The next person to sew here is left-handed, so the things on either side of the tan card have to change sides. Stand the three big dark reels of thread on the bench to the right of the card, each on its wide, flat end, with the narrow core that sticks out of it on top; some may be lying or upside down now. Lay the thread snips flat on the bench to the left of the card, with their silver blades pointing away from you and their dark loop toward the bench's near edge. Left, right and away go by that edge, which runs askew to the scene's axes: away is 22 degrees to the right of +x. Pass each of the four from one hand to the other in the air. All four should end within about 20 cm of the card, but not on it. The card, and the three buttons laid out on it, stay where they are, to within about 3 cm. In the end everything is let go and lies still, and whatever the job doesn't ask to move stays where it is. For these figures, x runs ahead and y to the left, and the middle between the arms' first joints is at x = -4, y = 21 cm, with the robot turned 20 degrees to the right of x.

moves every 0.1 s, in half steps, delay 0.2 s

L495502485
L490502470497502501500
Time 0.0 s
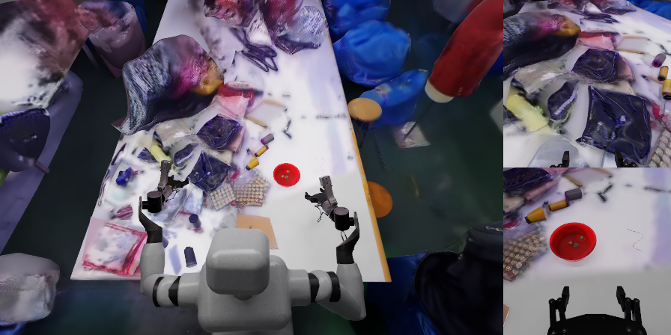C559 R575798394477559577596501529071e592779266 L406798413515559579598503479071e401779283

L478506434494506501500
L465508405492510502500
L457516388491510504500
L455514384490510505500
L457516381490510505500
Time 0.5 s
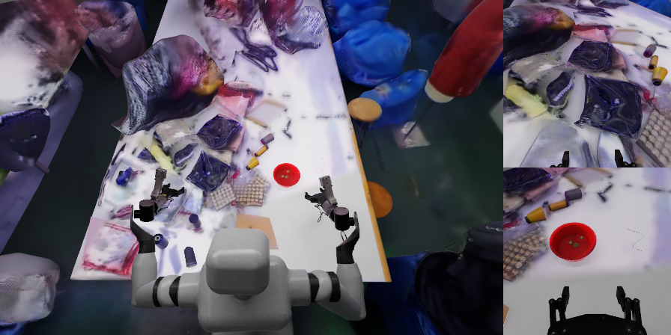C559 R575798394477559577596501529071e592779266 L399799393521564574596502471071e395775267

L455514380490510505500
L456516378489510502500
L455516380491508504500
L455516380490508505500
L458516379488510504500
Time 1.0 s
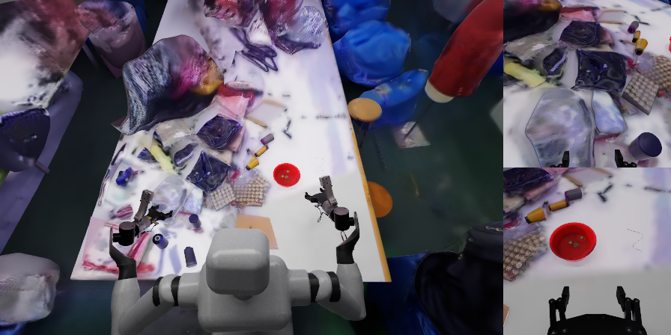C559 R575798394477559577596501529071e592779266 L390802366526569568593502463071e391766245

L458516379489510502500
L457516381489508502500
L461530400491506504500
L467544420492504502500e510462459
L485544453e501470477
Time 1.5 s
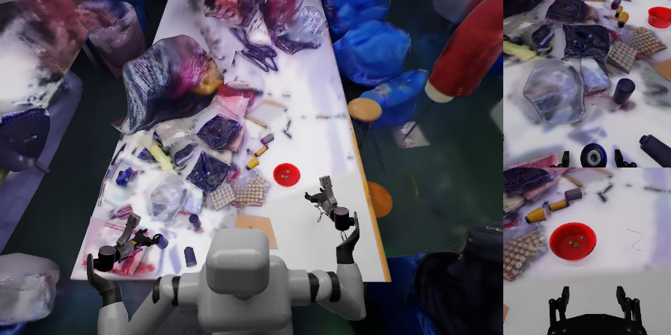C559 R575798394477559577596501529071e592779266 L380806337530575559589501454071e394756228

L491540477
L502520494
L499506497
hold
hold
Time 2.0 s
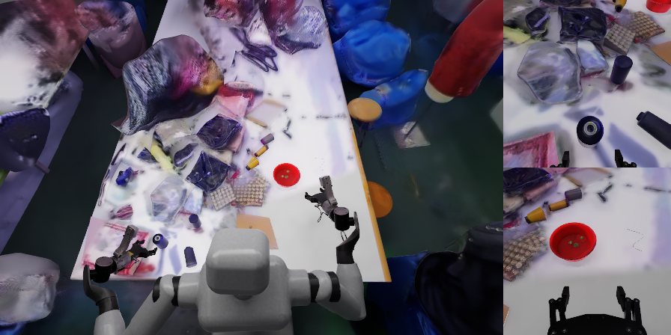C559 R575798394477559577596501529071e592779266 L378813331530576557589499453071e395753224

L505510510
L509518520
L518536535
L523550545
L524548541
L519540533
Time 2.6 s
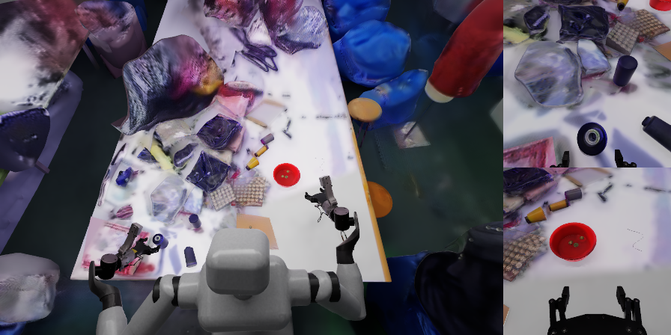C559 R575798394477559577596501529071e592779266 L381820337530576557589500454071e394755227

L512526522
L507514511
L501506506501500503460
L501504503501500503460
L503500502500502500460
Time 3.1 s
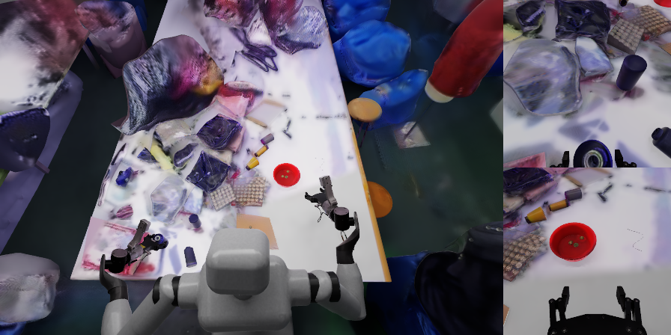C559 R575798394477559577596501529071e592779266 L384826342529577557589500454057e393759232

L502502501500502500460
L502502501500500500460
L500500500500500500460
hold
R483500494501492498500 L500482500
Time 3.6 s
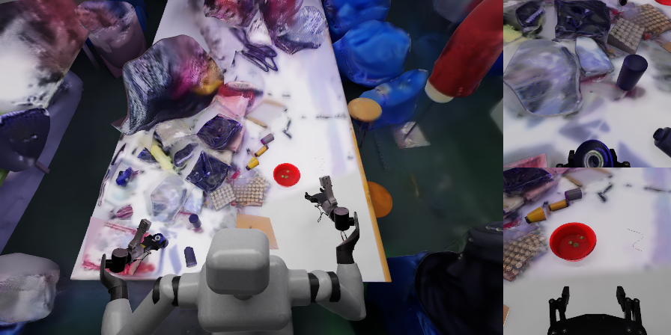C559 R575798394477559577596501529071e593778266 L384826342530577557588501453055e392758232

R463498488504484498500 L503464499
R423498475505468496500 L525436506504508500490
R393498463506454494500 L547418511507516500490
R379498456507448493500 L581424518513526499490
R375500454508448491500 L607436522515532498490
R372498455510446492500 L621444522517536496490
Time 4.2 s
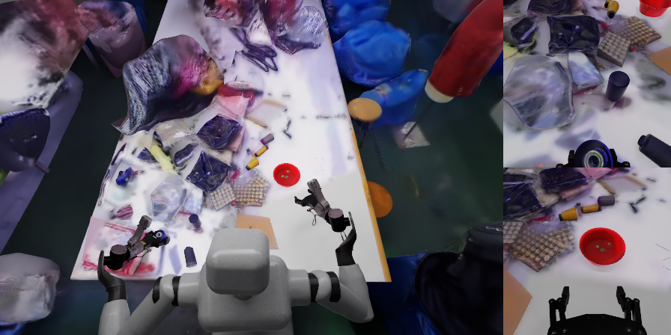C559 R554796387455556570582495557071e598774266 L393811344536574557583503444055e391756231

R371496457509446494500 L624444524518538497490
R375496459509446494500 L624450524518540497490
R373492458510444492500 L626456525518540497490
R375494459510446492500 L629470525518540497490
R375490461511446493500 L633480525520540498490
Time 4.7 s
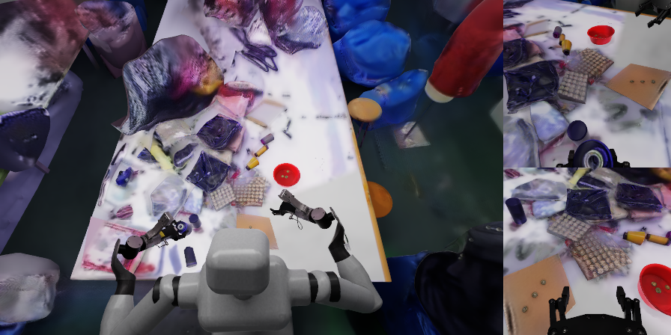C559 R520796375430555545544485588071e602770276 L425799350556564552560511421055e388757237

R373490462510446495500 L633486525520542498490
R371488461510446495500 L634486523520542498490
R374488463510448495500 L613488524517536499490e494530584
R379488464510450495500 L596490520514530497490e507536575
R412490475508464495500 L557490515509516496490
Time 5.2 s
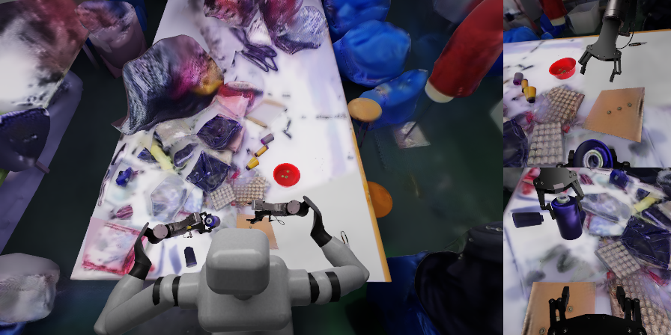C559 R488795364419558512497475597071e595772297 L458796355573556538529524408055e382760253

R441492484506476499500 L525492506504508498490
R474496496503488499500 L505496503
R491498499e500490514 L503498502
Re506492506
hold
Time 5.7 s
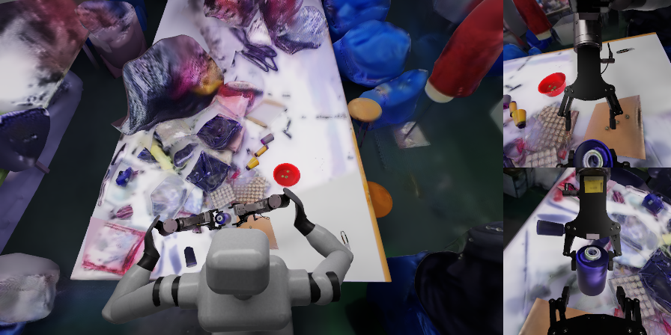C559 R475793360419559498477472593071e586772309 L465795357577554534522528407055e383764261

hold
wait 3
R493508500
R486514500501500498500
R466524498
R452532498503500499500
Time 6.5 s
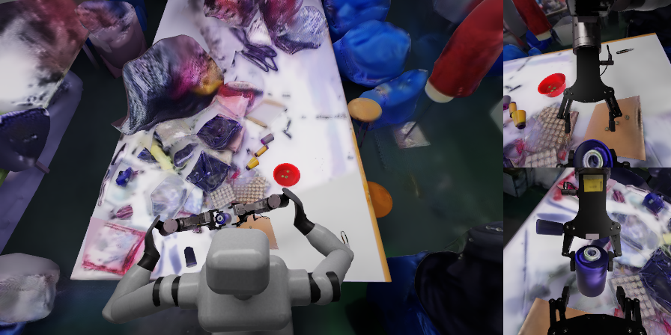C559 R474795360420560498477472593071e585772310 L465795357577554534522528407055e383764261

R454530497
R462524497
R475514498
R485508498
R491502499502500501460
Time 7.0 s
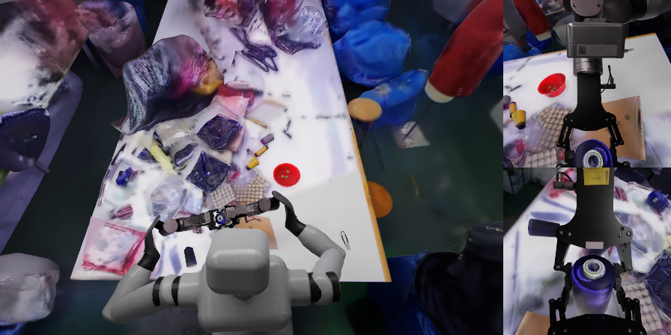C559 R464802360420560499477471593071e579775311 L465795357577554534522528407055e383764261

R494502498502500501460
R496500500500500500460
R496500500500500500460
R497498498500500500460
R497498498500500500460
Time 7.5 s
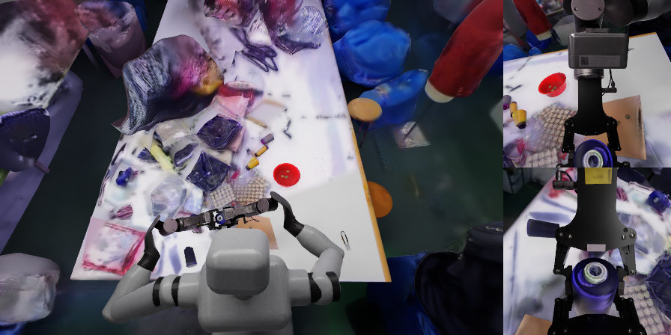C559 R464803360420560500477471593057e578775311 L465795358577554535522528407055e383764261

hold
hold
hold
L500498500500500500517
L498498499500500500517
L492494495500500500514
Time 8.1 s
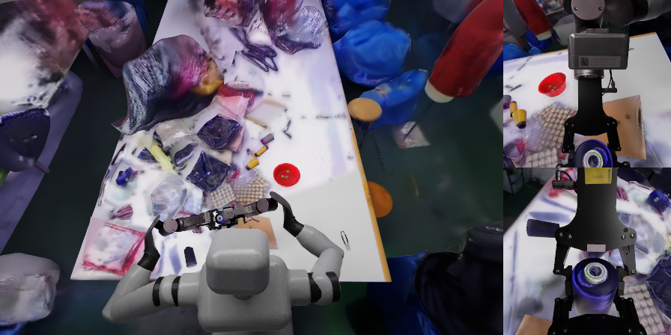C559 R464803360420561500477471593057e578775311 L465795358577554534523528407056e383763261

L482492495
R519490503 L462482485502502504500
R536482504499502502490 L447474476504504505500
R571492514497512505490 L442492468509514515500
R597504519495520508490 L445510463517526522500
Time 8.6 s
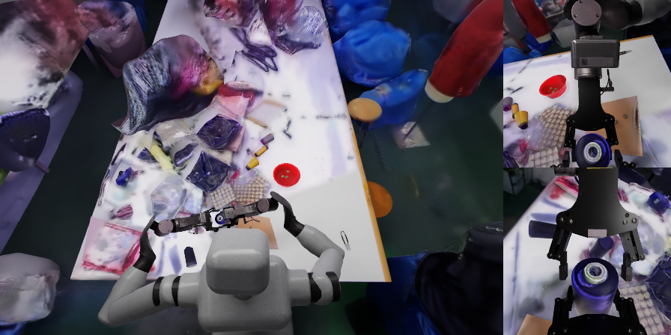C559 R466800360420560500478471593057e582774309 L459790354578553534521529407069e381759258

R616526526491528511490 L452526460521536527500
R621540529488532511490 L454540461523540531500
R626550530487534513490 L456542461525540532500
R627548528487534513490 L456540461527540531500e480452494
R629552527485534512490 L457542456525542532500e480450494
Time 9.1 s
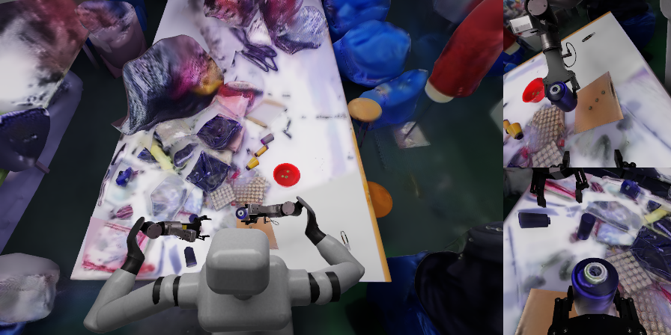C559 R493804367415550515504477597057e596772293 L448796344572566521481549415069e376750254

R628550529487534513490 L454544452521544534500
R628550529488534511490 L448548448516540538500
R627550528486532510490 L441552444511538542500
R624548529487532513490 L440556438507536545500e496472481
R622548527487532513490 L436558436506534546500e497470479
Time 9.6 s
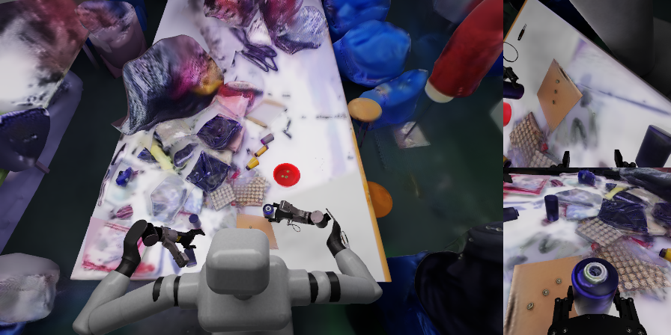C559 R527816376417540538538491592057e604769278 L433810330549587509431545444069e374742250

R597556519490526508490 L442552438504532543500
R570562513494518506490e480520494 L450546445503530537500
R532556506495508504490e475526503 L470530465502518523500
R512548503 L488514478501508510500
R502524504 L494506491e492476505
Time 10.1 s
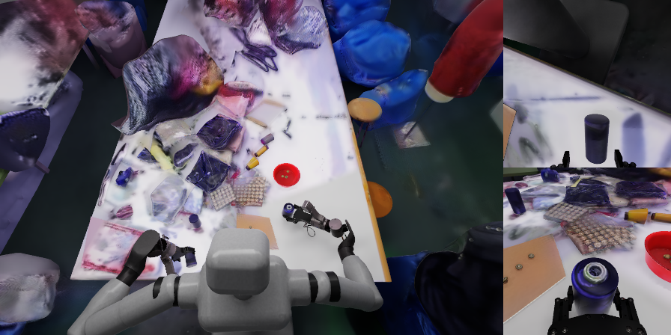C559 R545829379421538548553500585057e603770275 L421820318522597504409522464069e374739246

R500514500 L497502498e487472513
R500506500 L494502498
L496502500
L496500502
L496500502
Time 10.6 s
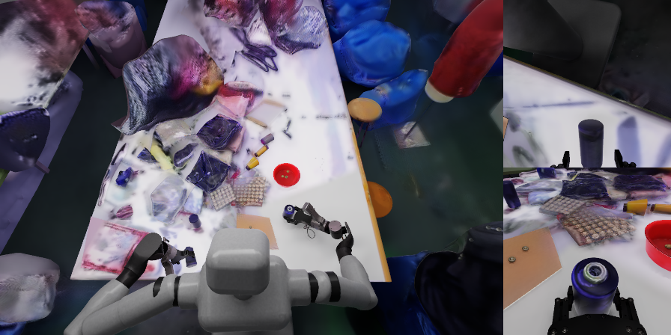C559 R545832380421538549553500585057e600773276 L421821317521598504408521466069e374736245

hold
hold
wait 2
R500498500500500500515 L502512501
R500498500500500500515 L505526503
R508496495500500500512 L511550502
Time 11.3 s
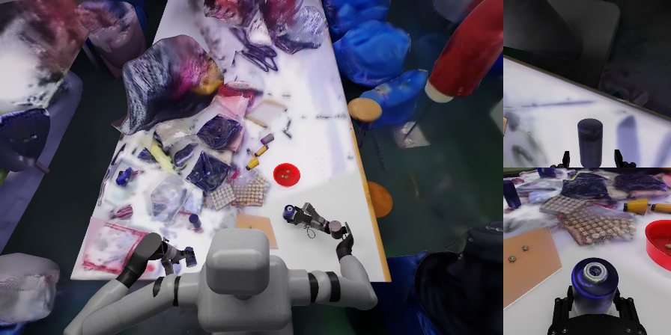C559 R545832380421538549553500585062e601772276 L421823317521598505408521466069e373736248

R515494491 L514568504498498499500
R536484480 L513564499
R550478470 L508552498
R546484472 L506532502
R532490480 L505516503
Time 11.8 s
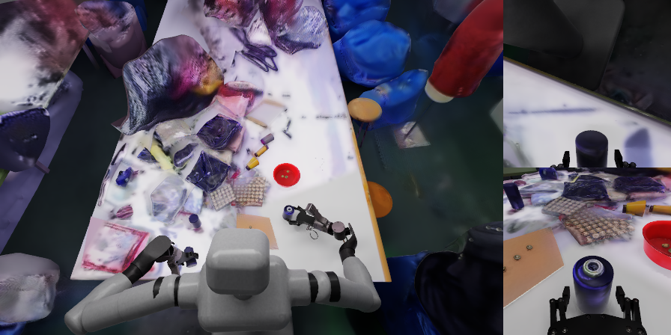C559 R551829376421537549553500585069e603770274 L423836318521598504409521465069e371737254

R516494489 L503506502500500500460
R507498497 L503504499500500500460
L503504499500500500460
L501502498500500500460
L501502498500500500460
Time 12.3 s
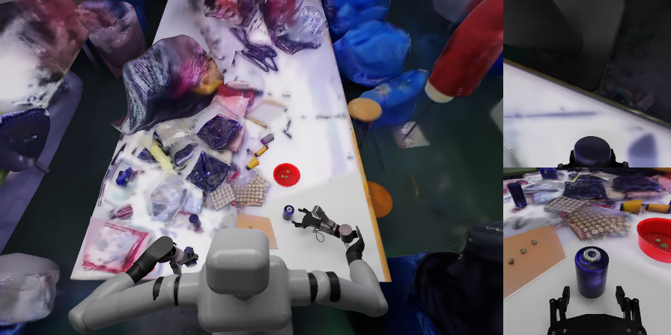C559 R555828374421538549553500585069e606767271 L424838318520598505409521465050e371739256

L499502497498500499460
hold
hold
hold
hold
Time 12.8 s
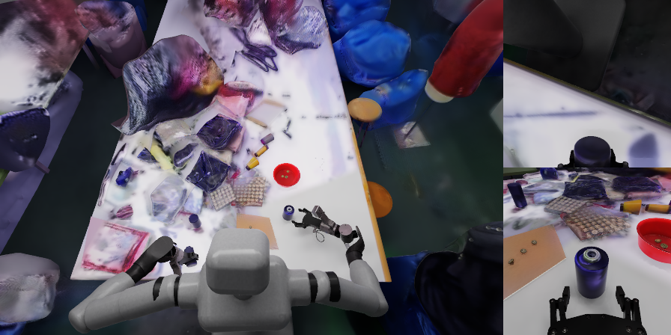C559 R555828374421538549553500585069e607766270 L424838318521598504409521465050e371738256

R501484498 L501486498
R500468500 L501470498
R500434500 L513444517507508500490
R500406500 L523428531514514497490
R478406501496500502500 L546436555524526492490
R455420500490498508500 L562450574532536487490
R419444501481496514500 L571454585535542486490
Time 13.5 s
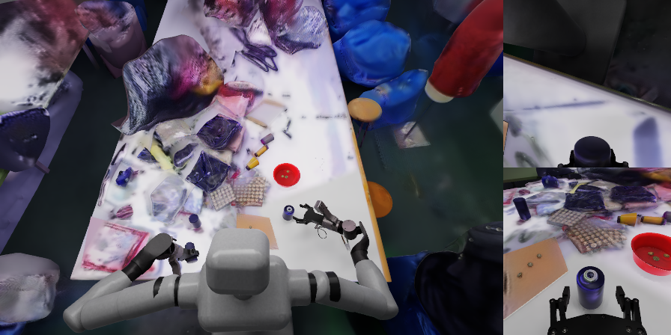C559 R553810374421538549553503585069e610761269 L429826324524596511407526476050e370736257

R397464506477498518500 L572456593536542487490
R380468507474496522500 L574456596537542486490
R376468509473496523500 L580454598540540482490
R377468512473498523500 L578454597540538482490
R375468511473496523500 L579454592537540483490e522550559
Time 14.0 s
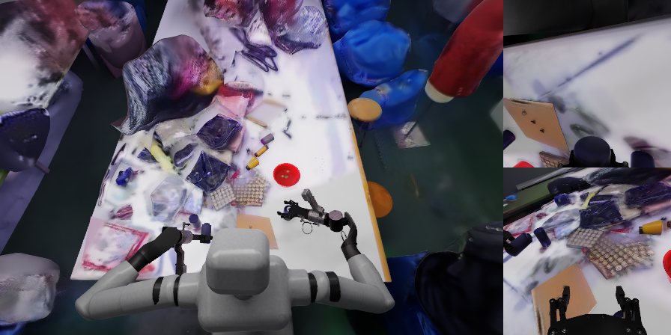C559 R528800375414534538549531582069e607765274 L447816346543586528410537524050e373746267

R375468511473496523500 L577454591537540483490e518532573
R377468512473498523500e420560544 L573456594537540486490
R382470511474496522500e415554541 L566460582532536487490
R388470509476496523500 L557462574527530487490
R419478508483498515500 L536474548517518492490
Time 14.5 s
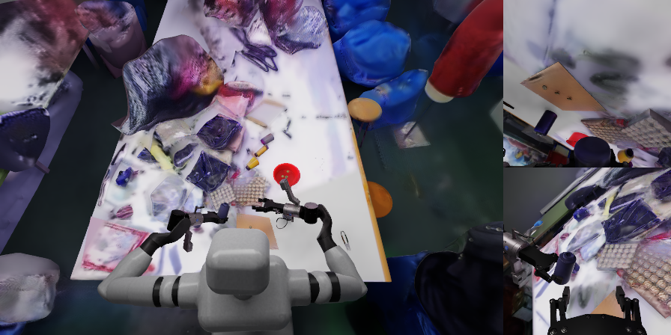C559 R495793377407524528536562570069e590779285 L468806370567566533435533568050e379757281

R447488505489500510500 L517486525509508496490
R476494504495500504500 L508492510504504498490
R490500501 L502494504
L501494503
L502496501
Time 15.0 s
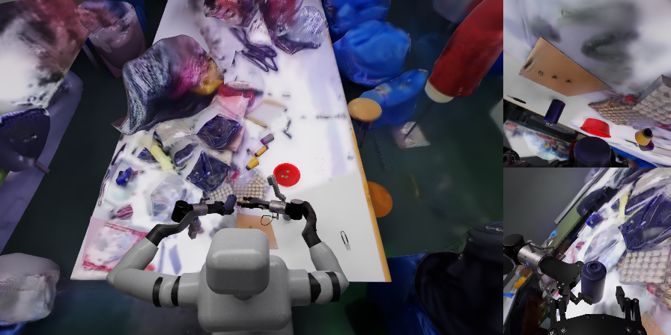C559 R486790378405520526532569565069e581783289 L472804375571563532440530574050e382759287

L502496501
L500496500
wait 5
R491502504
R482504505
R462508511
R447512516
R448508515
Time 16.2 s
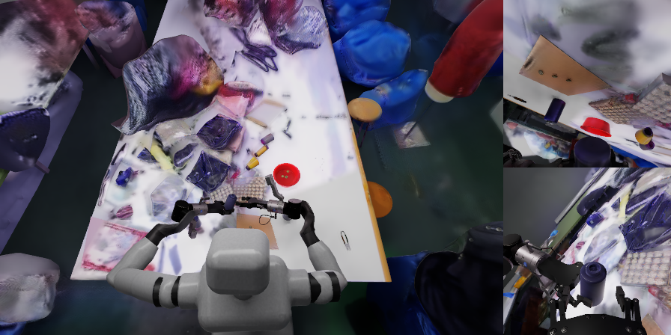C559 R481792379405520526532569565069e578784291 L472803375571562532440530574050e382759287

R456506513
R473504509
R486502503
R495502504500502500460
R496502502500500500460
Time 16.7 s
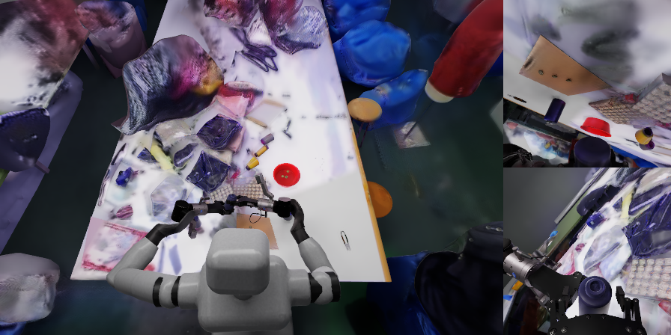C559 R472793382405520525532569565069e572785295 L472803375571562532440530574050e382759287

R499502502500500500460
R498498499500500500460
R498498499500500500460
R500500500500500500460
L500500500500500500521
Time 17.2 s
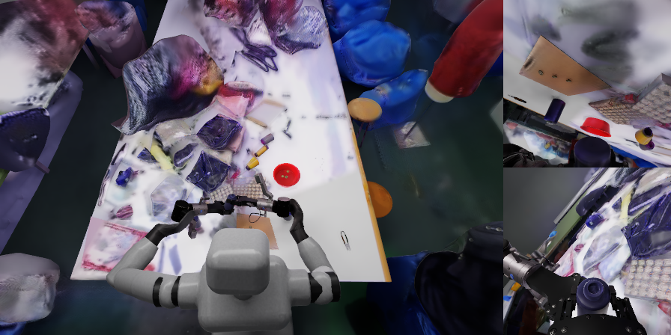C559 R472794382405520526532569565047e571785295 L472803375571562532440530574051e381759287

L500498500500500500521
L494494498500500500517
L488490497500500500505
R518496495 L468478487501498503500
R534494491 L452468479
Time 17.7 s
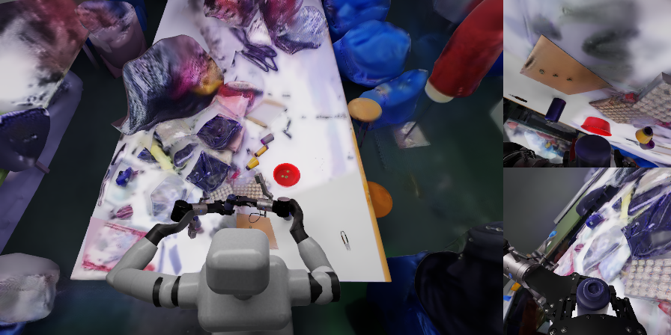C559 R472794382405520526532569565047e573785294 L471802375572562532440530574069e380757286

R568502482509502494490 L431482478494486513500
R594508472517504487490 L420498478487474520500
R611520466523506482490 L417516474483464527500
R617528460528506478490 L413530476482458532500
R621534458529506476490 L417534474481458533500e486470481
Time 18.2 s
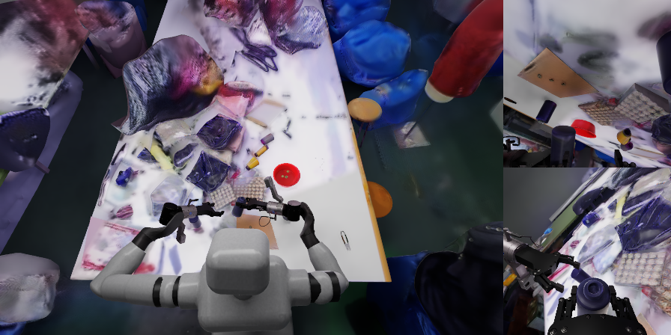C559 R489794377407523530538558572047e585781285 L453799370556573539424527559069e374749279

R620534455529506476490 L414532474480458532500e488470497
R619534454529506476490 L413530476481458533500
R619534454527504477490 L417530478481458533500
R619534454527504477490 L438524482485468524500
R619534454528506475490e531436420 L457518489489476517500e499496516
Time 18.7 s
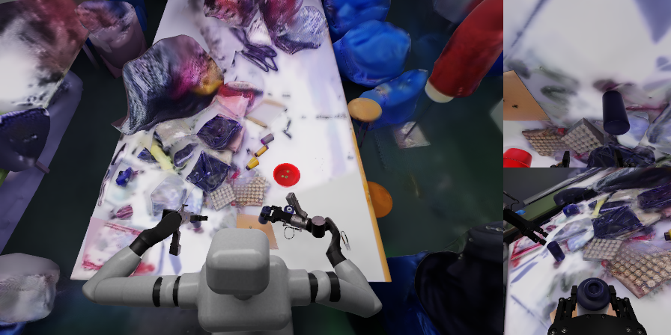C559 R520801367415530543551527582047e603768266 L430808363514592538402507519069e372745276

R602546458523506479490e512456432 L474510496494486510500e498488515
R586556465518506483490 L488502500500496504500
R554574478509504489490 L494500501
R525584490
R507568497
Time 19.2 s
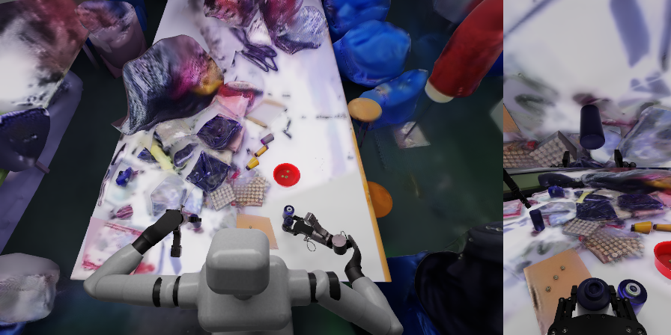C559 R543816358423534553557500582047e608759253 L424810362503594535400500508069e372744279

R502550504
R501526503 Le496486507
R499512502 Le496484507
R499504502 L496498502
hold
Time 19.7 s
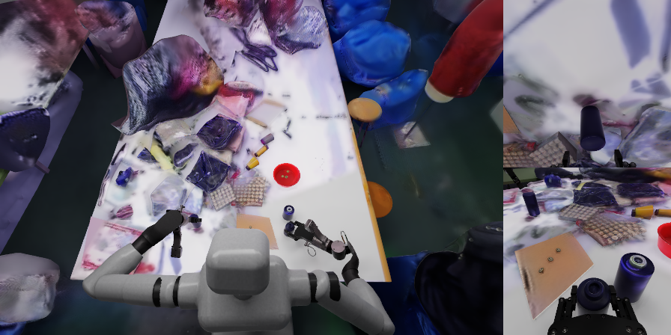C559 R543824358423534554557501582047e605763254 L424810361502594535400500508069e372743279

R503504499
R503504499
R501504498
R501504498
hold
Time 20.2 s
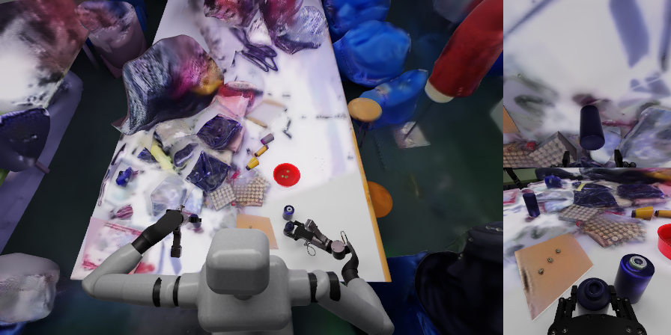C559 R543824358423534553557501582047e605764254 L424810362503594535400500508069e371743279

hold
hold
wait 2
R503502499501500498524 L501512503
R504502498501500498524 L500524507
R509496494500500500520 L503550514
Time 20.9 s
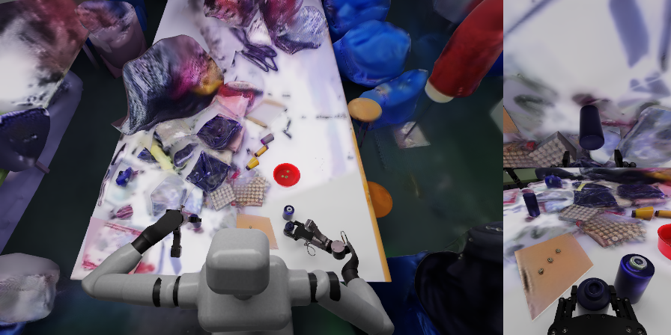C559 R543825358423534553557500582049e605763254 L424810362502594535400499508069e372744280

R511486493502500501506 L504568519
R530476483 L506564513
R544470471 L505552510
R539476472 L506534506
R526482481 L506520502
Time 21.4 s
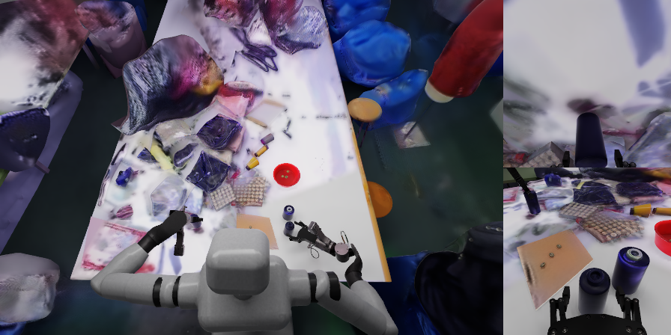C559 R550823354423535554557500582069e607760251 L424824367502593535400499507069e375750281

R510486492 L504510500498502499460
R502488501 L503506499498502499460e497494508
R496488502 L503502499500500500460e497494508
R498488503 L500500500499500502460
R498490503 L500500500499500502460
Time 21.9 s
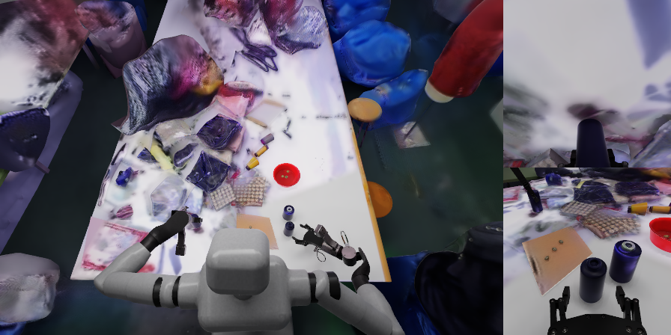C559 R554822351423535554557501582069e608756249 L424826367503594534400500508048e376752282

R497490505 L500500500500500500460
R498492503 L501500498
R499494502 L501500498
hold
hold
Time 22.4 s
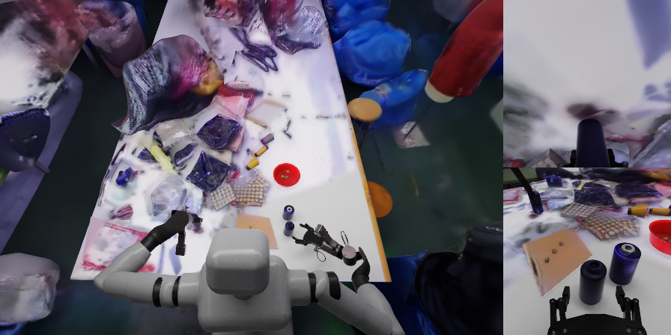C559 R553821351423534554557500582069e609756249 L424826367503594534400500508048e376751283

hold
R496486502498500503500 L502482501
R494472506496500507500 L502462501
R483456523484500521500 L522434514507498488490
R471448538474502533500 L545418522512496477490
R462448552469502542500 L578424530518492460490
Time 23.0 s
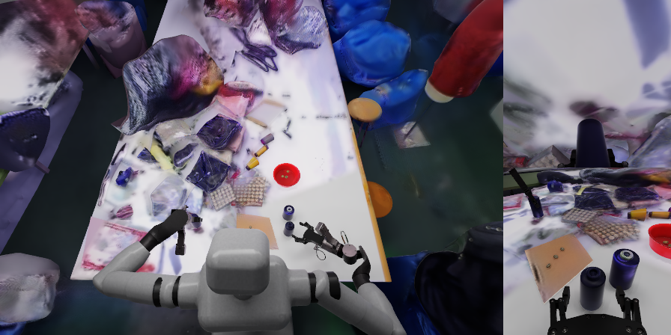C559 R551815353420531552557510581069e609757251 L427820367506594535400504507048e375750282

R458452556466502547500 L603438539523488448490
R457454560466502550500 L610450536523488446490
R457452560466504550500 L615450535524488444490
R456454562465504549500 L613450534524488444490
R454452561465502549500 L616452533524490444490
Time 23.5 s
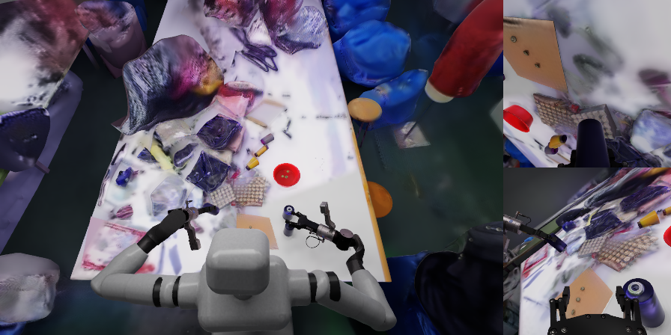C559 R541802367413510548544558568069e606765262 L452803377540574554411546502048e377753280

R454452561465504551500 L616452533523490441490
R457452560465504551500 L616452533521488440490
R455456559465502549500 L617456531520488442490
R455454559465502549500 L619454533522488443490
R458458552469502545500e428544523 L615454532521488445490
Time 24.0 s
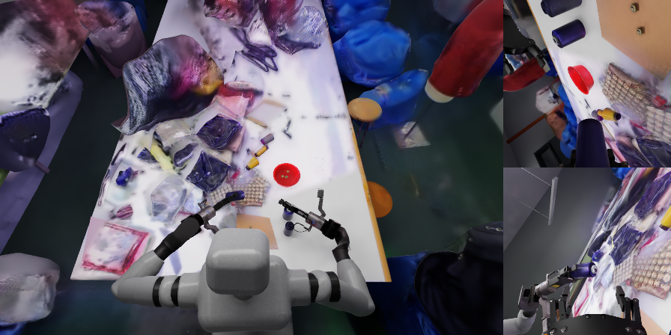C559 R529789383416484552506592538069e593777272 L485788388562526574450586511048e392771279

R463464543473502540500e430538517 L611456530519490443490
R479476529482502524500 L582470521514494459490
R490488512494502510500 L554484515509496475490e554524515
R498496506 L524490510505496489490
L511496502
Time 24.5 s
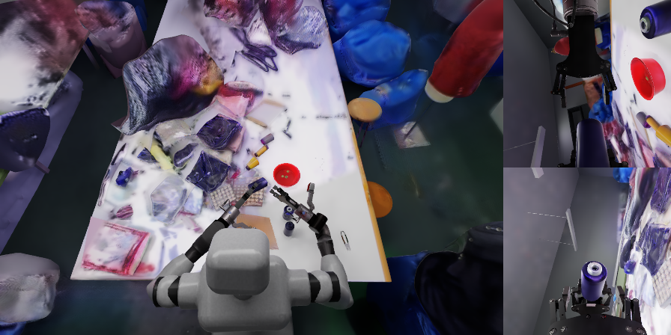C559 R523783391422474557484596522069e583784276 L505779393560493579483596521048e410785281

hold
L500496500
L500496500
L502496501
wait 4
R491496506
R485492512501500498500
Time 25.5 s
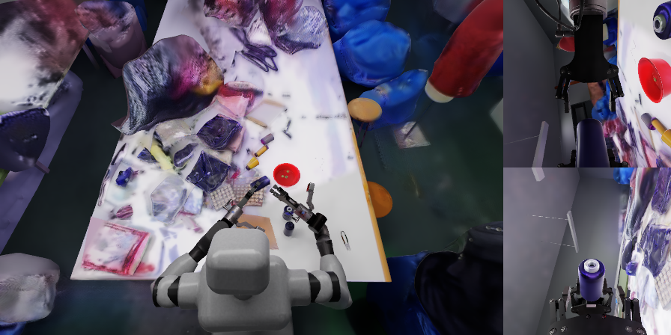C559 R523783391422474557484596522069e581785277 L506779394560493580483596522048e413785282

R469486523502502497500
R454482532
R451478528
R461482525
R476490516
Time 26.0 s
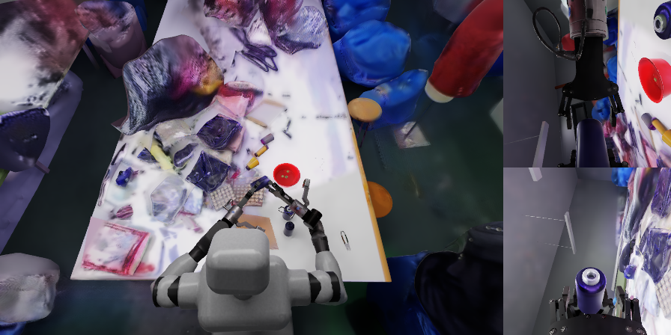C559 R515779398422475558486596522069e578786281 L506779394560493580483596522048e413785282

R486494508
R492498505500500500460
R494500501500500500460
R496500500500500500460
R497500498500498500460
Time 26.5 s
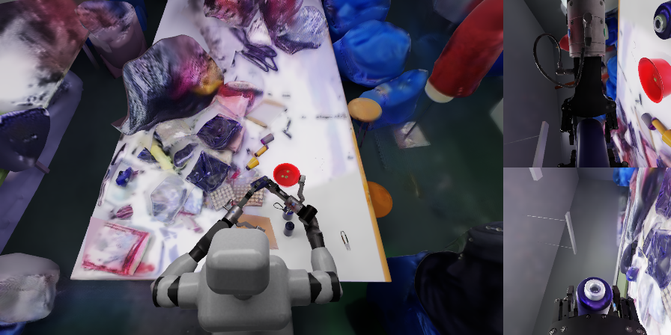C559 R512778400423475558486596523048e575786284 L506779394560492580483596522048e413785282

R497500498500498500460
R497500498500500500460
hold
hold
hold
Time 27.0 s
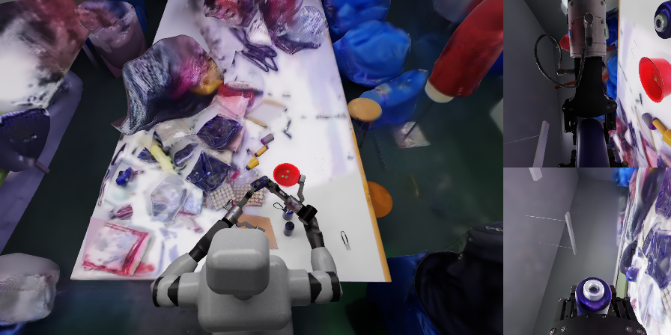C559 R512778400423475558486596523048e575786284 L506779394560492580483596522048e413785282

hold
L498500499500500500523
L498500499500500500523
L492502490500500500519
R504500500 L486502481500500500505
R520506487504500498490 L466506460
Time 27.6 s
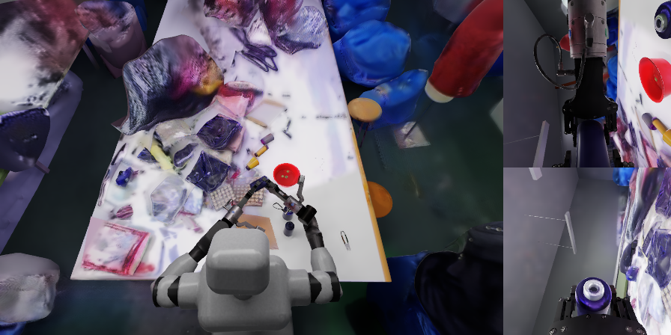C559 R511778400422475558486596523048e576786283 L506779393560492580483596522069e411785280

R534512472505500496490 L452506441
R545526451513498482490 L454510442
R547534430523496467490 L462508452
R545538422531496458490 L477504473
R539538416536494454490 L490502489
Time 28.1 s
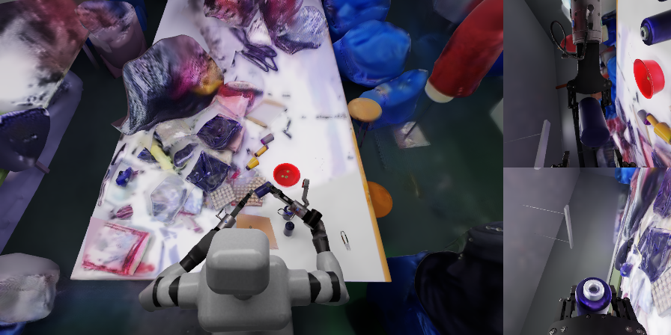C559 R519783390418479554497594533048e584783277 L497780381560492580483596522069e404782272

R537540415535494451490 L497498498
R537540415536494450490
R537540412538494451490 L497498501
R535540411537494452490e539446430 L497500501
R535540411534494453490e531444428 L497500501
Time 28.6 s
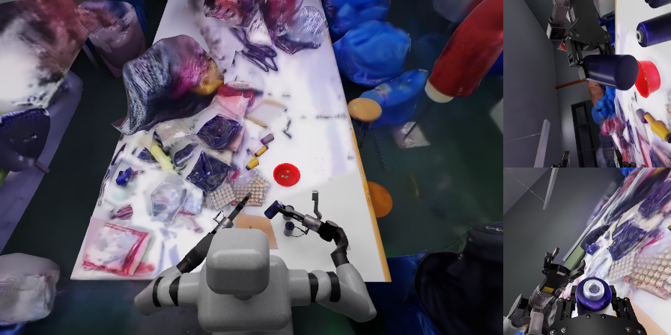C559 R528793368411500546533569564048e599771262 L496780380560493580483596522069e401781269

R537538412534494453490
R535540411535494451490
R535540411535494451490
R532546416532494456490
R529552424529496462490
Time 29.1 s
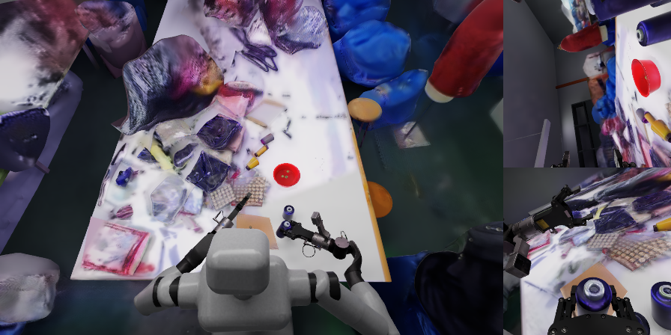C559 R537803346414524545550522583048e606758246 L496780380560492580483596522069e401781269

R518568452517498477490
R510582476506500490490
R506574494
R502558501
R500534504
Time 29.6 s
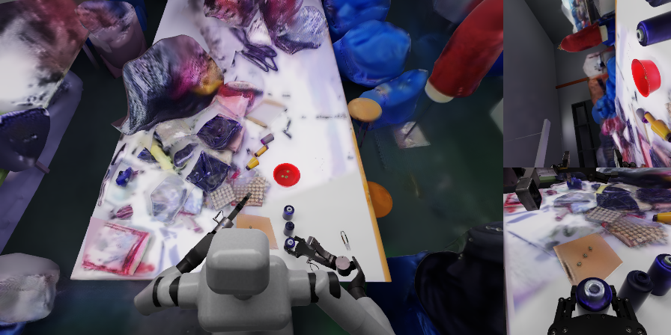C559 R541821335419535547550500586048e604754238 L496780380560492580483596522069e401781269

R501516503
R501502503
hold
hold
hold
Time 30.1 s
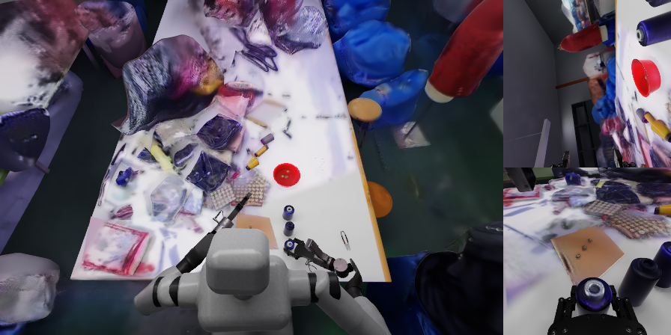C559 R541825335419534548551500586048e602757239 L496780380560492580483596522069e401781269

R502500501500500500524
R503500499500500500524
R508496495500500500520
R515494491500500500505
R534482479500500500475
R551472471498500499474
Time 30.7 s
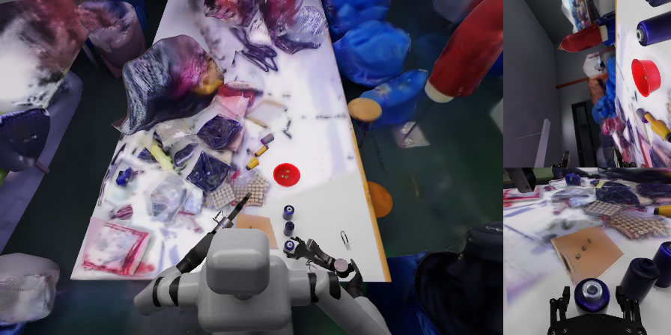C559 R542824335419534548551500586069e603755238 L496780380560492580483596522069e401781269

R560460476498504496483
R565450484496510495500
R587466498492524495500
R608486509488534493500
R622498516489542491500
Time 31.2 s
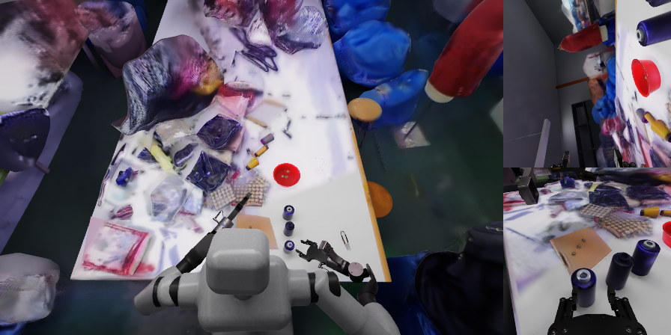C559 R559814332424536554559501581044e604745232 L496780380560492580483596522069e401781269

R629504517489544491500
R628518515486542491500
R625528515488542490500e479514484
R622540516489542491500e480528494
R620546519491540492500
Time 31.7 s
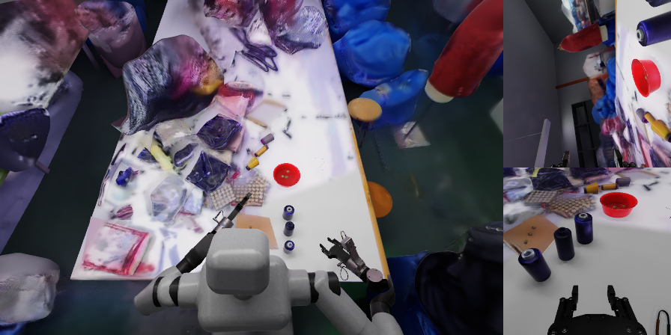C559 R594818336456550575587503550044e601742226 L496780380560492580483596522069e401781269

R616548519491538492500
R609548519492538495500
R576534515493526496500
R547522508497516498500
R521510504498508499500
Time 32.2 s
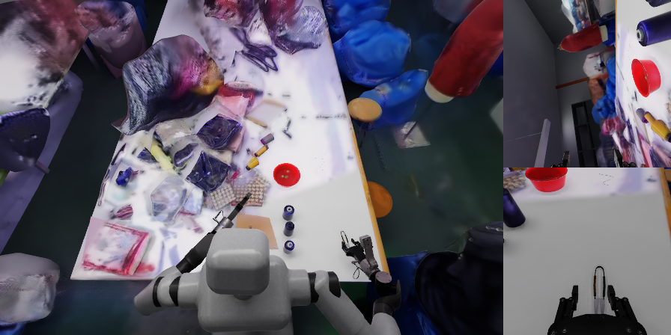C559 R618828340481557580597500523044e599747228 L496780380560492580483596522069e401781269

R506504502
hold
hold
hold
R501488498
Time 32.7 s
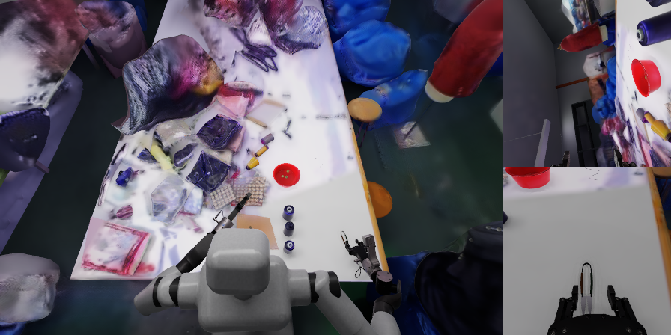C559 R621830341484557580598500519044e599748228 L496780380560492580483596522069e401781269

R502476494
R501484472
R499500450
R498516447
R499524457
R501518477
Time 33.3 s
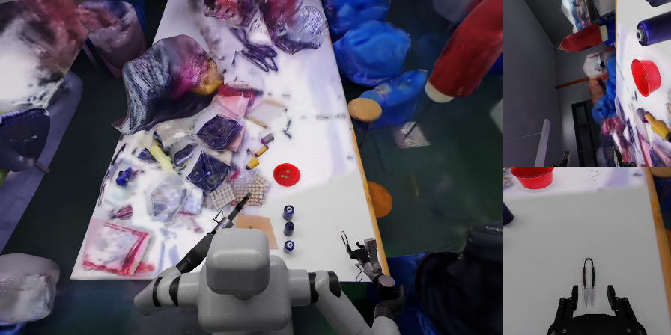C559 R620827334484557581598500519044e597745225 L496780380560492580483596522069e401781269

R502508489
R499502497
hold
R498508506
R497514517
R494526536
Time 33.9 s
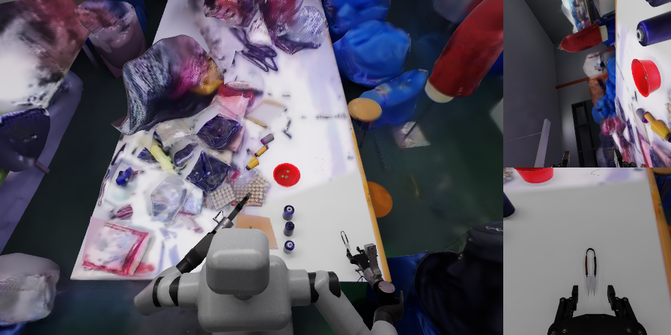C559 R620830331484557580598500519044e596747225 L496780380560492580483596522069e401781269

R490536550
R490532550
R492526542
R496518528
R497512519
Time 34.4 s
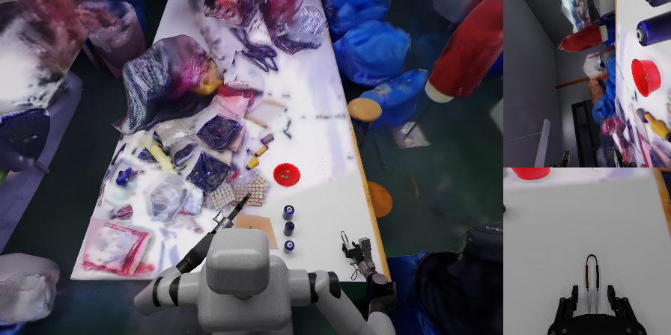C559 R618838341484557580598500519044e598752230 L496780380560492580483596522069e401781269

R498506511
R498504506
R500504504500500500460
R501504503500500500460
R502502501498500499469
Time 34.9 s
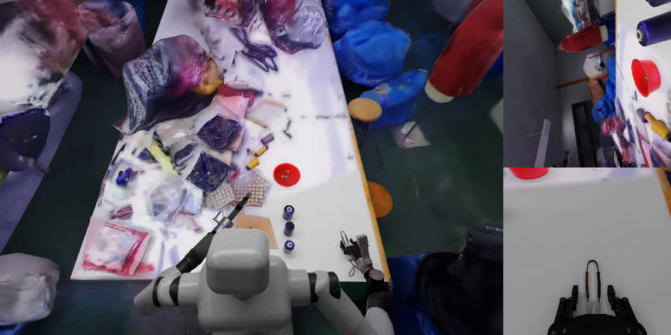C559 R617840344484557580598500519031e599755233 L496780380560492580483596522069e401781269

R502500501498500499480
R500500500500500500480
R500502500501500498480
hold
hold
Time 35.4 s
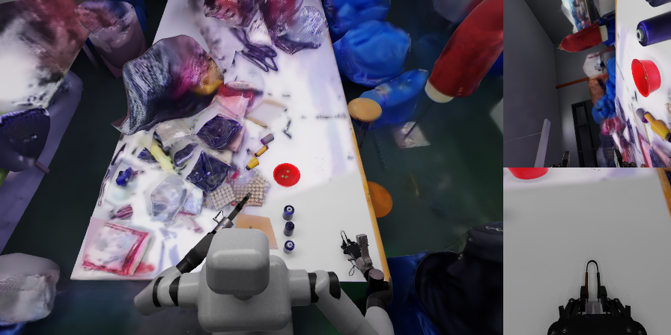C559 R618840344484557580598499519021e599755233 L496780380560492580483596522069e401781269

hold
R500482500 L503502495494502498474
R498464499 L506504490488504497474
R476436504505488496490 L514508478477508492483
R454422506508476491490 L520512468465510488500
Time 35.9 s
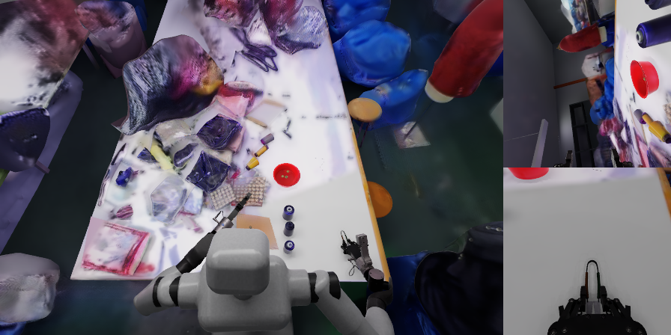C559 R617837344484557580598500519021e599753232 L496781379561495579485597517047e401780269

R419430513512460484490 L525512464462510485500
R391444516516450479490 L525512464462510485500
R378450517517446480490 L525512464462512485500
R373452517517444480490 L525510464462512485500
R375454518517442480490 L525508464461510487500
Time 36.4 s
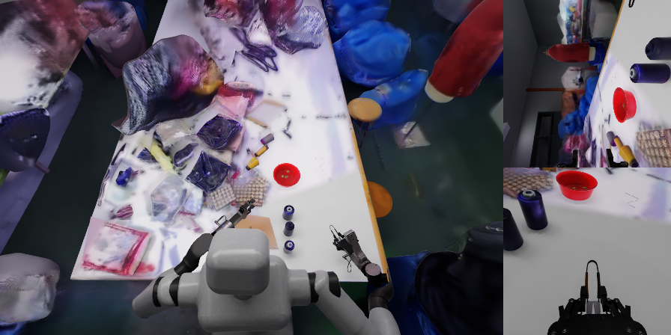C559 R596821347464552577584482551021e603746231 L502786370569515571497598482044e400780267

R373454517517442480490 L526508462462510485500
R375452518520444480490e528502541 L525508464462510485500
R372450519520442480490e532504551 L524512466459510486500
R374448520519442481490 L525508468462510485500
R374448520520442480490 L525508468462510485500
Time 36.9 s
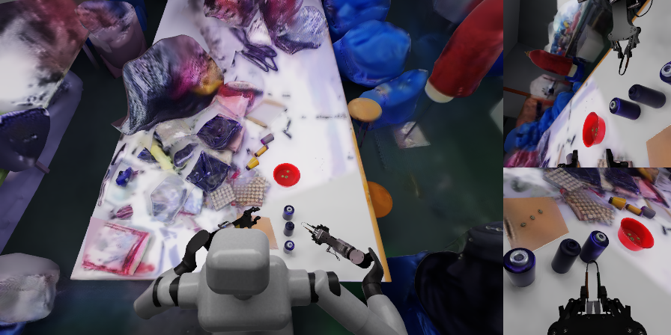C559 R564810351438551559543459580021e611743241 L508790360578530555506584446044e402781266

R378452517520444480490 L524510470462510485500
R382452515517446480490 L523510472464510486500
R416464513514460485490 L515508481475506491500
R446474511511474490490 L509504489485504493500
R474486507505488496490 L506500494492502497500
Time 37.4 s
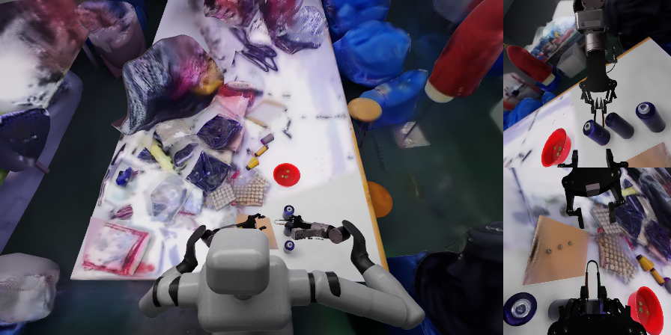C559 R535799355425556535496444582021e620741262 L514793351586536537508561421044e405783267

R491492504
L502496501
L503496499
L503496499
hold
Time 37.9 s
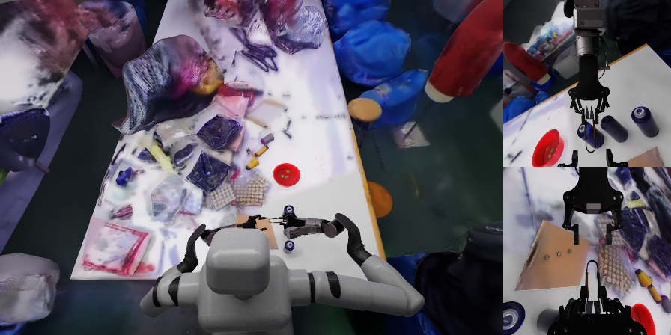C559 R532798356424557532491442581021e621739269 L514794351586536535509558419044e406783268

hold
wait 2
L508506505
L520512510
L537520516499500497500
L550524522
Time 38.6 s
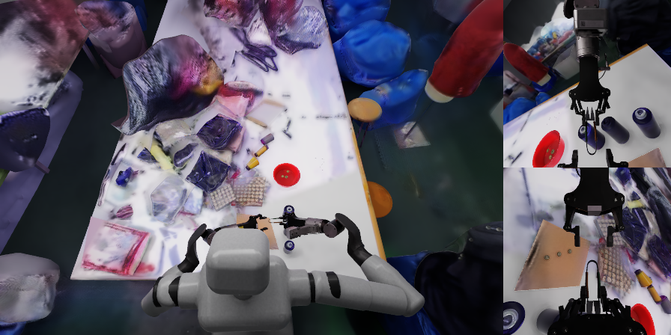C559 R532798356424557532491442581021e621739269 L516795352586536535508558419044e409784269

L547520520
L538514515
L522510509
L511506505
L505504503500500500460
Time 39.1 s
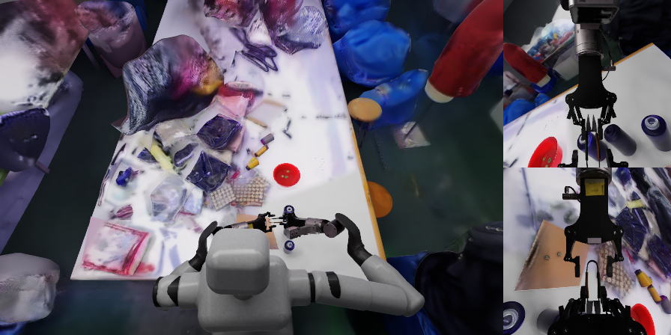C559 R532798356424557532491442581021e621739269 L526799356587535535509558419044e415787274

L503502502500500500460
L502502501500500500469
L501500503500500500477
L499500502500500500477
L499500502500500500477
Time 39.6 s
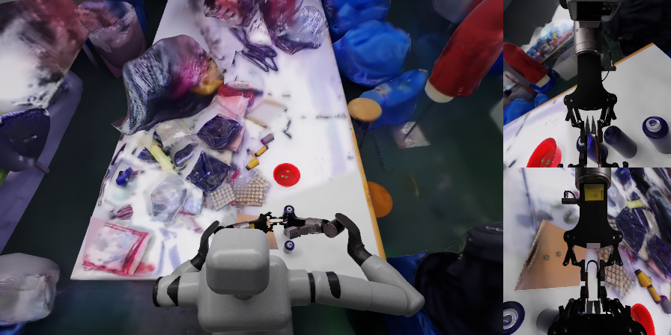C559 R532798356424557532491442581021e621739268 L527799356587535534509558419023e416788275

hold
R501498498500500500524
R503498499500500500524
R507494497500500500519
R514488497500500500505
R535476486 L483496494500498500490
R552464478 L467492489
R554464478 L443502485493484496490
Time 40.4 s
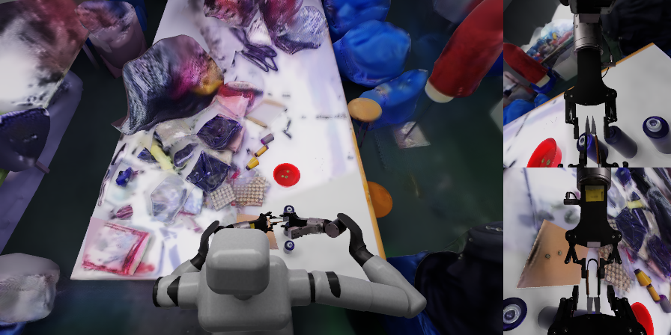C559 R535795354424557532490442581043e621738265 L526799356587535535509558419023e415787272

R551464483 L426514486488472493490
R531476491 L417536485480460490490
R515488498 L414546490477450488490
R506494499 L413552488472448487490
R502498501 L415552489474448486490
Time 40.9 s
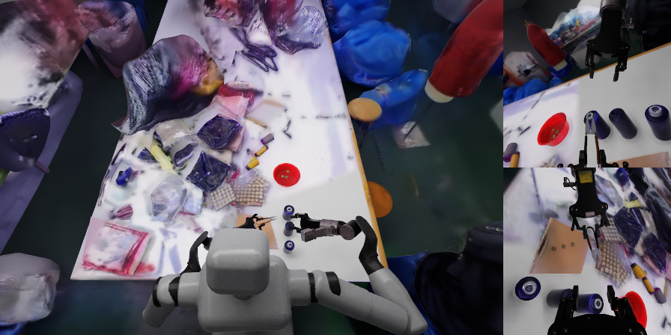C559 R545788350424557532490442581043e618740254 L507803355576533556538547420023e411783255

L415548492475448487490
L417550490474448486490
L415548492476446485490
L415548492475446487490
L415550492474448486490
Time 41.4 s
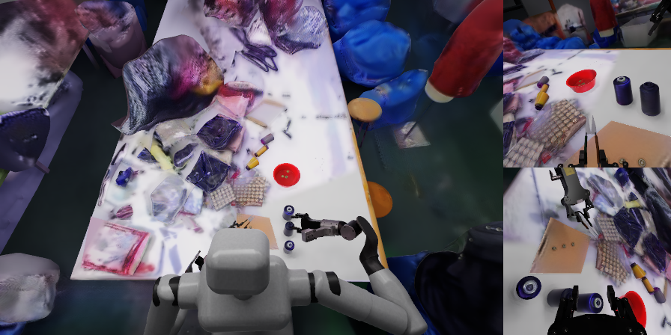C559 R545788350424557532490442581043e618740254 L484814355547539579577524441023e419777233

L416546494476448485490
L416548494478448486490
L420550492478448486490e551496487
L439556495483462489490e525504502
L462560497487476494490
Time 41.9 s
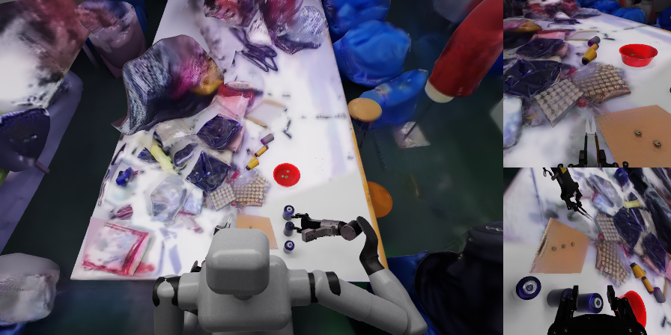C559 R545788350424557532491442581043e618740254 L462827354513553584598503483023e433774224

L479552499494488498490
L496544500e480510516
L500530500e468508513
L503514499
L504502500
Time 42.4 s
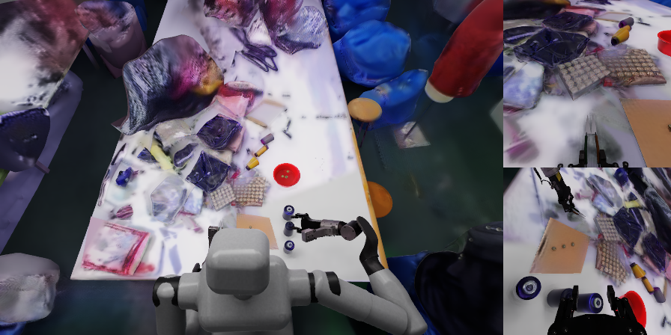C559 R545788350424557532491442581043e618740254 L456839353505557582600500493023e435776225

hold
hold
hold
L501500498500500500522
L500500500500500500521
L500496500500500500517
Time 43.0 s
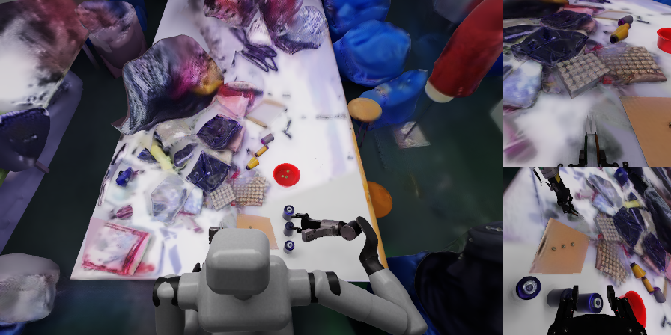C559 R545788350424557532491442581043e618740254 L457839353505557582600501493025e433776226

L500492500498500499505e479500503
L502474494e474492496
L501456491
L499442478
L497436467
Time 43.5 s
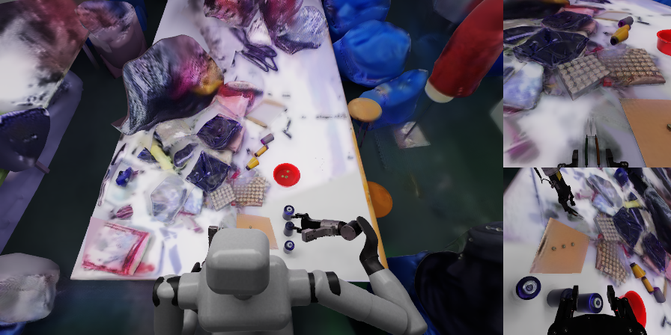C559 R545788350424557532491442581043e618740254 L457835352506558582600500493043e430774225

L498450473
L500466481
L499484490
L499496494
hold
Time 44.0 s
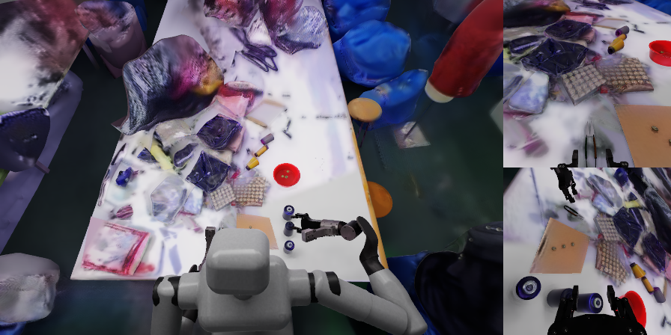C559 R545788350424557532491442581043e618740254 L456824347506557582600500493043e428769220

hold
hold
hold
hold
hold
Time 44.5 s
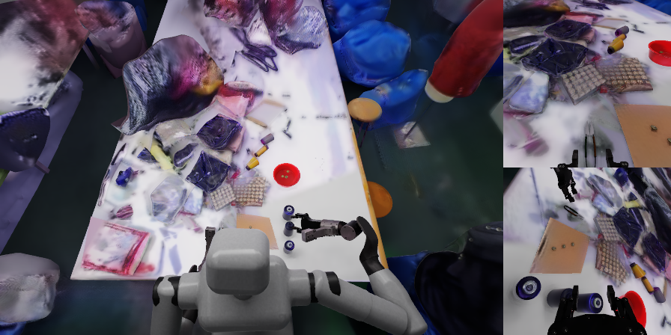C559 R545788350424557532491442581043e618740254 L456824347506558581600500493043e428769219

hold
hold
hold
hold
hold
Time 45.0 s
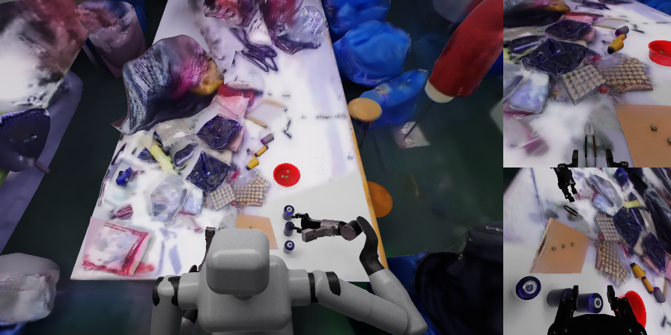C559 R545788350424557532491442581043e618740254 L456824347506558581600500493043e428769219

hold
hold
hold
hold
hold
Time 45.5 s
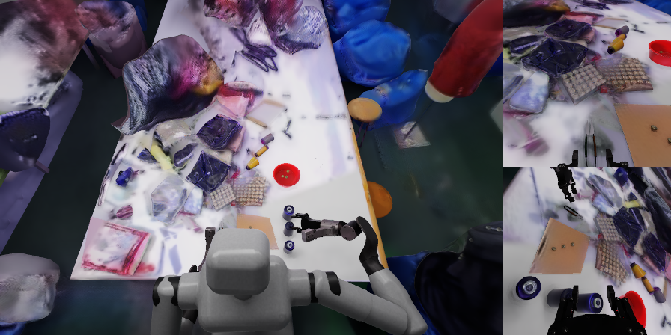C559 R545788350424557532491442581043e618740254 L456824347506558581600500493043e428769219

done
